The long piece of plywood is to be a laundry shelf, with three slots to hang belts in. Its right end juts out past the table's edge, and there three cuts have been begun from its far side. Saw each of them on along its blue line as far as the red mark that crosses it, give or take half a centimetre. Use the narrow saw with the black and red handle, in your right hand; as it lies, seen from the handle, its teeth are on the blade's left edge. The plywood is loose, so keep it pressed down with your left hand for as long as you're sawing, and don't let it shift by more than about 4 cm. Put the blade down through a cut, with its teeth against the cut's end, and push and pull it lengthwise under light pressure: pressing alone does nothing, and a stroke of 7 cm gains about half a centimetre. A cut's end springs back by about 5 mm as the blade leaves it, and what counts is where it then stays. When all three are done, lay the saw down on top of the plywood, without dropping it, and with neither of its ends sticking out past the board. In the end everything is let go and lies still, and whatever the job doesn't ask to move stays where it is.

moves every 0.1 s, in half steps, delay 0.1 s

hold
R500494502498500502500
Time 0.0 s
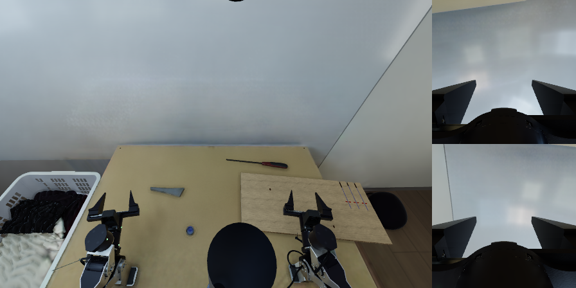C547 R591663340516495599402512517088 L407663338479496598403486479088

R498488502496498504500
R496484504492496506500
R496480508490496508500
R495476510486498509500
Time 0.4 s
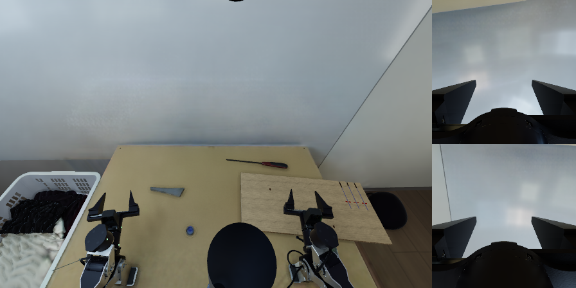C547 R590660340514498599401509514088 L407663338479496598403486479088

R493474514485498511500
R489470521483496513500
R487470525479494515500
R488470531475496517500
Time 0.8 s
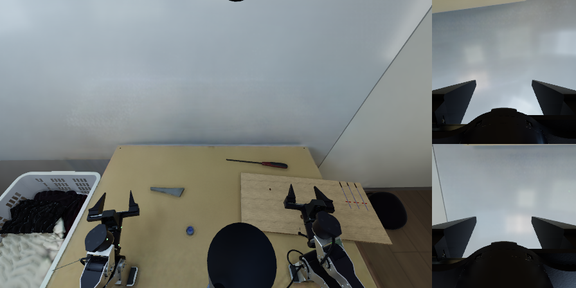C547 R588655343510508599401501510088 L407663338479496598403486479088

R488470537475500521500
R484472545471500523500
R483478553469500524500
R485482561467502526500
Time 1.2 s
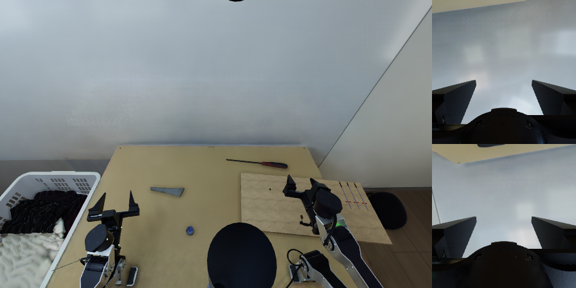C547 R585649349505526597401486509088 L407663338479496598403486479088

R485490567465504528500
R486496573464508532500
R488502579462510534500
R490512583460512534500
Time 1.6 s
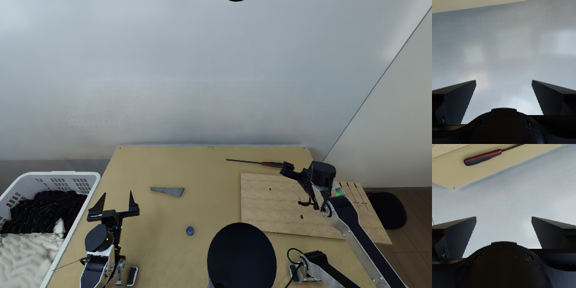C547 R581645361499546589407467516088 L407663338479496598403486479088

R494522586458514534500
R496532588458516536500
R503542590456520536500
R506552588456522536500
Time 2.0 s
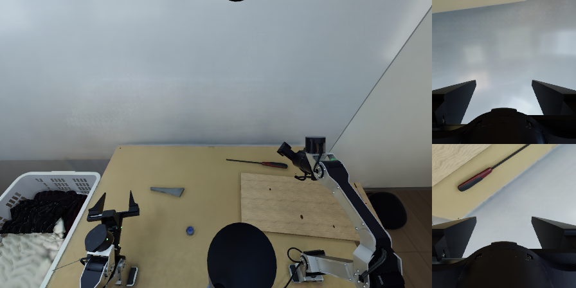C547 R579647376491567574421450535088 L407663338479496598403486479088

R508562588456524536500
R512570581456528536500
R516578577456528536500
R519582569456528536500
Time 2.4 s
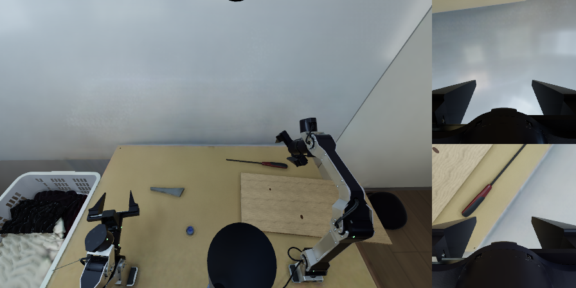C547 R579656391481581555444445562088 L407663338479496598403486479088

R523588563456530534500
R525590557458532532500
R524592549459532530500
R524592539459530530500
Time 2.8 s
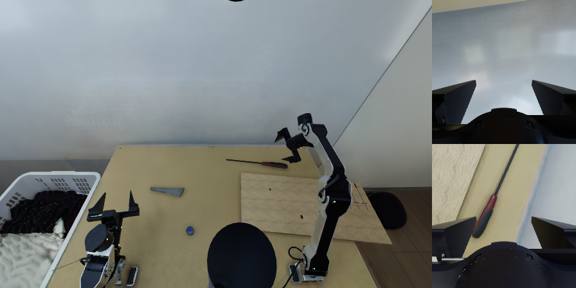C547 R582670402469588537472455585088 L407663338479496598403486479088

R524590531461530528500
R523586525465528526500
R521580519467526524500
R521574513469524522500
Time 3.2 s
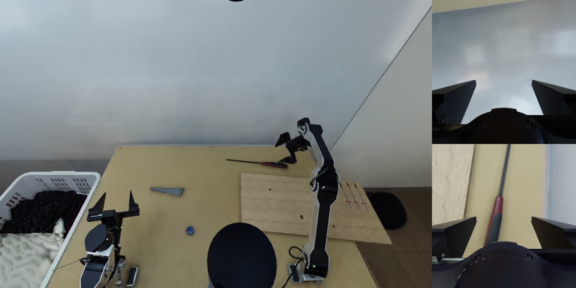C547 R586684407458588523498473596088 L407663338479496598403486479088

R518568509473522517500
R516562505475520515500
R512552501479516513500
R512542501483514511500
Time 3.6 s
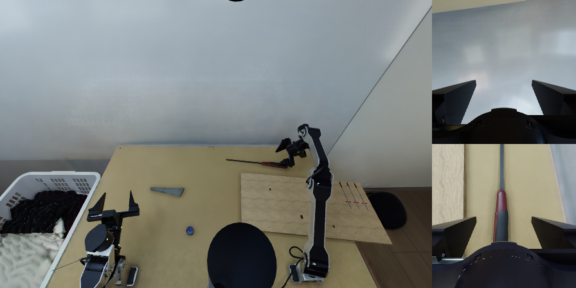C547 R589695409450585515514491599088 L407663338479496598403486479088

R508532500486510509500
R506520500492506504500
R504510500
R502504498
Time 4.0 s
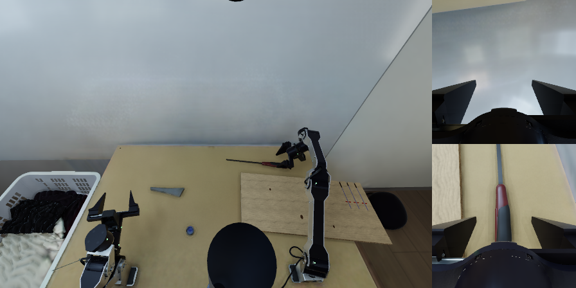C547 R590700409447584512519498598088 L407663338479496598403486479088

hold
hold
hold
hold
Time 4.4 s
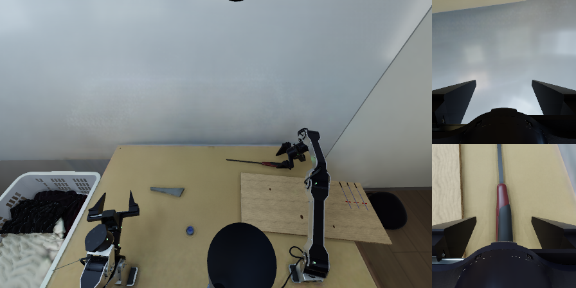C547 R590700409446584511520500598088 L407663338479496598403486479088

hold
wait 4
R500506500500500500479
R500512500500500500479
R500514500500500500488
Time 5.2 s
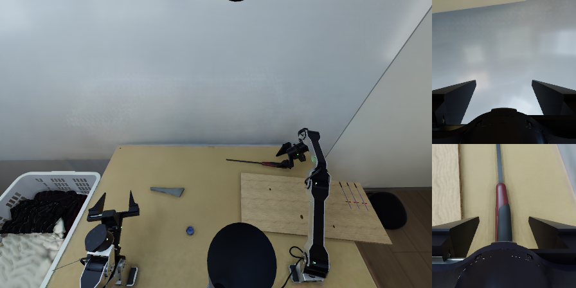C547 R590701409447584512520499598074 L407663338479496598403486479088

R500514500
R500514500
R500512498
R500514498
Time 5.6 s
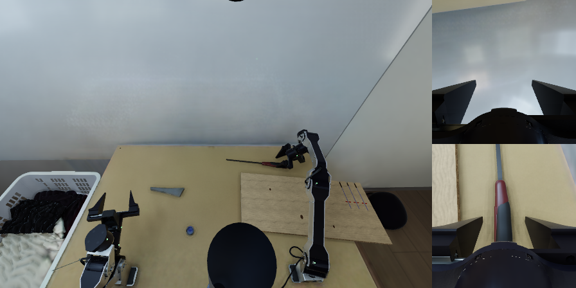C547 R590704409447584512520499598067 L407663338479496598403486479088

R500514498
R500512500
R500514500
R500516500
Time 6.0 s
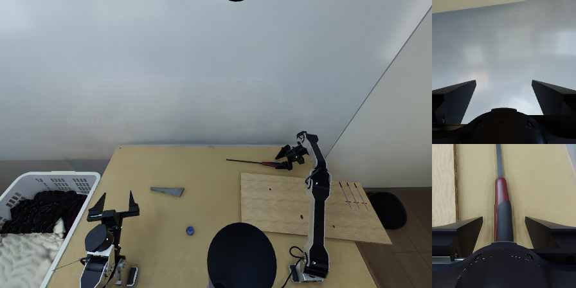C547 R590706409447584512520499598067 L407663338479496598403486479088

R498516498
R498516498
R500516498
R500514498
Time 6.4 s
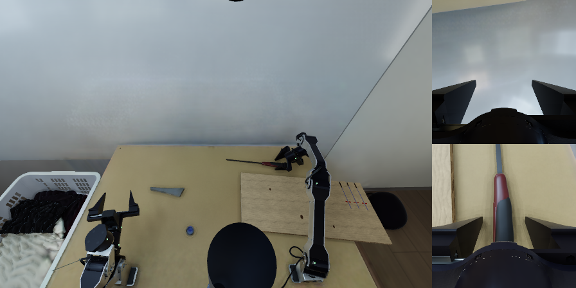C547 R590709409447584512520499598067 L407663338479496598403486479088

R498514498
R500518500
R500520500
R500500500500500500500
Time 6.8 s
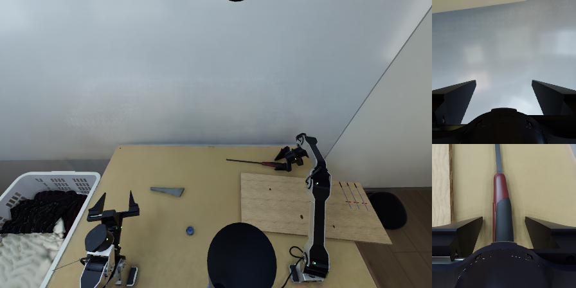C547 R590709409446583513520498598067 L407663338479496598403486479088

hold
hold
hold
R500502500500500500460
R500502500500500500460
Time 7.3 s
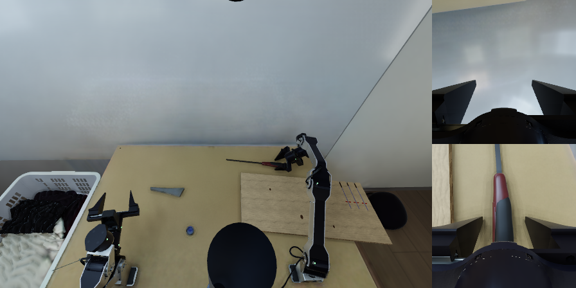C547 R590709409446583513520498598060 L407663338479496598403486479088

R500502500500500500460
R500502500500500500466
R500500500500500500471
R500502500500500500471
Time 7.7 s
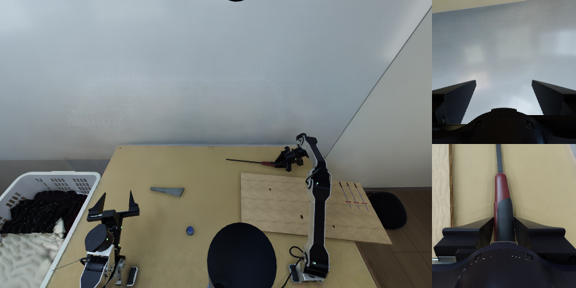C547 R590709409446583513520498598030 L407663338479496598403486479088

R500502500500500500471
R500486500
R500470500
R503436488
R507406478
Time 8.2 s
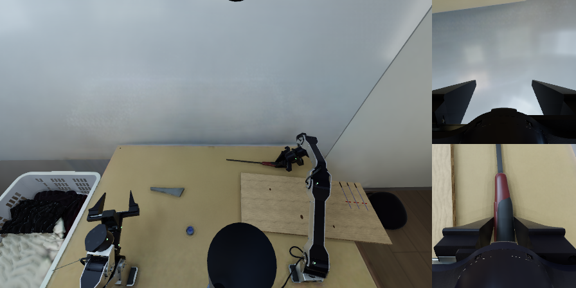C547 R590708408446583511520500598030 L407663338479496598403486479088

R514386461502500500490
R519380449
R514420465
R505460486
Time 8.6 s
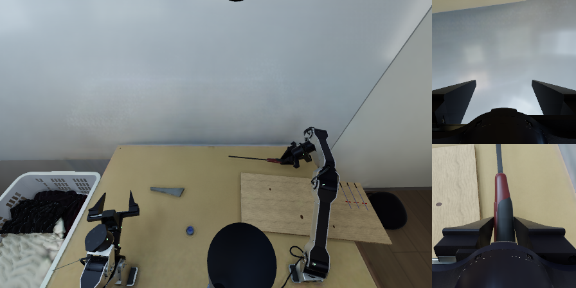C547 R593690401446584511521500598030 L407663338479496598403486479088

R500488496
R496498496
R496496498
R498494498
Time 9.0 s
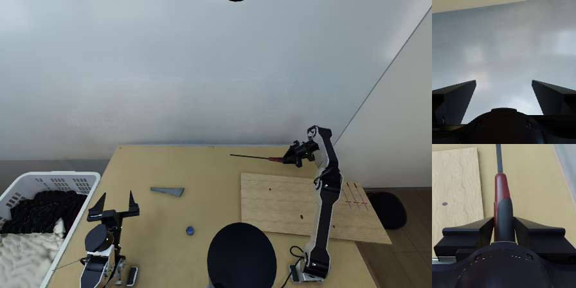C547 R594688400446584512521499598030 L407663338479496598403486479088

R498496498
R498496500
hold
hold
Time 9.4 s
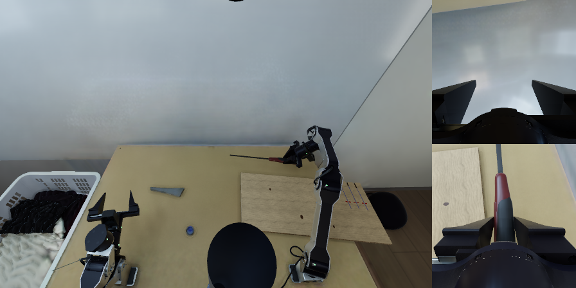C547 R594688400446584512521500598030 L407663338479496598403486479088

hold
hold
R508492498502500496490 L510490503498504500460
R516486495504500492490 L518482505496508500460
R527476489507500486490 L535468512492516498460
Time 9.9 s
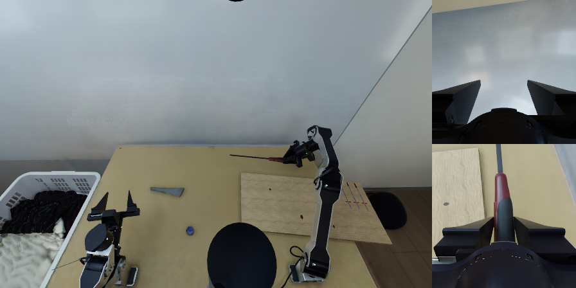C547 R594687400447584512520499598030 L408662338481497598403485481064

R533470486509500482490 L543460518490520499460
R539466486509500482490 L549460522488522501460
R541464488509500482490 L551464525486522501475
R541466488509502482490 L556466529486522499495
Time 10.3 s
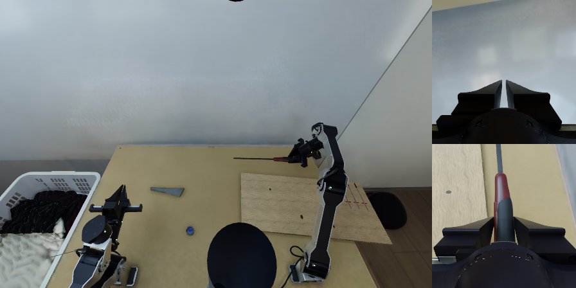C547 R599682397457589515519492598030 L416654341493502600401485493003

R539466486509502482490 L558466531486522499500
R539464484509502482490 L562470533486522501500
R541464486509502480490 L564472535486522501500
R541464486509502480490 L568476537486522503500
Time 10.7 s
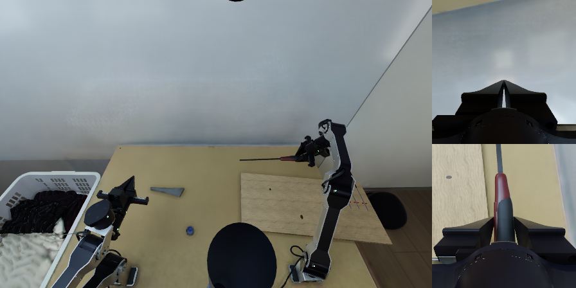C547 R606676394468593520517485597030 L426647347507509599401485508000

R539464486509504482490 L570478537486520503500
R526476493507504488490 L547490526490514501500
R526478493505502488490 L549492524490514501500
R531476488505502484490 L560492529490516503500
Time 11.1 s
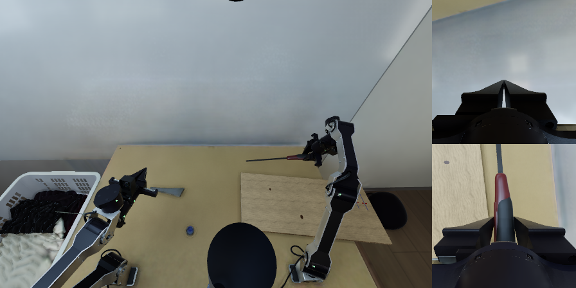C547 R612670392478594524517479596030 L437643352518516597403485520000

R526480491505502488490 L551490523492514500500
R526476491505502488490 L553496523492514500500
R532474490505502486490 L563494527490516503500
R528480491505504488490 L555496523492514502500
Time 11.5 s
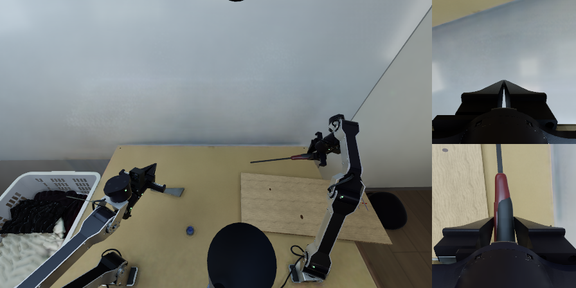C547 R616666390486595527515475596030 L447640357527520594406486530000

R528476491505504486490 L559500523492512502500
R529472489505504484490 L569502525490514503500
R526478491505502488490 L561502521490514501500
R527476489505504488490 L561508519490514503500
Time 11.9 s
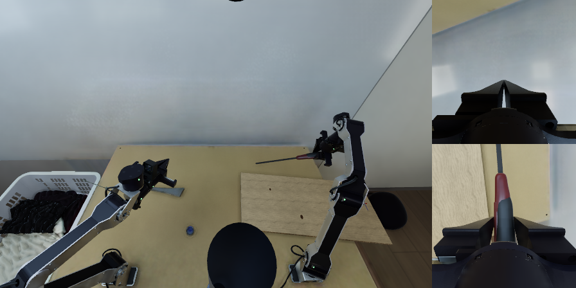C547 R620662388495595529514472595030 L458639361535525590409487539000

R533474488505504484490 L569510521490514503500
R528478491505504486490 L561510517492512502500
R528478491505504486490 L563514515492512502500
R531476488503504484490 L571514514490514503500
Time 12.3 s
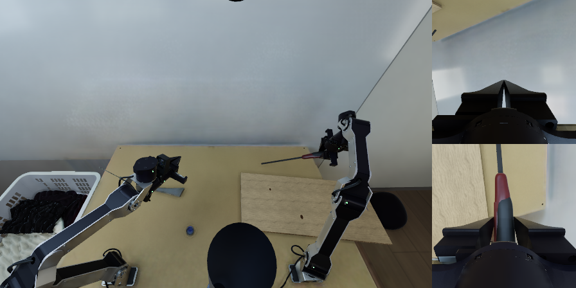C547 R625658386503595532513468594030 L469640364541529586412488546000

R528480491503504488490 L563514511492514502500
R527478489505506488490 L565518511492512504500
R531474486505506484490 L571520510492512504500
R527476489505504486490 L563518509492512502500
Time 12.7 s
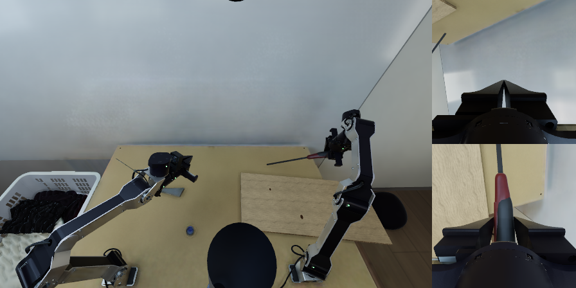C547 R629655383512594533512466593030 L480642366548534581417488554000

R528478491505504486490 L562522507492512502500
R531478488503506484490 L570524504492512502500
R527480489503506488490 L562522503492510502500
R525480489503504486490 L562528501492512504500
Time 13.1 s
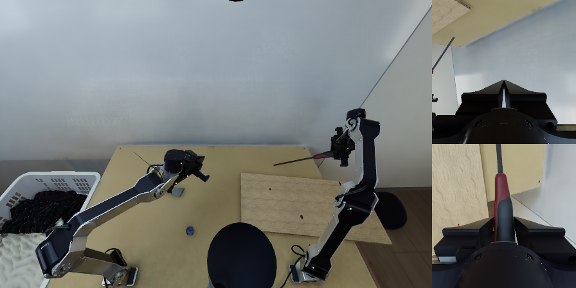C547 R634651381521592534511463592030 L492644368553538576421490560000

R531476486503506484490 L570528498492512504500
R525480489503506488490 L560526497494510502500
R527482489503506486490 L562530497492512502500
R531478486505506484490 L568534495492512504500
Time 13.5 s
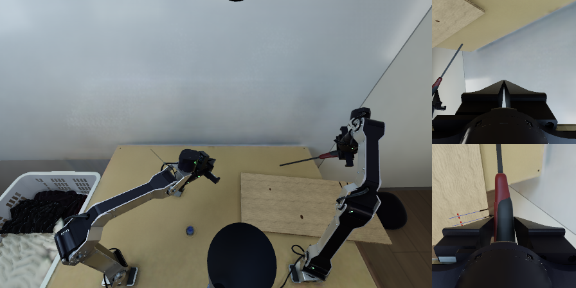C547 R638647379529589535510461592030 L503649368558542570426491566000

R525480487503506486490 L558528495494510504500
R525480485503506486490 L560536491492510504500
R529480485503506484490 L566536491492510504500
R525482487503506488490 L558532489494510502500
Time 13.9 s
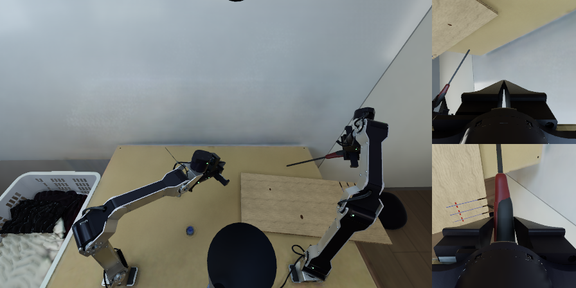C547 R642644376538586535509459591030 L514653367561545565430492571000

R525482485503508488490 L557538487494510502500
R529480485503508484490 L561540485494512504500
R525482487503506486490 L555534485494510504500
R525482485503506486490 L555538483494510504500
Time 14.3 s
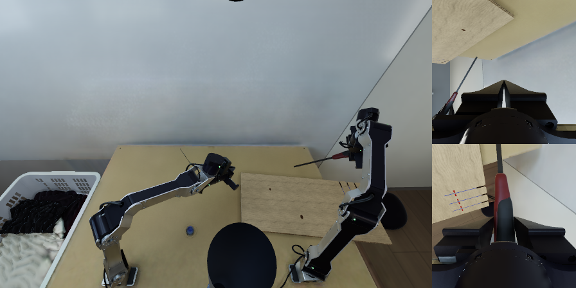C547 R646641373546582534509457590030 L525659365564548559435493576000

R529482483503508484490 L561542481494510504500
R525484485501508488490 L553538481494510502500
R523484483501508488490 L553542477492510504500
R527484481501508484490 L555544477492510504500
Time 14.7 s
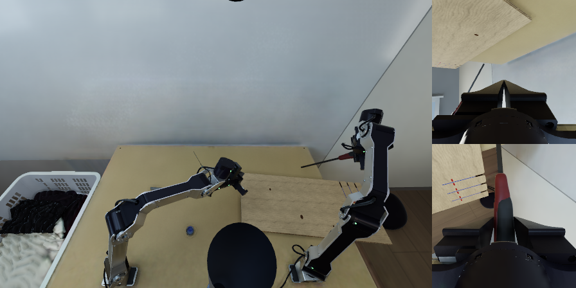C547 R650638370554578533508456590030 L534665362567551554440494580000

R525484483503508486490 L549538478494508502500
R525486483503508488490 L549546474494508504500
R527486481501508484490 L553548471494510504500
R523488483501508486490 L547540474496510504500
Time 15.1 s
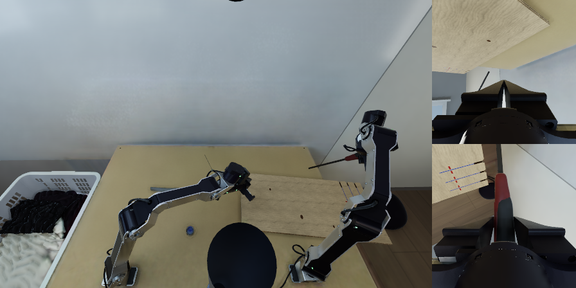C547 R654636367561573531508455589030 L543672358569554548445496583000

R523490483501508488490 L545546472494510504500
R527490481501510486490 L549550470494510504500
R525492483501508488490 L541544472494508504500
R523494483501508486490 L542548468494508504500
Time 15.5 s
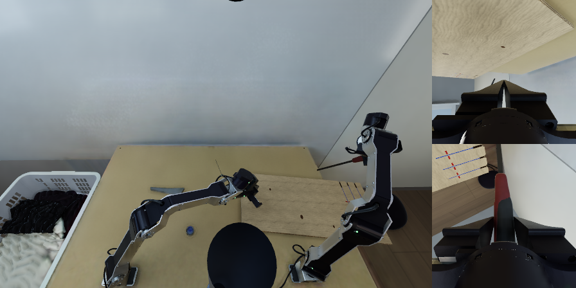C547 R658635364568568528508455589030 L552679353570557543450497586000

R529496479499510484490 L544550466494510504500
R523498481499508488490 L538544468496508504500
R525502483499508488490 L536550466494508506500
R527504483499508486490 L536546466494508504500
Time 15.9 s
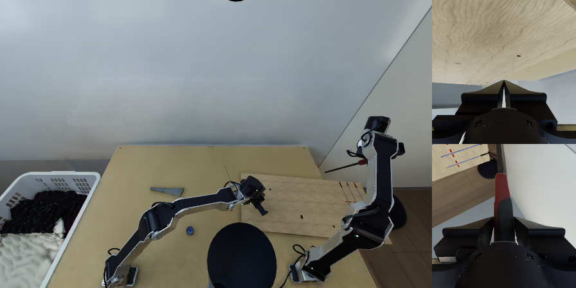C547 R662635362574562525508455589030 L559687348571560537455498589000

R525504483499508488490 L534544468496508504500
R515502487500506492490 L521532477496506502500
R516504491500504492490 L517526479
R518506493500504492490 L515522483498504502500
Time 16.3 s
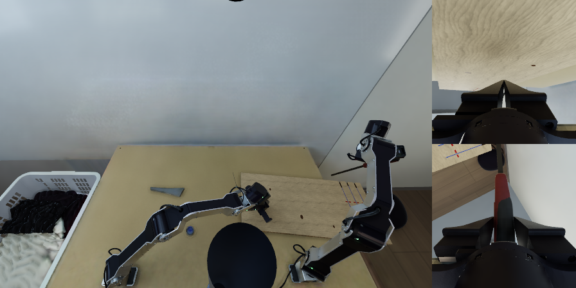C547 R665636360579558522508456589030 L564694343571562533458500591000

R518506491500506494490 L517522479
R514506493500506494490 L515520483
R514504495500504494490 L511518485498504502500
R512504495500504494490 L511514487
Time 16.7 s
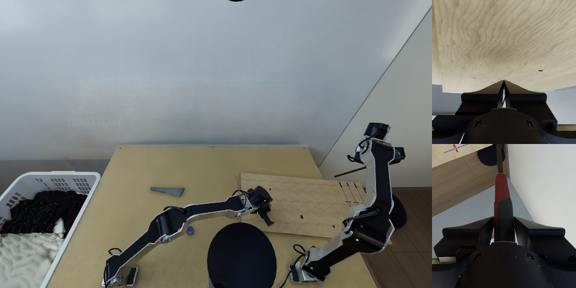C547 R667638359581556520508456590030 L566697341571563531460500592000

R512504493500504496490 L509512488
R512502493500504496490 L509514486498502502500
R512500493500504494490 L509514486
R510500496 L508510492
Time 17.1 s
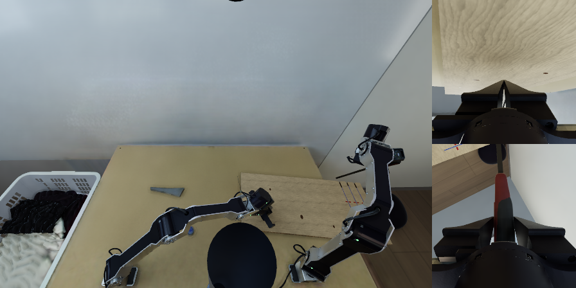C547 R668639358582555519508457590030 L568699339571564530461500592000

R506498496 L504506494
R506496496 L502504494
R506496496 L502502496
R506496498 L502502496
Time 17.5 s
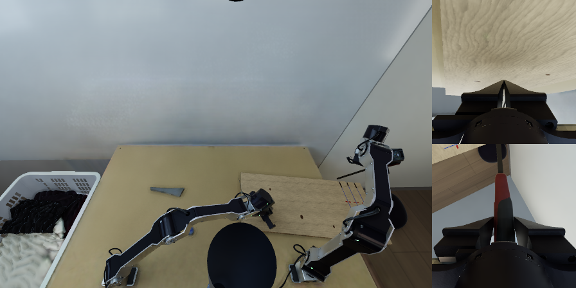C547 R668639358582554519508457590030 L568699339571564530461500592000

R504498498 L502502496
L502502496
hold
hold
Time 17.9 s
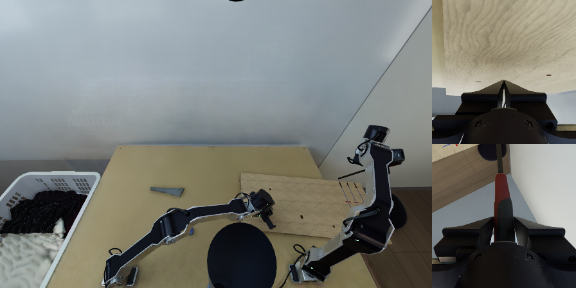C547 R669639358583553518508457590030 L569700338571564529461501592000

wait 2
R504518504502500500490 L506516502
R506536508504500498490 L512532505
R505560518 L514540505
R501574526 L512542505
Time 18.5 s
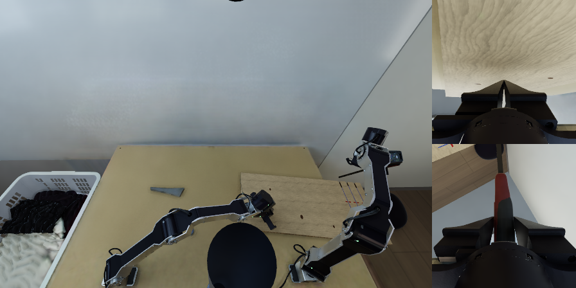C547 R670642359584551519508454588030 L570703339571564529461501592000

R501562522 L510528503
R499566526 L502532500498502502500
R499570528 L496540498498502506500
R497560526 L492542498498500508500
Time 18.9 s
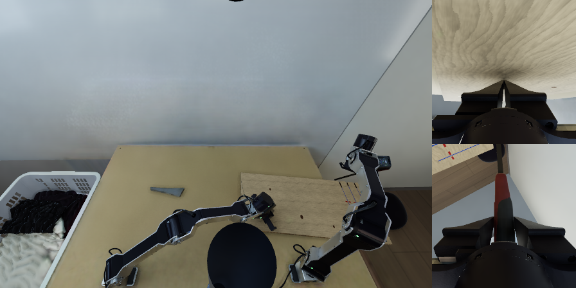C547 R671653363584550519508454588030 L572707339571564529462501592000

R497560520 L478564493495500514500
R499562518 L467590488491500522500
R498550500 L461600486489500525500
R495538482 L457612484489502529500
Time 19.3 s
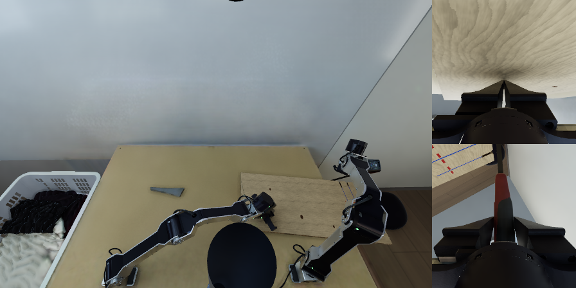C547 R671663366584551519508454589030 L572707340572563529462501592000

R493544478 L457610484489500527500
R495554482 L457608484489500527500
R495568474 L457608484489500527500
R494578464 L457608486489500527500
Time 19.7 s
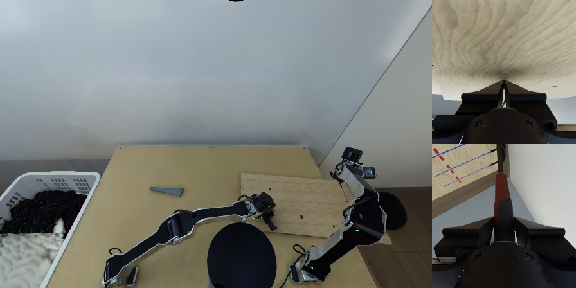C547 R670671363584550520507454588030 L572707340572564529462501592000

R494566468 L457608486489500527500
R494512470 L457608484489500527500
R495470472 L457608484489500527500
R497450474 L457608486489500527500
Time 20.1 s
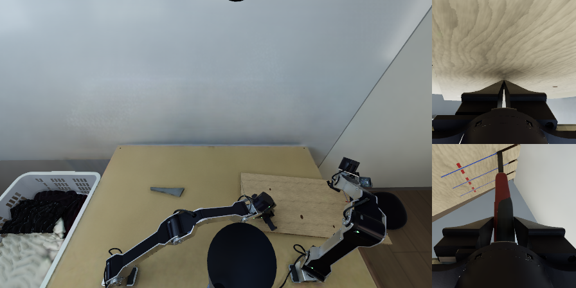C547 R670679358584551520507454589030 L572707340572564529462501592000

R499468482 L457608484489500527500
R499476486 L457608484489500527500
R497478486 L457608486489500527500
R497476484 L457608486489500527500
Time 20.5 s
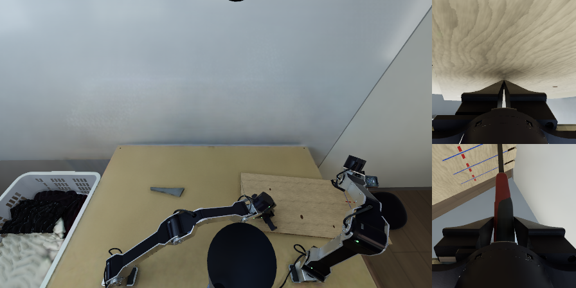C547 R669672355584551519507454588030 L572707340572564529462501592000

R499480486 L457608486489500527500
R499484488 L457608486489500527500
R499488490 L457608484489500527500
R499488490 L457608484489500527500
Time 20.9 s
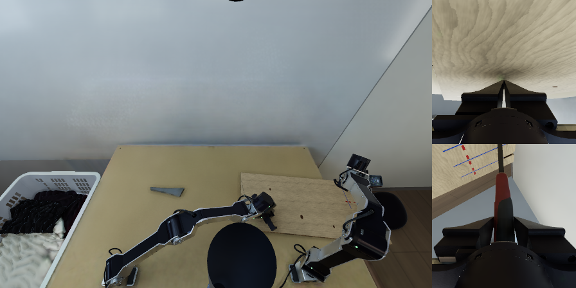C547 R669668353584551520507454588030 L572707340572564529462501592000

R499490490 L457608486489500527500
R497490490 L457608486489500527500
R498496492 L457608484489500527500
L457608484489500527500
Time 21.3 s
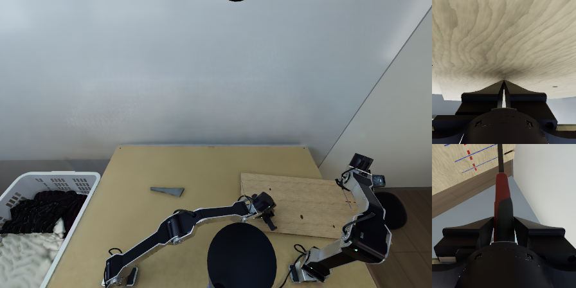C547 R669666352584551519508454588030 L572707340572564529462501592000

L457608486489500527500
L457608486489500527500
L457608484489500527500
L457608484489500527500
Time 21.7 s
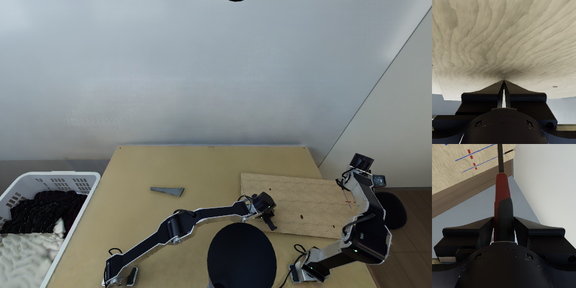C547 R669665351584551519508454589030 L572707340572564529462501592000

L457608486489500527500
L457608486489500527500
L457608484489500527500
L457608484489500527500
L457608486489500527500
R503530512502500500490 L457608486489500527500
R503558522 L457608484489500527500
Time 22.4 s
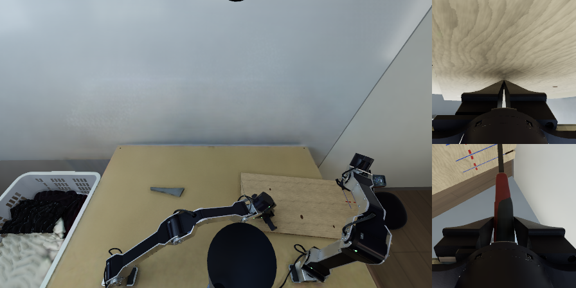C547 R669666352584551519507454589030 L572707340572564529462501592000

R503554518 L457608484489500527500
R501558522 L457608484489500527500
R502562530 L457608486489500527500
R499558528 L457608486489500527500
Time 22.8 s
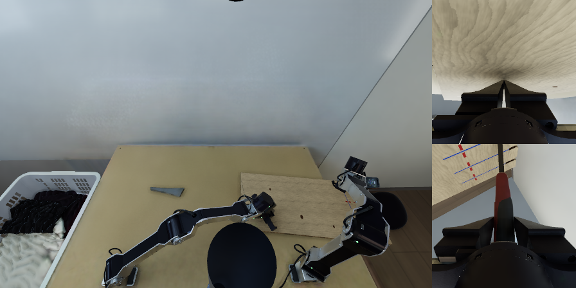C547 R670675355584551520507453588030 L572707340572564529462501592000

R498504500 L457608484489500527500
R497448476 L457608484489500527500
R496416462 L457608486489500527500
R498406458504502496490 L457608486489500527500
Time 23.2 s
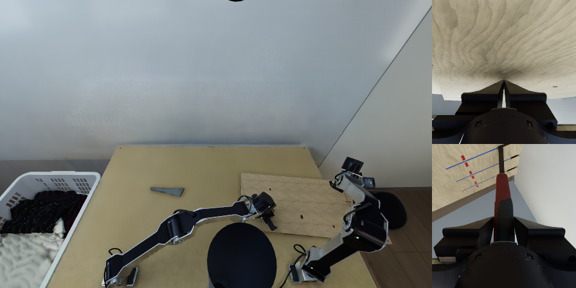C547 R669675355583553519508455589030 L572707340572564529462501592000

R501464480506502496490 L457608484489500527500
R504526502506502496490 L457608484489500527500
R502546508 L457608486489500527500
R501558516 L457608484489500527500
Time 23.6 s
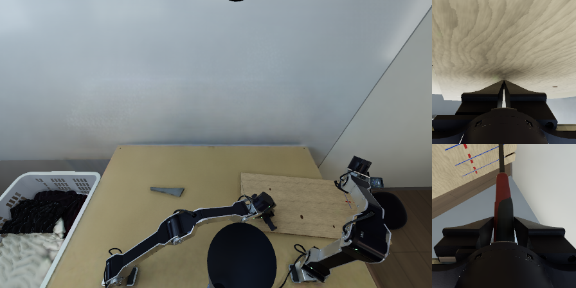C547 R669670352584550520507453588030 L572707340572564529462501592000

R501562528 L457608486489500527500
R501556528 L457608486489500527500
R498504502 L457608484489500527500
R497450476 L457608484489500527500
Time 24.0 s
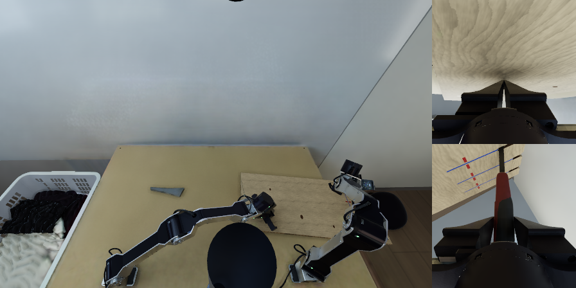C547 R670680355584551519507454589030 L572707340572564529462501592000

R496414466 L457608486489500527500
R498404460 L457608486489500527500
R501462482506502496490 L457608484489500527500
R504524502506502496490 L457608484489500527500
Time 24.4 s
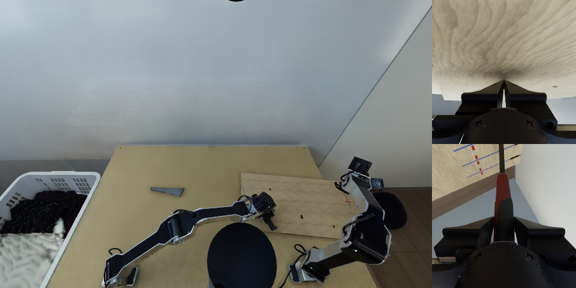C547 R669668350584552519508455589030 L572707340572564529462501592000

R502546508 L457608484489500527500
R501558516 L457608486489500527500
R501562528 L457608486489500527500
R501556528 L457608486489500527500
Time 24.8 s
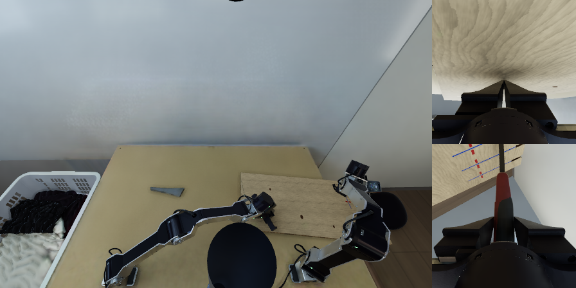C547 R670675351584550519508453588030 L572707340572564529462501592000

R498504502 L457608486489500527500
R497448478 L457608484489500527500
R496414466 L457608486489500527500
R500404460 L457608486489500527500
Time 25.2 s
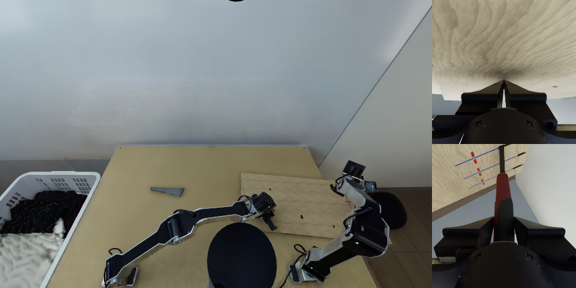C547 R669675351583552519508456589030 L572707340572564529462501592000

R501462482506502498490 L457608484489500527500
R502522502506502496490 L457608484489500527500
R503544510 L457608486489500527500
R501558516 L457608486489500527500
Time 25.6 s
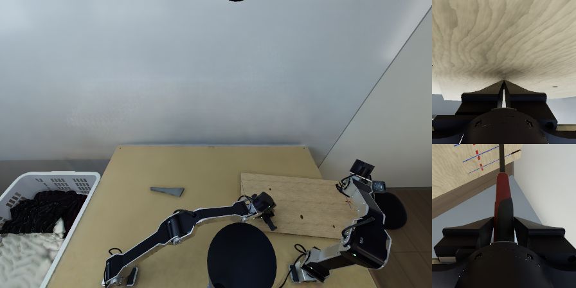C547 R669670348584550519507453588030 L572707340572564529462501592000

R501564528 L457608486489500527500
R501556528 L457608484489500527500
R498502502 L457608484489500527500
R497448476 L457608484489500527500
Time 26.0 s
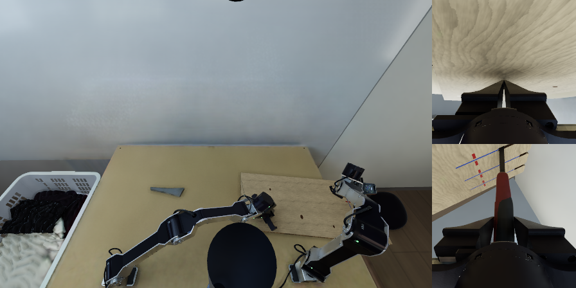C547 R669680351584551519508454589030 L572707340572564529462501592000

R496414464 L457608486489500527500
R500404460 L457608486489500527500
R501462482506502496490 L457608484489500527500
R504522502506502496490 L457608484489500527500
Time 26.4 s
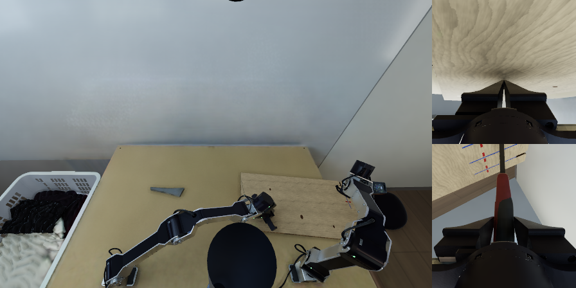C547 R668668345584552519508455589030 L572707340572564529462501592000

R502544508 L457608484489500527500
R501556518 L457608486489500527500
R501562528 L457608486489500527500
R501558528 L457608484489500527500
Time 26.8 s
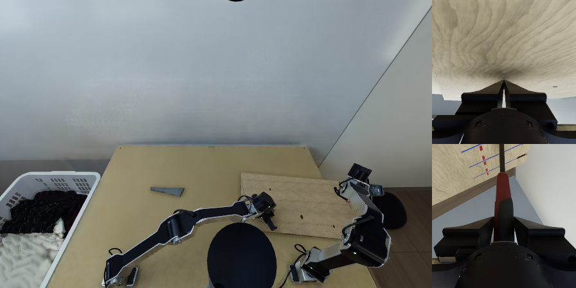C547 R669675347584550519508454588030 L572707340572564529462501592000

R498504502 L457608484489500527500
R497448478 L457608486489500527500
R496414466 L457608484489500527500
R500404460506502498490 L457608486489500527500
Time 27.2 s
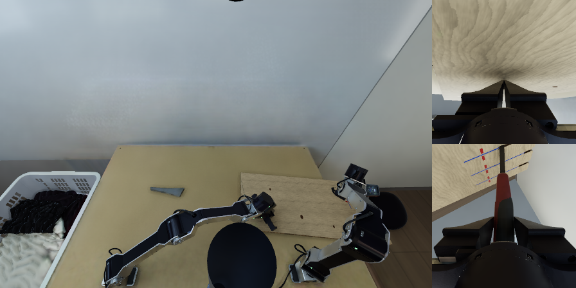C547 R668675347583552518508456589030 L572707340572564529462501592000

R501462482508502496490 L457608486489500527500
R504522502506500496490 L457608486489500527500
R500544508 L457608484489500527500
R501556518 L457608486489500527500
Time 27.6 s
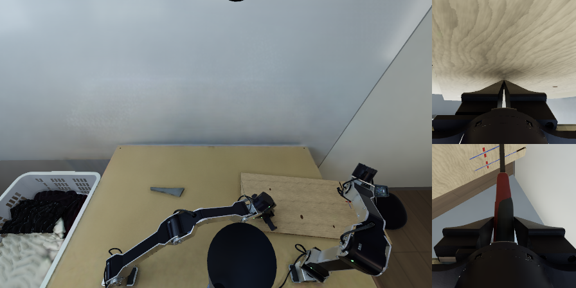C547 R669670344584551519508453588030 L572707340572564529462501592000

R502562530 L457608486489500527500
R501558528 L457608484489500527500
R498504502 L457608484489500527500
R497448478 L457608486489500527500
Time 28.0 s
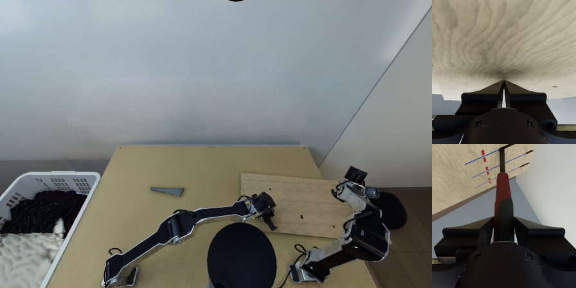C547 R669680347583552519508455589030 L572707340572564529462501592000

R496412466 L457608486489500527500
R500402460506502496490 L457608484489500527500
R501432476508502496490 L457608484489500527500
R504464492506502496490 L457608486489500527500
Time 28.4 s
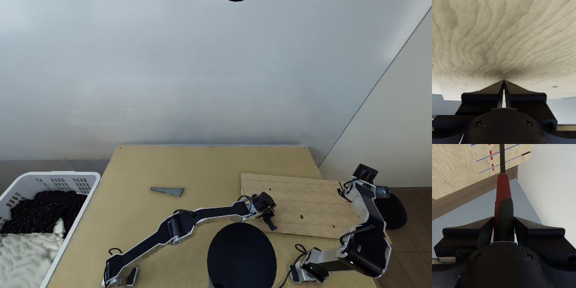C547 R668668341583552519508455589030 L572707340572564529462501592000

R502488502 L457608484489500527500
R502496502 L457608484489500527500
L457608486489500527500
R502496502 L457608486489500527500
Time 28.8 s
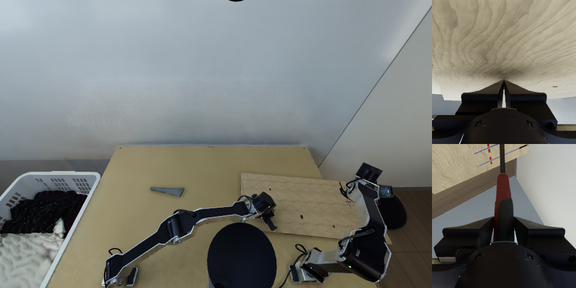C547 R668666340583552519508455589030 L572707340572564529462501592000

R500498502 L457608484489500527500
L457608484489500527500
R500528506 L457608486489500527500
R501558510498500500490 L457608484489500527500
R498558506 L457608484489500527500
R497564514496500504490 L457608484489500527500
R499568524 L457608484489500527500
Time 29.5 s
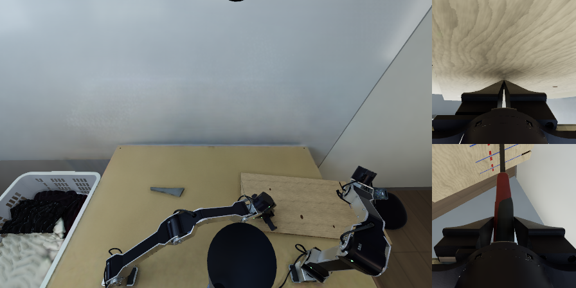C547 R669673342584551519508454588030 L572707340572564529462501592000

R499562524 L457608486489500527500
R496508498 L457608486489500527500
R495452474 L457608484489500527500
R494416462 L457608484489500527500
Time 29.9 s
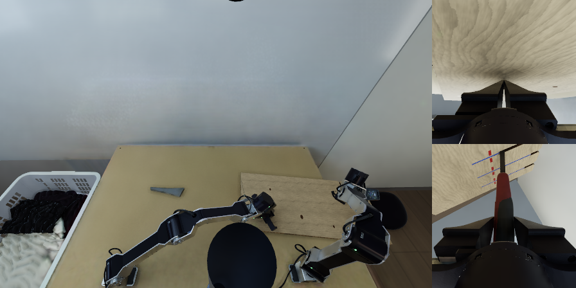C547 R668679344583553519508455589030 L572707340572564529462501592000

R496406458 L457608486489500527500
R499466480 L457608486489500527500
R502528500 L457608486489500527500
R500550506 L457608484489500527500
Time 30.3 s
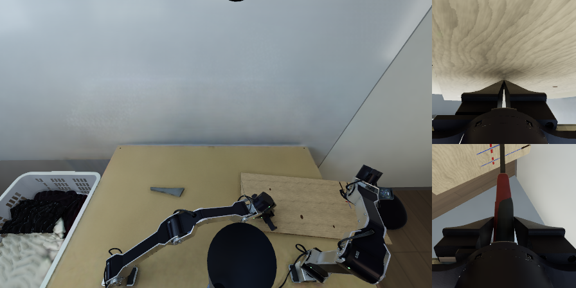C547 R668668339584551519508454588030 L572707340572564529462501592000

R499562514 L457608486489500527500
R499566524 L457608484489500527500
R497560524 L457608486489500527500
R496506498 L457608484489500527500
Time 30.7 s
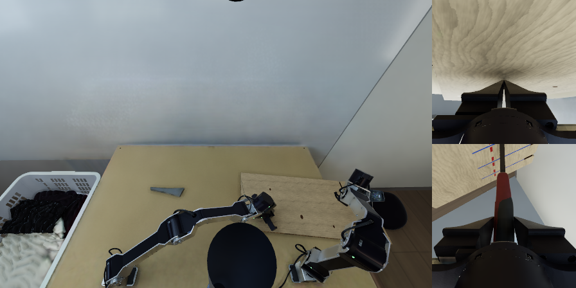C547 R669678343584551519508454588030 L572707340572564529462501592000

R495452474 L457608484489500527500
R496418464 L457608486489500527500
R498408458 L457608486489500527500
R499466482 L457608484489500527500
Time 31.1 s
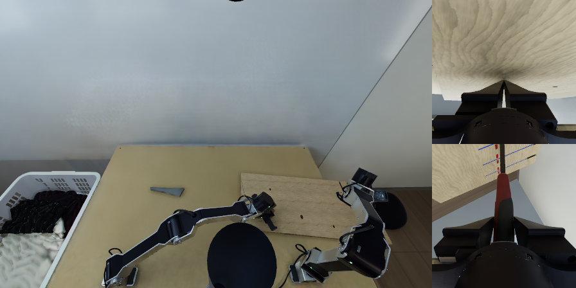C547 R668672339582554518508456590030 L572707340572564529462501592000

R500526504 L457608484489500527500
R499548510 L457608484489500527500
R499562518 L457608486489500527500
R501566526 L457608486489500527500
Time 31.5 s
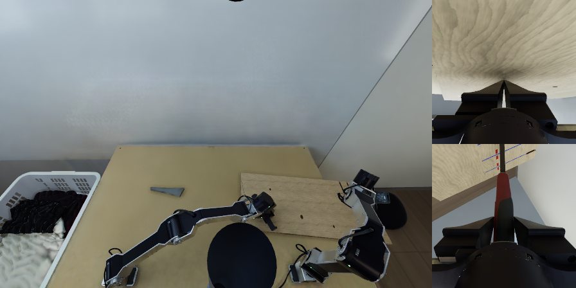C547 R668673339584551519508454588030 L572707340572564529462501592000

R499560526 L457608484489500527500
R496508502 L457608484489500527500
R495452484 L457608486489500527500
R495416472 L457608486489500527500
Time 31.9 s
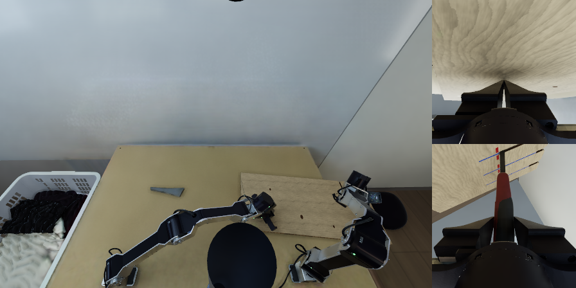C547 R668679341583553518509456589030 L572707340572564529462501592000

R496404464 L457608484489500527500
R500400492 L457608486489500527500
R503400522 L457608484489500527500
R503434528 L457608484489500527500
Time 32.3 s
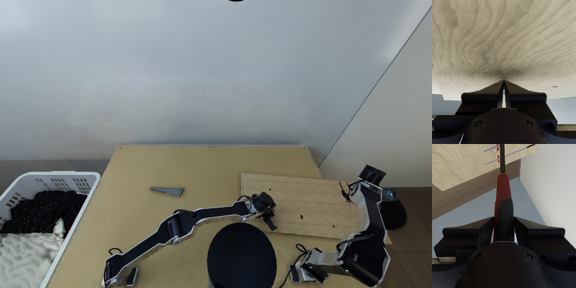C547 R668663337583553517509457590030 L572707340572564529462501592000

R501474516 L457608486489500527500
L457608486489500527500
L457608484489500527500
L457608484489500527500
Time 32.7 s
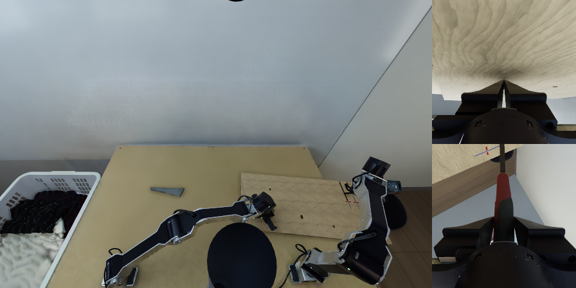C547 R668657340583552519508455589030 L572707340572564529462501592000

L457608484489500527500
L457608486489500527500
L457608486489500527500
R501508528 L457608484489500527500
R505518558 L457608484489500527500
R505524568 L457608486489500527500
R506526570 L457608486489500527500
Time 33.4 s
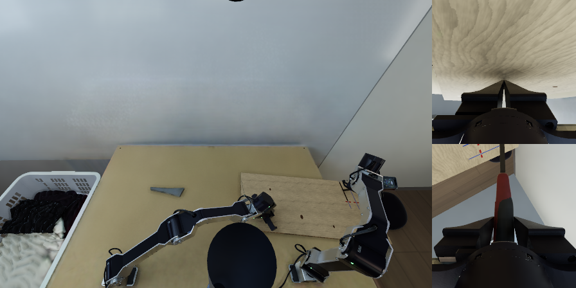C547 R668659346584552518509455589030 L572707340572564529462501592000

R508524574 L457608484489500527500
R508518570 L457608484489500527500
R510520570 L457608486489500527500
R514520573 L457608486489500527500
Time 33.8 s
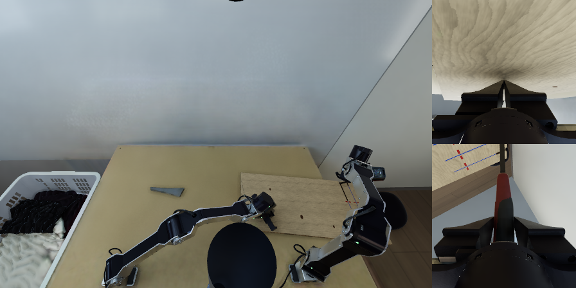C547 R670662358583552518509455589030 L572707340572564529462501592000

R535518554 L457608484489500527500
R556518529 L457608486489500527500
R556512495 L457608486489500527500
R545508478 L457608484489500527500
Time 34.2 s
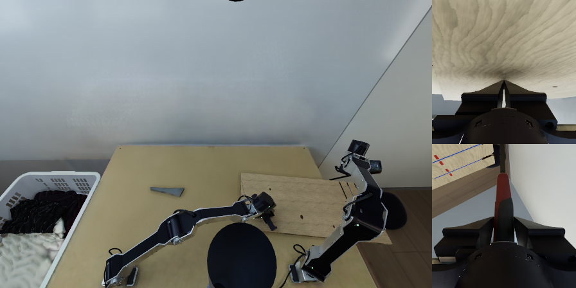C547 R676665367583553519508456589030 L572707340572564529462501592000

R523510471 L457608484489500527500
R506514470 L457608484489500527500
R499534474 L457608486489500527500
R497552480 L457608486489500527500
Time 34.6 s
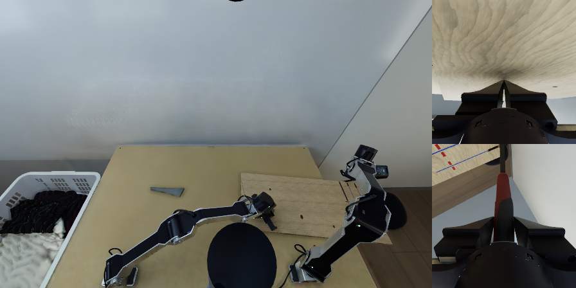C547 R680668363583552518509455589030 L572707340572564529462501592000

R498568494 L457608486489500527500
R498578506 L457608484489500527500
R501560510 L457608484489500527500
R497502490 L457608486489500527500
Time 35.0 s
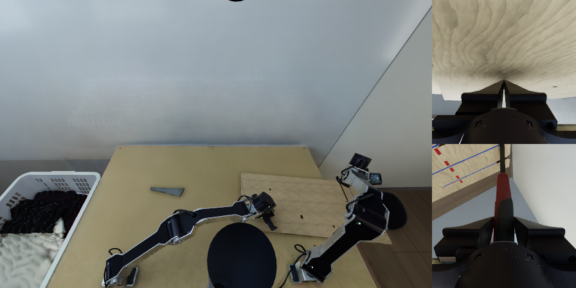C547 R680679362584552519508454589030 L572707340572564529462501592000

R497448472 L457608486489500527500
R496412464 L457608484489500527500
R500402460504500496490 L457608484489500527500
R503464478504500496490 L457608486489500527500
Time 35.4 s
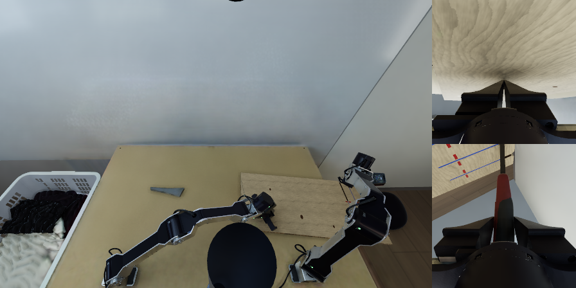C547 R679672358583553518508456590030 L572707340572564529462501592000

R504526498 L457608486489500527500
R500550506 L457608486489500527500
R501564514 L457608486489500527500
R501566524 L457608484489500527500
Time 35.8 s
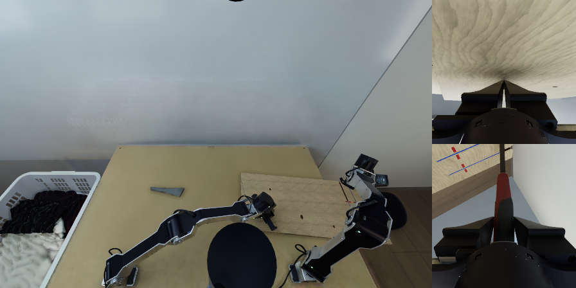C547 R679673357584551519508454588030 L572707340572564529462501592000

R501560524 L457608484489500527500
R498506498 L457608486489500527500
R497452474 L457608486489500527500
R496416462 L457608484489500527500
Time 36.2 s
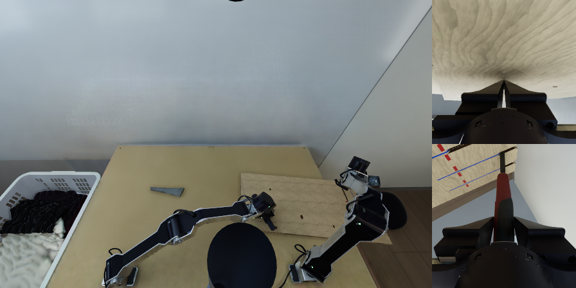C547 R679679359583553519508456589030 L572707340572564529462501592000

R500404456 L457608486489500527500
R503464476 L457608486489500527500
R504526498 L457608484489500527500
R500548506 L457608486489500527500
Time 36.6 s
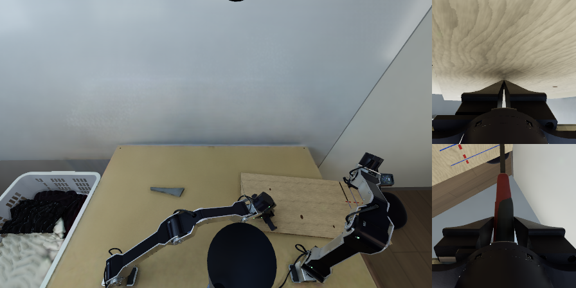C547 R679668354584551519508454588030 L572707340572564529462501592000

R501564514 L457608484489500527500
R501568524 L457608484489500527500
R501560524 L457608486489500527500
R498508498 L457608486489500527500
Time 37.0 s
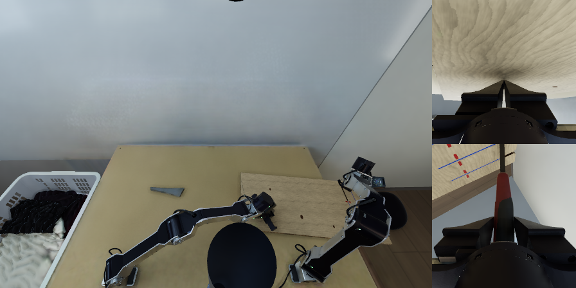C547 R680678358584551519508454588030 L572707340572564529462501592000

R497452474 L457608484489500527500
R496416462 L457608486489500527500
R500404456 L457608486489500527500
R503436472 L457608484489500527500
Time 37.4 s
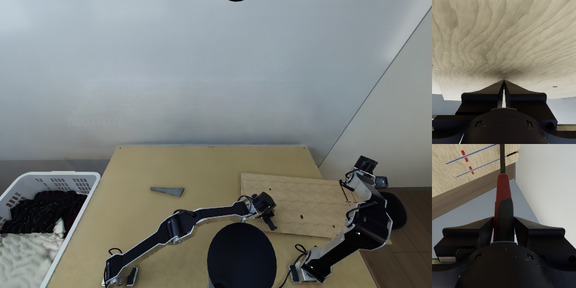C547 R678672354583553518508456590030 L572707340572564529462501592000

R503468488 L457608484489500527500
R500492498 L457608486489500527500
R500500498 L457608486489500527500
L457608484489500527500
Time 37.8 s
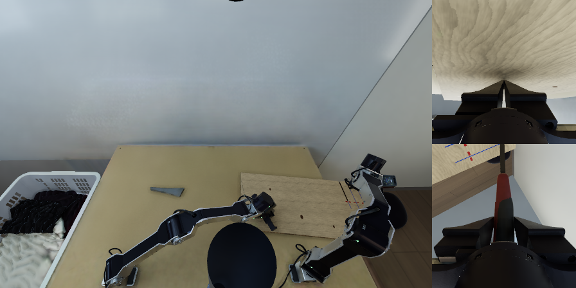C547 R678666351584552519508455589030 L572707340572564529462501592000

L457608486489500527500
L457608486489500527500
L457608486489500527500
L457608484489500527500
L457608486489500527500
L457608486489500527500
L457608484489500527500
L457608484489500527500
L457608486489500527500
R500530508 L457608486489500527500
R503560514498500502490 L457608484489500527500
R501554512 L457608484489500527500
R501560520 L457608486489500527500
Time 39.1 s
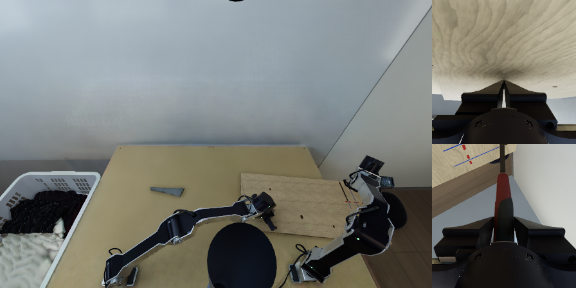C547 R679670352583552519508454589030 L572707340572564529462501592000

R501564528 L457608486489500527500
R499562528 L457608484489500527500
R496508500 L457608484489500527500
R497454476 L457608486489500527500
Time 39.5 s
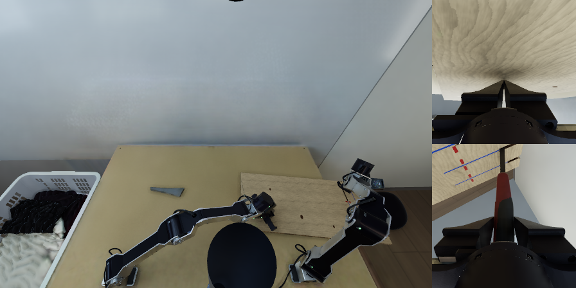C547 R679680356583553519508456589030 L572707340572564529462501592000

R496416466 L457608486489500527500
R498406460 L457608484489500527500
R501466480 L457608484489500527500
R502526502 L457608486489500527500
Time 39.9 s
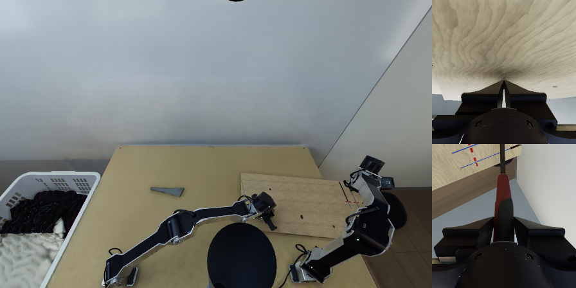C547 R678668350583553518508456589030 L572707340572564529462501592000

R501550510 L457608486489500527500
R501564518 L457608486489500527500
R501568528 L457608484489500527500
R499560526 L457608484489500527500
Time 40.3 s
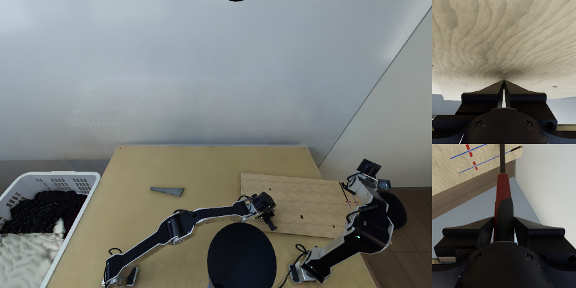C547 R679675352584552519508455589030 L572707340572564529462501592000

R496506500 L457608486489500527500
R497452476 L457608484489500527500
R496416466 L457608486489500527500
R500406460 L457608486489500527500
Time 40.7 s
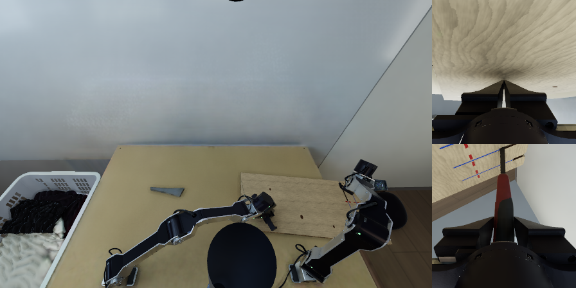C547 R678675352582554518508457590030 L572707340572564529462501592000

R501466482 L457608484489500527500
R502526502 L457608484489500527500
R500548508 L457608486489500527500
R501562516 L457608486489500527500
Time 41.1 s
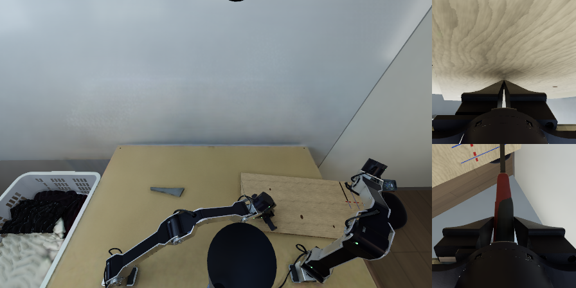C547 R679670349583552519508455589030 L572707340572564529462501592000

R501568528 L457608484489500527500
R501562528 L457608484489500527500
R496508502 L457608486489500527500
R495452476 L457608486489500527500
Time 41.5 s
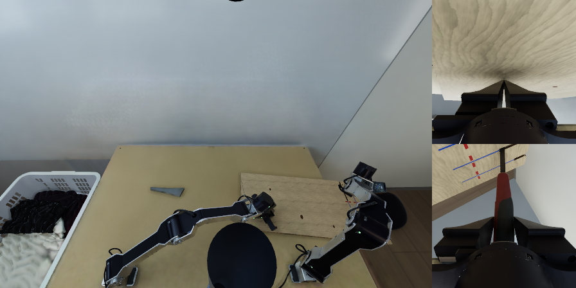C547 R679680352583553519508456589030 L572707340572564529462501592000

R496416464 L457608486489500527500
R500404460 L457608484489500527500
R501466482 L457608484489500527500
R502526502 L457608484489500527500
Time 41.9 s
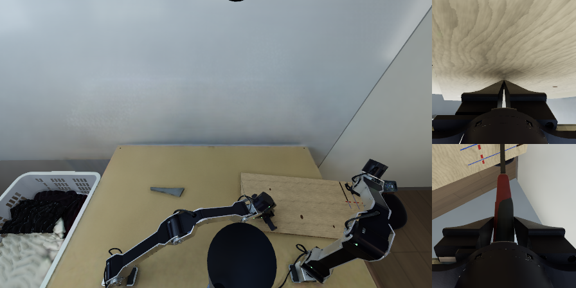C547 R678668346583553518508456590030 L572707340572564529462501592000

R500550508 L457608486489500527500
R501562516 L457608484489500527500
R501566528 L457608484489500527500
R499560528 L457608486489500527500
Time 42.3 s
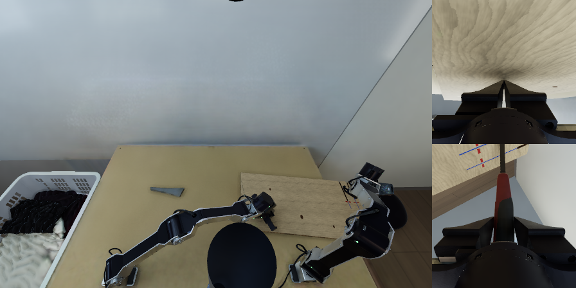C547 R679675348584552519508455589030 L572707340572564529462501592000

R496508502 L457608486489500527500
R497454476 L457608484489500527500
R496418464 L457608484489500527500
R500404460 L457608486489500527500
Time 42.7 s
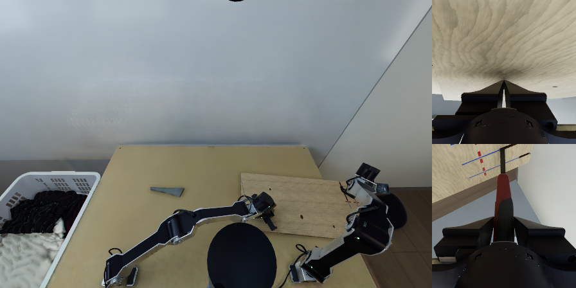C547 R678675348582554518508457590030 L572707340572564529462501592000

R501464482 L457608486489500527500
R502526502 L457608484489500527500
R500550508 L457608484489500527500
R501562516 L457608486489500527500
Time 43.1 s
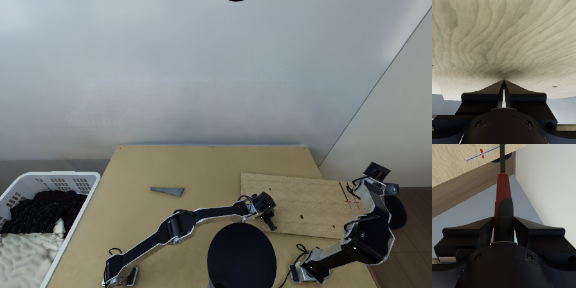C547 R678670345583552519508455589030 L572707340572564529462501592000

R501568528 L457608486489500527500
R501560528 L457608484489500527500
R496508502 L457608484489500527500
R497454476 L457608486489500527500
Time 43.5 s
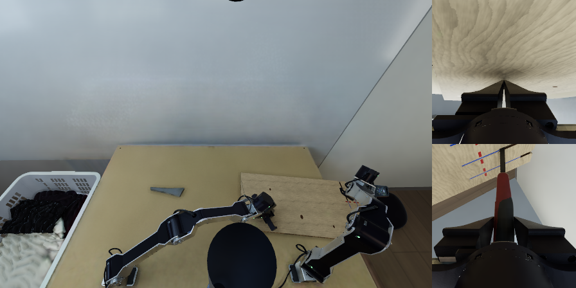C547 R679680348583553519508456589030 L572707340572564529462501592000

R496416466 L457608486489500527500
R498404460 L457608484489500527500
R501464482 L457608484489500527500
R504526502 L457608486489500527500
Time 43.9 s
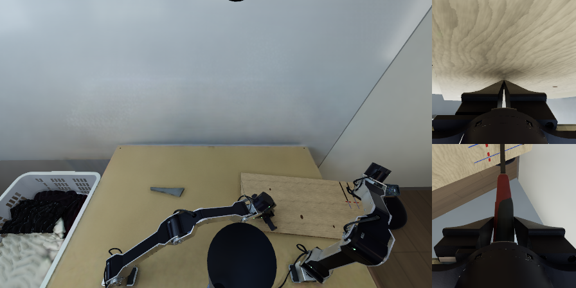C547 R678668342583553518508456590030 L572707340572564529462501592000

R500550508 L457608486489500527500
R499564516 L457608486489500527500
R501568528 L457608484489500527500
R501560528 L457608484489500527500
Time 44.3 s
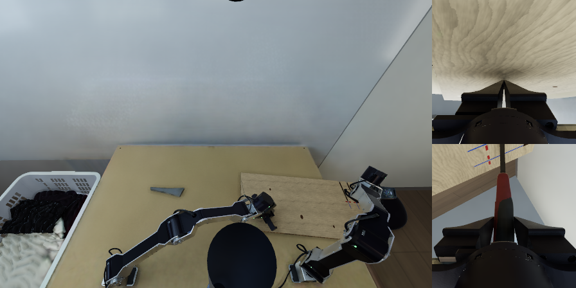C547 R678675344584551519508455589030 L572707340572564529462501592000

R496508500 L457608486489500527500
R497452476 L457608486489500527500
R496416466 L457608484489500527500
R500404460 L457608484489500527500
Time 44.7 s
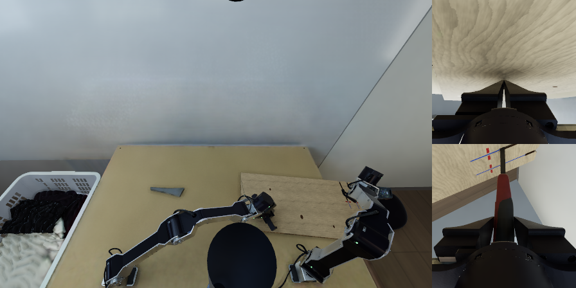C547 R678675344582554518508457590030 L572707340572564529462501592000

R501466482 L457608486489500527500
R504526502 L457608486489500527500
R500548508 L457608484489500527500
R499562516 L457608486489500527500
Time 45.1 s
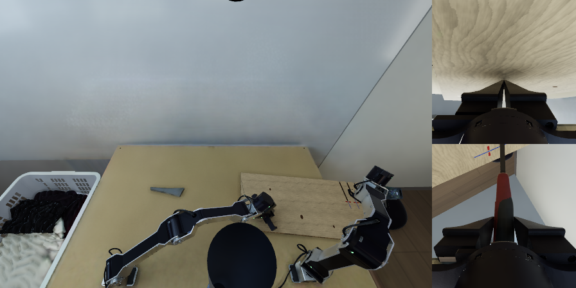C547 R678670341583552519508455589030 L572707340572564529462501592000

R501566528 L457608484489500527500
R501562528 L457608486489500527500
R496508502 L457608486489500527500
R495454476 L457608484489500527500
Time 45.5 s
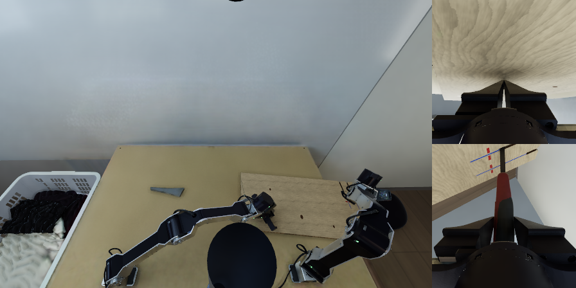C547 R678680344583553519508456589030 L572707340572564529462501592000

R496416466 L457608486489500527500
R500404460 L457608486489500527500
R503464480 L457608484489500527500
R504526502 L457608484489500527500
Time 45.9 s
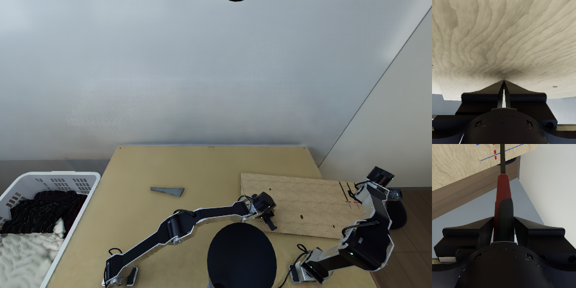C547 R677668338583553518508456590030 L572707340572564529462501592000

R500550508 L457608484489500527500
R499562516 L457608484489500527500
R501566528 L457608486489500527500
R501560528 L457608486489500527500
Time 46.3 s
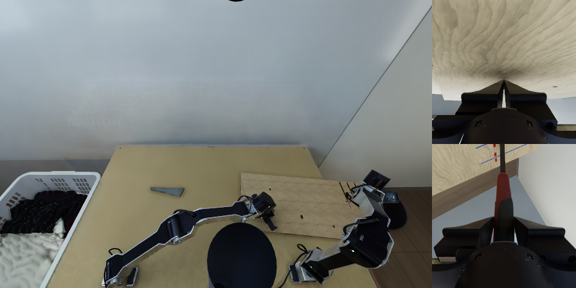C547 R678675340584551519508455589030 L572707340572564529462501592000

R498508502 L457608484489500527500
R497454478 L457608486489500527500
R496416466 L457608486489500527500
R498404460 L457608486489500527500
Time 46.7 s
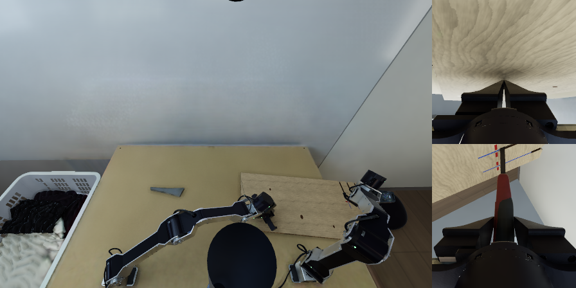C547 R677676340582554518508457590030 L572707340572564529462501592000

R501464484 L457608484489500527500
R504524508 L457608484489500527500
R503548514 L457608486489500527500
R499564522 L457608486489500527500
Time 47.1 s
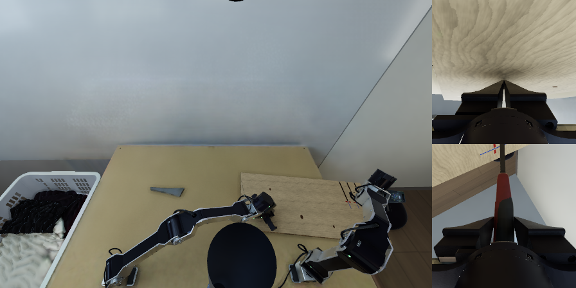C547 R678670337584552519508455589030 L572707340572564529462501592000

R502568530 L457608484489500527500
R500560530 L457608484489500527500
R498508506 L457608486489500527500
R497452486 L457608486489500527500
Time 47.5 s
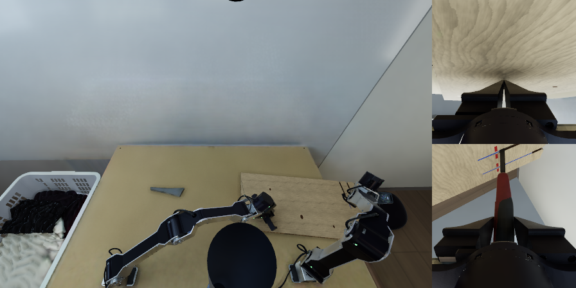C547 R678680341583553518508456589030 L572707340572564529462501592000

R499414474 L457608484489500527500
R500402466 L457608484489500527500
R502400494504500494490 L457608484489500527500
R505400526504500496490 L457608486489500527500
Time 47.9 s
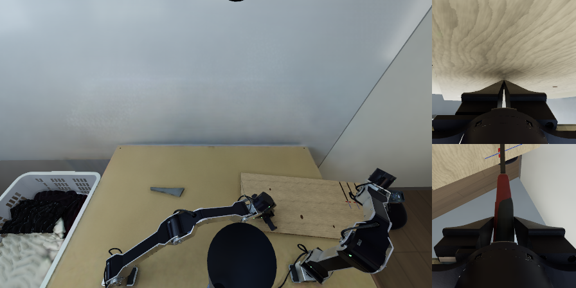C547 R677668336582554517509458590030 L572707340572564529462501592000

R504434530 L457608486489500527500
R503470518 L457608484489500527500
R502498506 L457608484489500527500
L457608484489500527500
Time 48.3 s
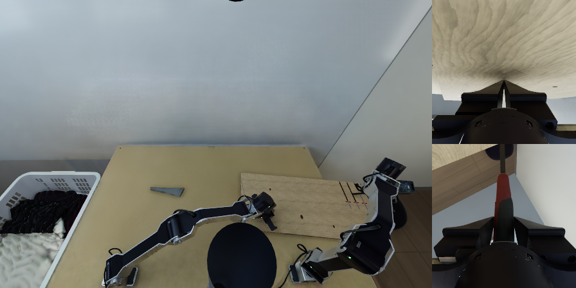C547 R678657339583553519508456590030 L572707340572564529462501592000

L457608486489500527500
L457608486489500527500
L457608484489500527500
L457608484489500527500
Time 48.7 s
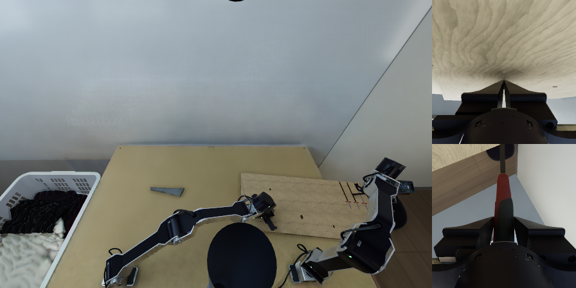C547 R678657339583553518508457590030 L572707340572564529462501592000

L457608486489500527500
L457608486489500527500
L457608484489500527500
R501508528 L457608486489500527500
R503520556502500498490 L457608486489500527500
R503524562 L457608484489500527500
R503528564 L457608484489500527500
R505524568 L457608486489500527500
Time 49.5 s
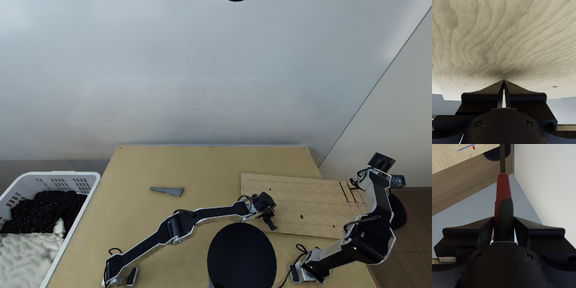C547 R678660348584552519508455589030 L572707340572564529462501592000

R506522570 L457608486489500527500
R510524570 L457608484489500527500
R514524571 L457608484489500527500
R535520550 L457608486489500527500
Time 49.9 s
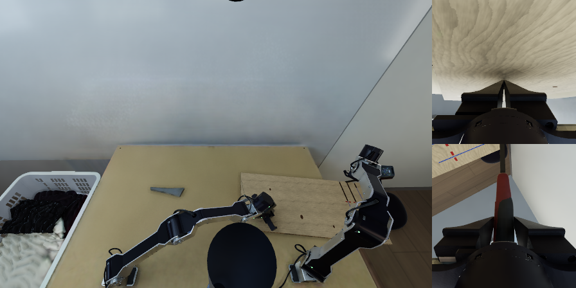C547 R680663361584551519508455589030 L572707340572564529462501592000

R553520527 L457608486489500527500
R552516495 L457608484489500527500
R543512476 L457608484489500527500
R520512469 L457608484489500527500
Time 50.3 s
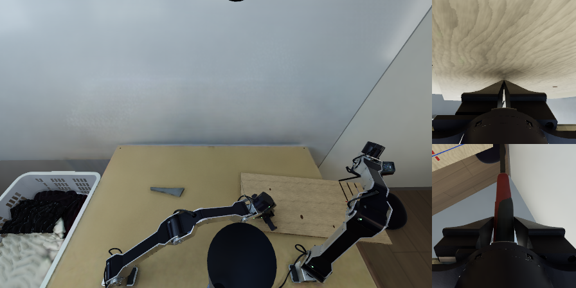C547 R688665366583552519507455589030 L572707340572564529462501592000

R506516466 L457608484489500527500
R497536472 L457608486489500527500
R497554478 L457608486489500527500
R495574484 L457608484489500527500
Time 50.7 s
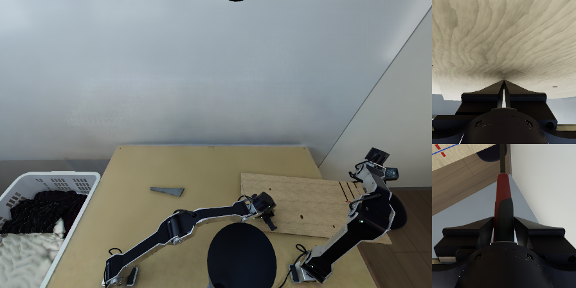C547 R690669361584551519507454589030 L572707340572564529462501592000

R495584486 L457608486489500527500
R496562490 L457608484489500527500
R497504478 L457608484489500527500
R498446468 L457608486489500527500
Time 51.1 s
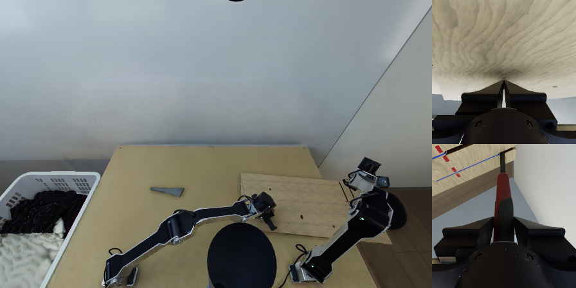C547 R689681359583552519508455589030 L572707340572564529462501592000

R498414456 L457608486489500527500
R498402456 L457608484489500527500
R499464476 L457608484489500527500
R502528496 L457608486489500527500
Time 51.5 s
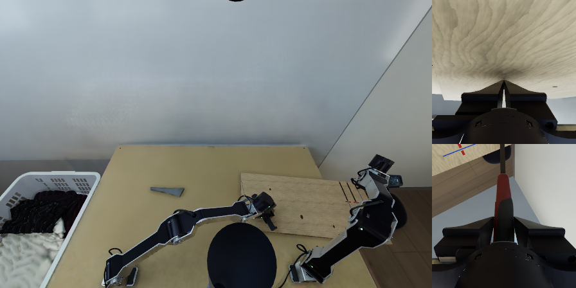C547 R688668353583552519507455589030 L572707340572564529462501592000

R500552502 L457608486489500527500
R499568512496500504490 L457608486489500527500
R499570524 L457608484489500527500
R499562522 L457608484489500527500
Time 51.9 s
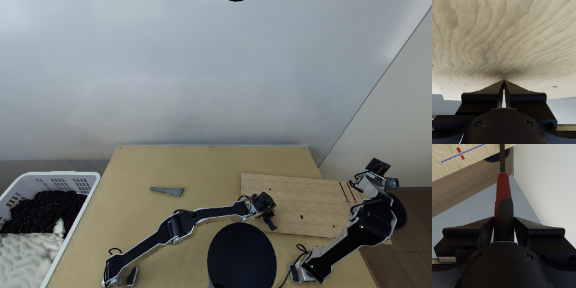C547 R689675355584550520507453588030 L572707340572564529462501592000

R496510496496500504490 L457608486489500527500
R495456472 L457608486489500527500
R496418460 L457608484489500527500
R498404456 L457608484489500527500
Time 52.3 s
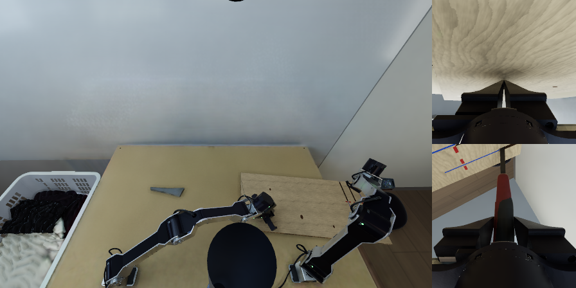C547 R688676355583553519508456589030 L572707340572564529462501592000

R500436470 L457608484489500527500
R501468486 L457608484489500527500
R500496494 L457608484489500527500
R500504496 L457608486489500527500
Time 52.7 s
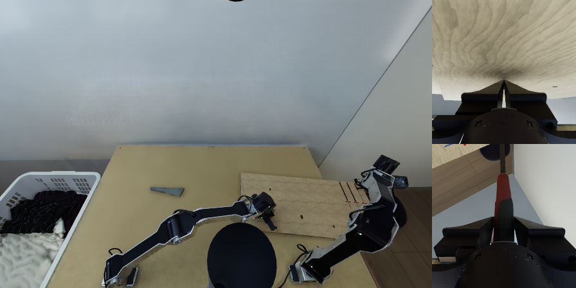C547 R688665350584551519508454589030 L572707340572564529462501592000

R500504496 L457608486489500527500
R500504496 L457608484489500527500
R500502496 L457608484489500527500
L457608486489500527500
L457608486489500527500
L457608484489500527500
L457608484489500527500
L457608486489500527500
L457608486489500527500
L457608484489500527500
L457608484489500527500
L457608486489500527500
R500530506 L457608486489500527500
R501560510 L457608484489500527500
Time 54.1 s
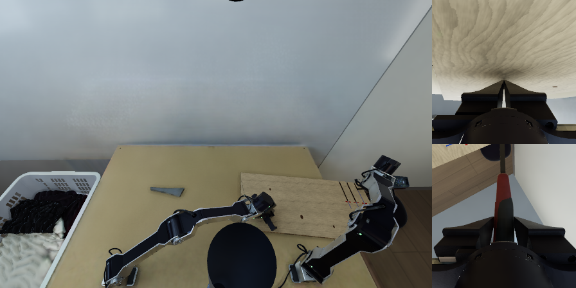C547 R688666350584552519508454589030 L572707340572564529462501592000

R501556510 L457608484489500527500
R499564518 L457608486489500527500
R502566530 L457608484489500527500
R501560528 L457608484489500527500
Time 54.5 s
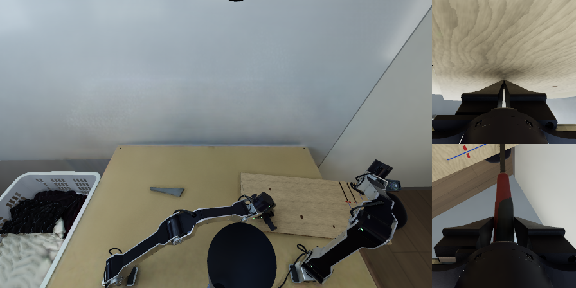C547 R689675352584551519508454588030 L572707340572564529462501592000

R498508502 L457608486489500527500
R497452476 L457608486489500527500
R496416462 L457608484489500527500
R500406458 L457608484489500527500
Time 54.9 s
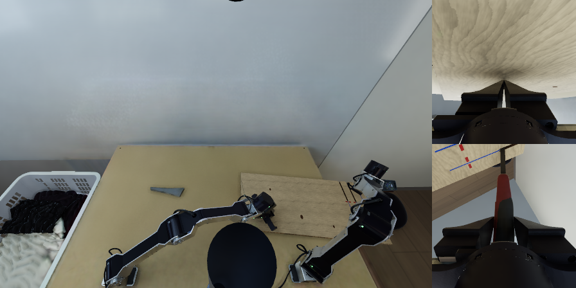C547 R688676352582553519508456589030 L572707340572564529462501592000

R503466480 L457608486489500527500
R504526502 L457608486489500527500
R502548508 L457608484489500527500
R501562516 L457608484489500527500
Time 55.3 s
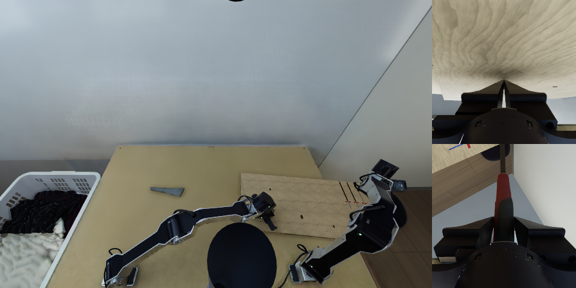C547 R688670349584551520507454588030 L572707340572564529462501592000

R501566528 L457608486489500527500
R499560528 L457608486489500527500
R498508502 L457608484489500527500
R497452476 L457608484489500527500
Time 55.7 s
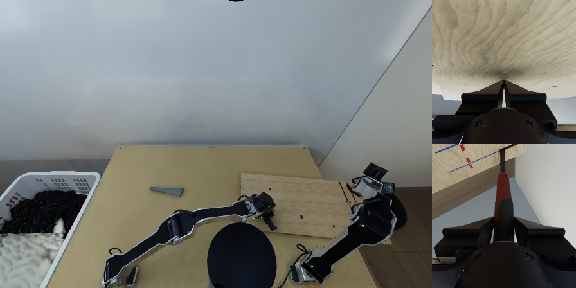C547 R688680353583552519508455589030 L572707340572564529462501592000

R498416462 L457608484489500527500
R500404458 L457608486489500527500
R503464480 L457608486489500527500
R504526502 L457608486489500527500
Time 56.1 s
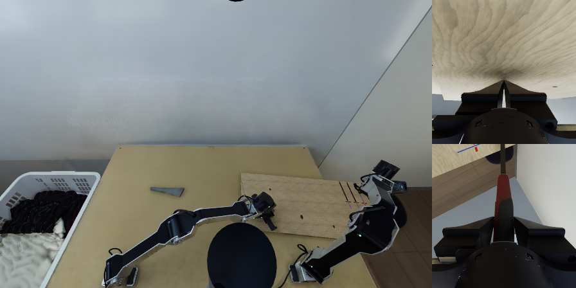C547 R688668347583553519508455589030 L572707340572564529462501592000

R502548508 L457608484489500527500
R501562516 L457608486489500527500
R501566528 L457608486489500527500
R499560528 L457608484489500527500
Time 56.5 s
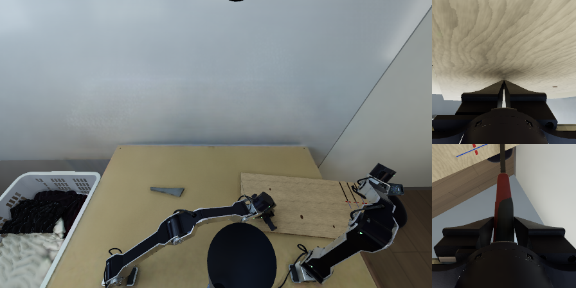C547 R689675348584551519508454588030 L572707340572564529462501592000

R498508502 L457608484489500527500
R497452476 L457608486489500527500
R498416464 L457608486491500526500
R500404458 L457608484489500527500
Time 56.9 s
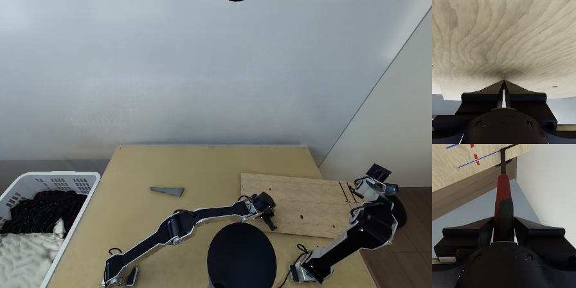C547 R687676348582554519508456589030 L572707340572564529462501592000

R503464480 L457608484489500527500
R504526502 L457608484489500527500
R502548508 L457608484489500527500
R501562516 L457608484489500527500
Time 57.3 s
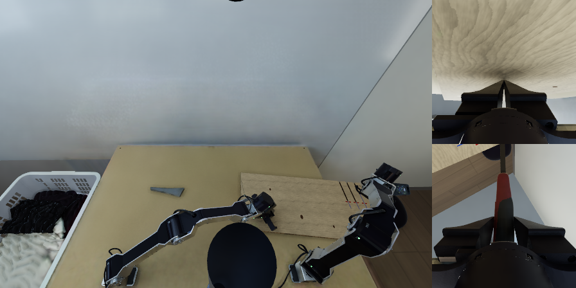C547 R688670345584551520507454588030 L572707340572564529462501592000

R501566528 L457608484489500527500
R501560528 L457608484489500527500
R498508502 L457608486489500527500
R497452476 L457608484489500527500
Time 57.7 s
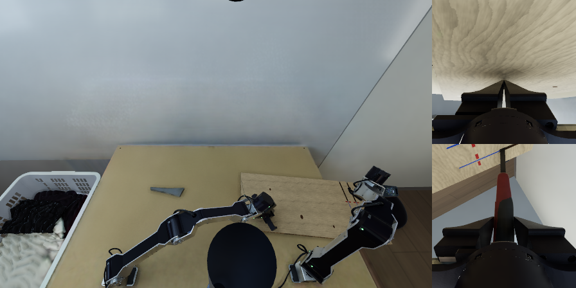C547 R688680349583552519508455589030 L572707340572564529462501592000

R498416464 L457608484489500527500
R500404458 L457608486489500527500
R503464480 L457608484489500527500
R504524502 L457608484489500527500
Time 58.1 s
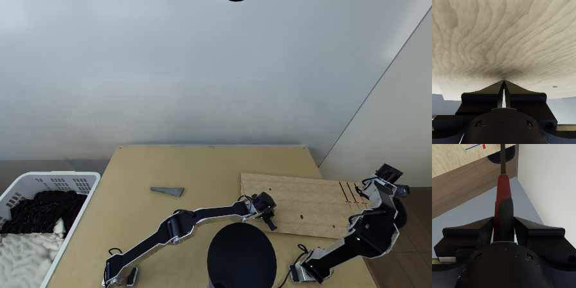C547 R687668343583553519508455589030 L572707340572564529462501592000

R502548508 L457608484489500527500
R501562516 L457608484489500527500
R501566528 L457608486489500527500
R499560528 L457608484489500527500
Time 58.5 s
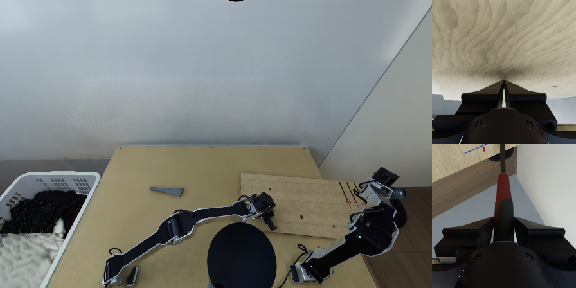C547 R688675344584551519508454588030 L572707340572564529462501592000

R498508502 L457608486489500527500
R497452476 L457608486489500527500
R498416464 L457608484489500527500
R500404458 L457608484489500527500
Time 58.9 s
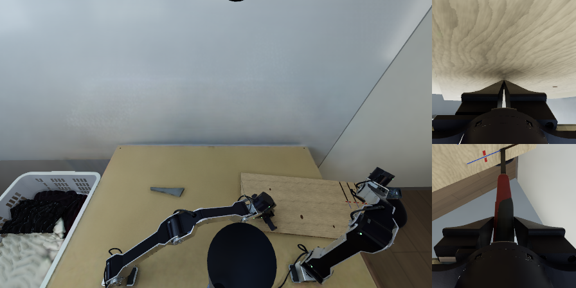C547 R687676344582554519508456589030 L572707340572564529462501592000

R503466480 L457608486489500527500
R504526502504502494490 L457608486489500527500
R502548508 L457608486489500527500
R499562516 L457608484489500527500
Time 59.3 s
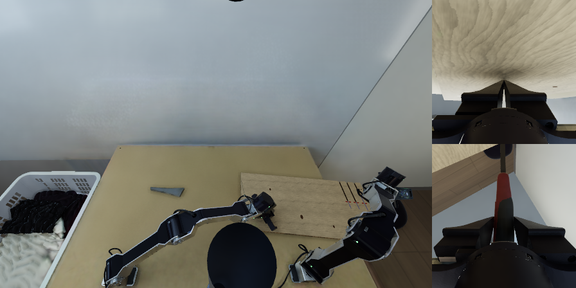C547 R688670341584551520507454588030 L572707340572564529462501592000

R501566528 L457608484489500527500
R501560528 L457608486489500527500
R498508502 L457608486489500527500
R497452476 L457608484489500527500
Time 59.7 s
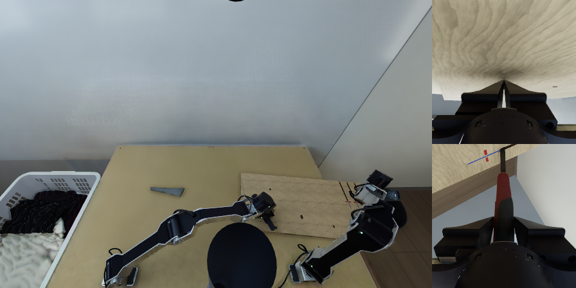C547 R688680345584551519507455589030 L572707340572564529462501592000

R498416464 L457608484489500527500
R500404458 L457608486489500527500
R503464480 L457608486489500527500
R504524502 L457608484489500527500
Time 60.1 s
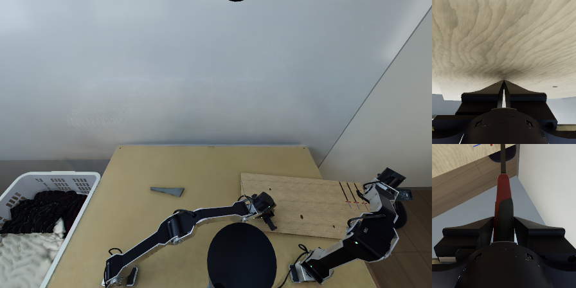C547 R687669339583552519508455589030 L572707340572564529462501592000

R502546508 L457608484489500527500
R501560516 L457608486489500527500
R501566528 L457608486489500527500
R501560528 L457608484489500527500
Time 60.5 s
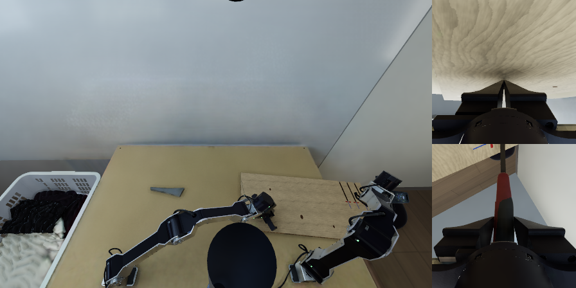C547 R688675340584550519508454588030 L572707340572564529462501592000

R498508502 L457608484489500527500
R497452478 L457608484489500527500
R498416464 L457608484489500527500
R500404458 L457608484489500527500
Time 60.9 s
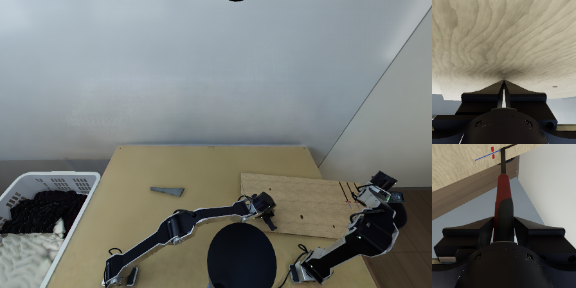C547 R687676340583553519508456589030 L572707340572564529462501592000

R503464478 L457608486489500527500
R504524502 L457608486489500527500
R503548510 L457608484489500527500
R501560518 L457608484489500527500
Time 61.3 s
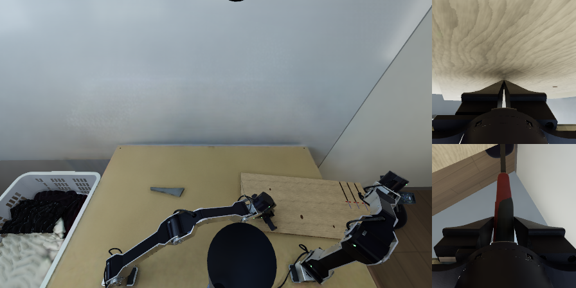C547 R687670337584550519507454588030 L572707340572564529462501592000

R501566528 L457608486489500527500
R501560528 L457608484489500527500
R498508502 L457608484489500527500
R497452478 L457608486489500527500
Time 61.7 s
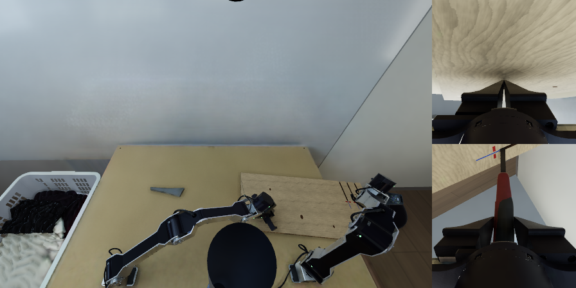C547 R687680341584551519508455589030 L572707340572564529462501592000

R498416464 L457608486489500527500
R500404458 L457608486489500527500
R503462482 L457608484489500527500
R504522508 L457608484489500527500
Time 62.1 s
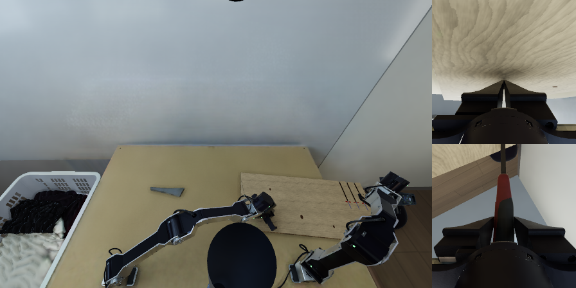C547 R686669335583552519508455589030 L572707340572564529462501592000

R503546516 L457608486489500527500
R501562522 L457608486489500527500
R504566530 L457608486489500527500
R501558528 L457608486489500527500
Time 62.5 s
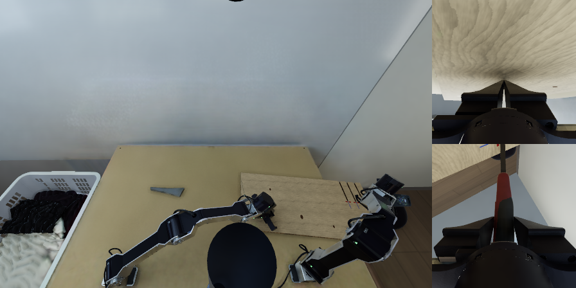C547 R687675337584550519508454589030 L572707340572564529462501592000

R498506506 L457608486489500527500
R497452486 L457608484489500527500
R499414474 L457608484489500527500
R500400466 L457608486489500527500
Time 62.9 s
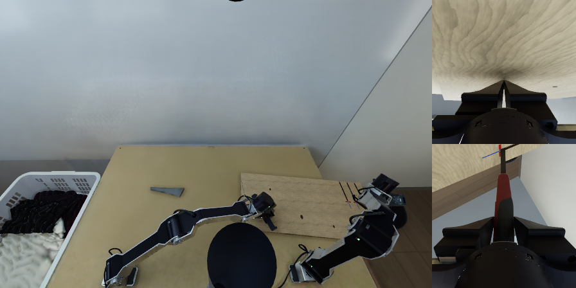C547 R686676337583553518509457590030 L572707340572564529462501592000

R504398494 L457608486489500527500
R507398526 L457608484489500527500
R506432530 L457608484489500527500
R503468518 L457608486489500527500
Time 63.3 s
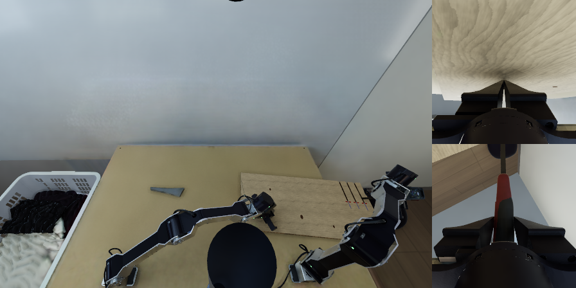C547 R687660337583552518508456589030 L572707340572564529462501592000

R502494506 L457608484489500527500
L457608484489500527500
R502498504 L457608486489500527500
L457608486489500527500
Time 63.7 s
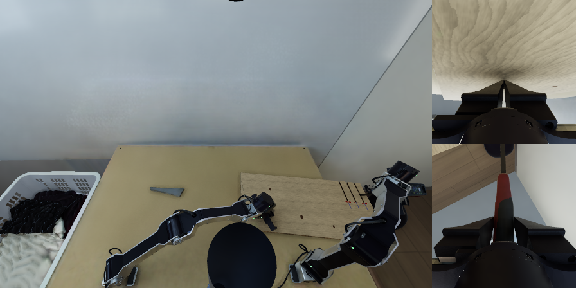C547 R687658338583552519508455589030 L572707340572564529462501592000

L457608484489500527500
L457608484489500527500
L457608486489500527500
R499476490 L457608486489500527500
R499452478 L457608484489500527500
R498430470 L457608486489500527500
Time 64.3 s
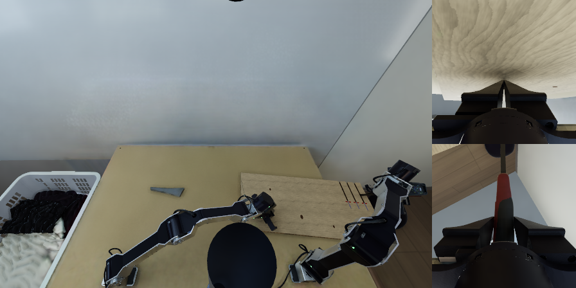C547 R687656337583553518509456589030 L572707340572564529462501592000

R498420466 L457608486489500527500
R498418466 L457608484489500527500
R499444476 L457608484489500527500
R472464491503500514490 L469580490493500520500
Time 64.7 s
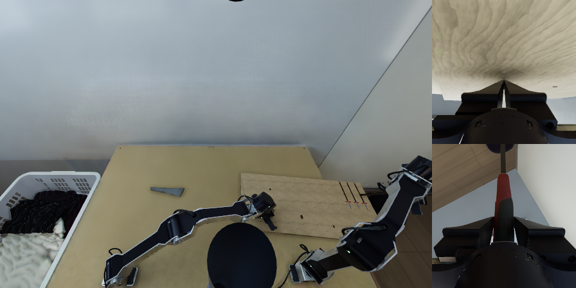C547 R687643331584552518509455589030 L572707340572564529462501592000

R444480503502498534490 L482552495497500512500
R460480508501496522490 L480554493495502512500
R463486512503498520490 L492530496498502506500
R446504511502498534490 L502502504502500500500
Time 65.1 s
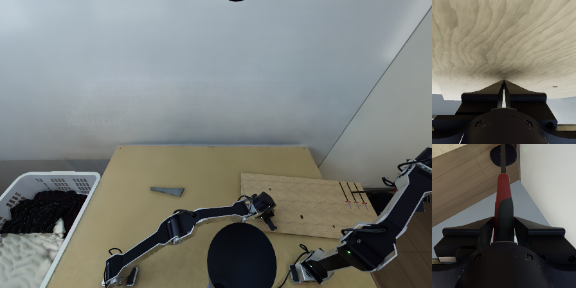C547 R679638331575563519516456588030 L572707340572563529462501592000

R462504510501496524490 L502504502
R466506510501498524490 L496482498
R450518509502500536490 L488458497
R446526511502498538490 L480436491
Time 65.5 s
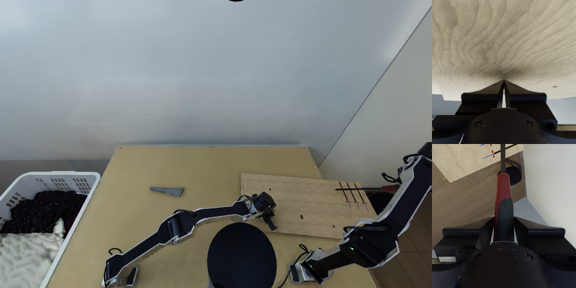C547 R670640332560577520524458587030 L572707339571565529462501592000

R454528510502498532490 L478418491
R464526506501498526490 L480422493
R464532506501498526490 L476426491
R462538504502498530490 L467428488
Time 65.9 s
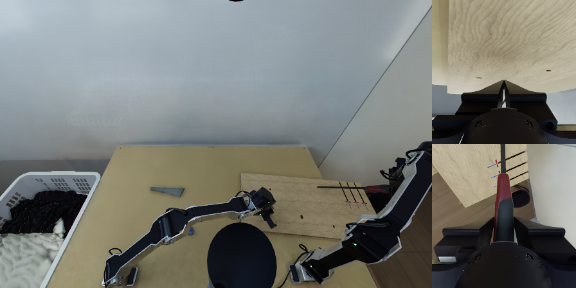C547 R662645334543587522532462587030 L568695338571565529462501592000

R464538502499498528490 L467434488
R460550502500500532490 L469428488
R454564504500500538490 L467428488
R468550500497500528490 L476448491
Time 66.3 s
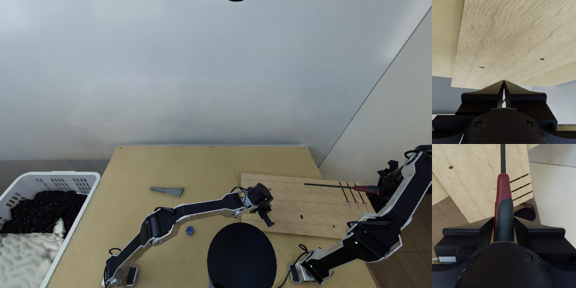C547 R655651336526593525538466586030 L562684335570565529462501592000

R472552497499500528490 L486462495
R466562500502500534490 L488472497
R472556497499500528490 L490484497
R474560499499500528490 L494492498
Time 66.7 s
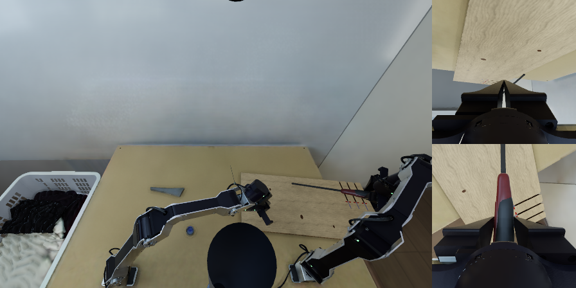C547 R649661336507596526543474586030 L559677334571564529462501592000

R470568502502500532490 L498494500
R474562499499500528490 L498496500
R476568497500500530490
R476574501502500532490
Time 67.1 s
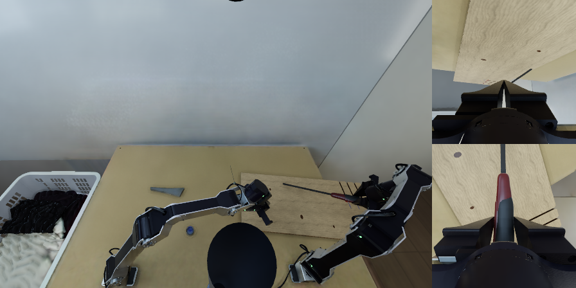C547 R644672337490596527547481586030 L559677334571564529462501592000

R478572497500500530490
R478576497500500530490
R478578497500500532490
R480578497500500532490
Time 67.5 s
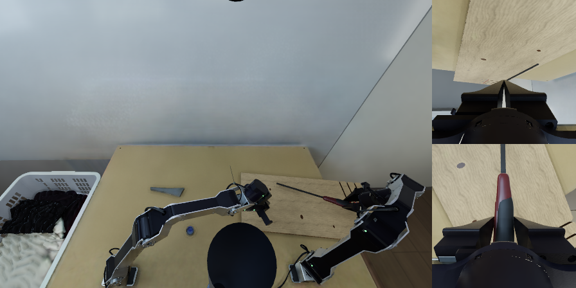C547 R641685337473592528549488586030 L559677334571564529462501592000

R484572497499502528490
R488562497499502522490
R488550497499500518490
R490540497501500516490
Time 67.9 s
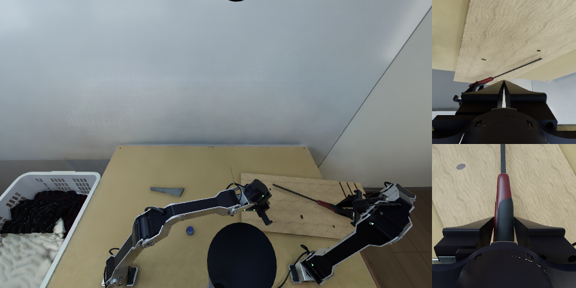C547 R639697337460587528551495586030 L559677334571564529462501592000

R490532497501500514490
R492526496501500512490
R492520498501500510490
R494518498500502508490
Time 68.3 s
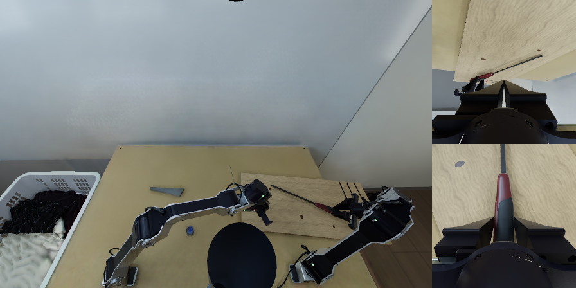C547 R639702337454584528551498586030 L559677334571564529462501592000

R494512498500500506490
R492512498
R494514498
R494514498
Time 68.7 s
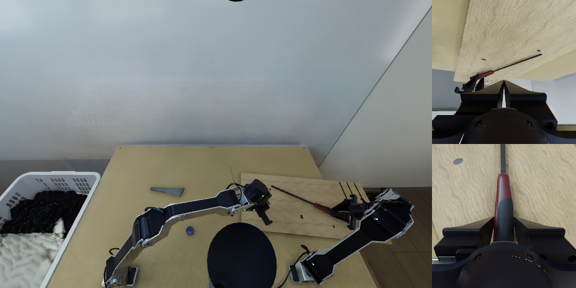C547 R639705337453584529551499586030 L559677334571564529462501592000

R494510498
R494506496
R494502496
R494502498
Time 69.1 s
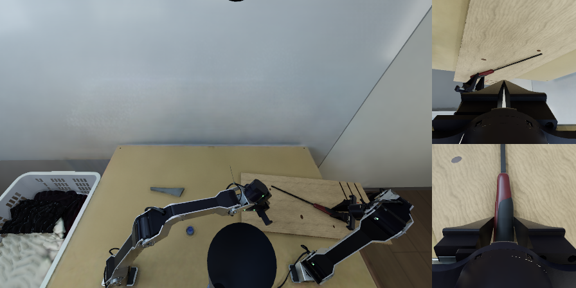C547 R639706337453583529551499586030 L559677334571564529462501592000

R494502498
R494502498
R496500498
hold
R498500498500502502535
R498498500500502502535
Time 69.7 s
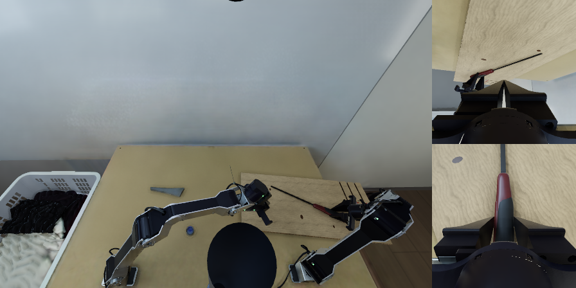C547 R638706337452583529551499586033 L559677334571564529462501592000

R498498498500500500528
R500498500500500500509
R500486500
R500472500
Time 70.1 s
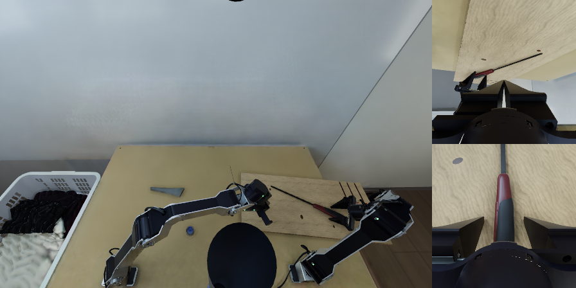C547 R638706337452583529551500586063 L559677334571564529462501592000

R502440500
R504416502
R506410504
R506414504
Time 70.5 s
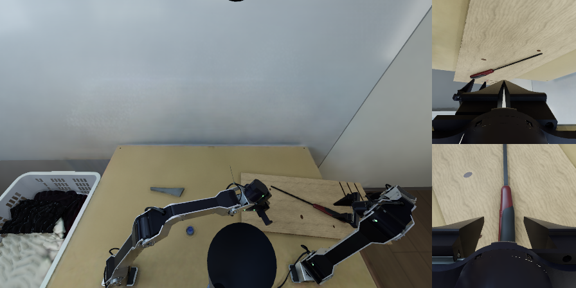C547 R637695337450582528551501586063 L559677334571564529462501592000

R504448502
R504478504
R502494502
hold
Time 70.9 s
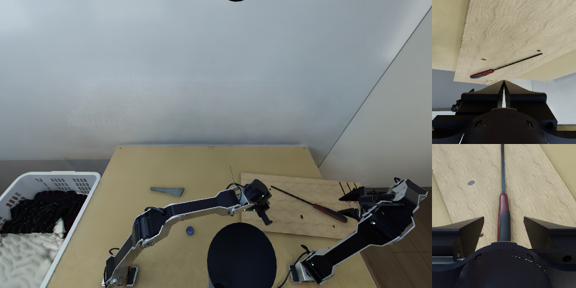C547 R638686337452583529551499586063 L559677334571564529462501592000

hold
hold
hold
hold
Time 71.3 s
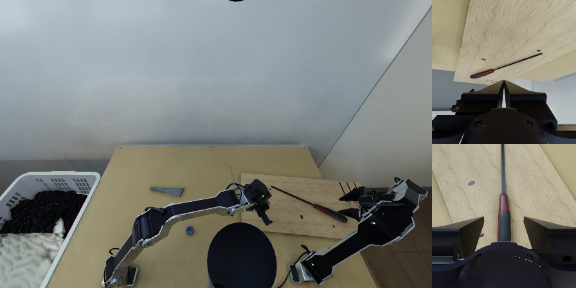C547 R638686337452583529551499586063 L559677334571564529462501592000

hold
hold
hold
hold
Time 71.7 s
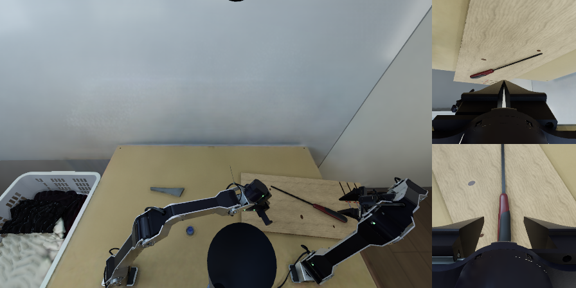C547 R638686337452583529551499586063 L559677334571564529462501592000

hold
hold
hold
hold
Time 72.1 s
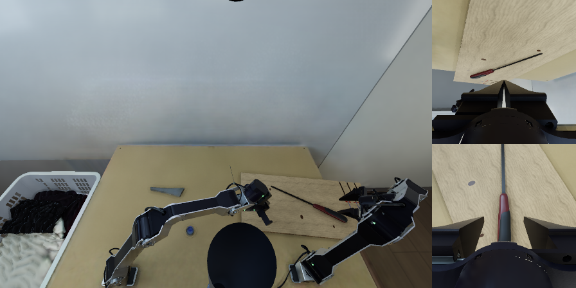C547 R638686337452583529551499586063 L559677334571564529462501592000

done
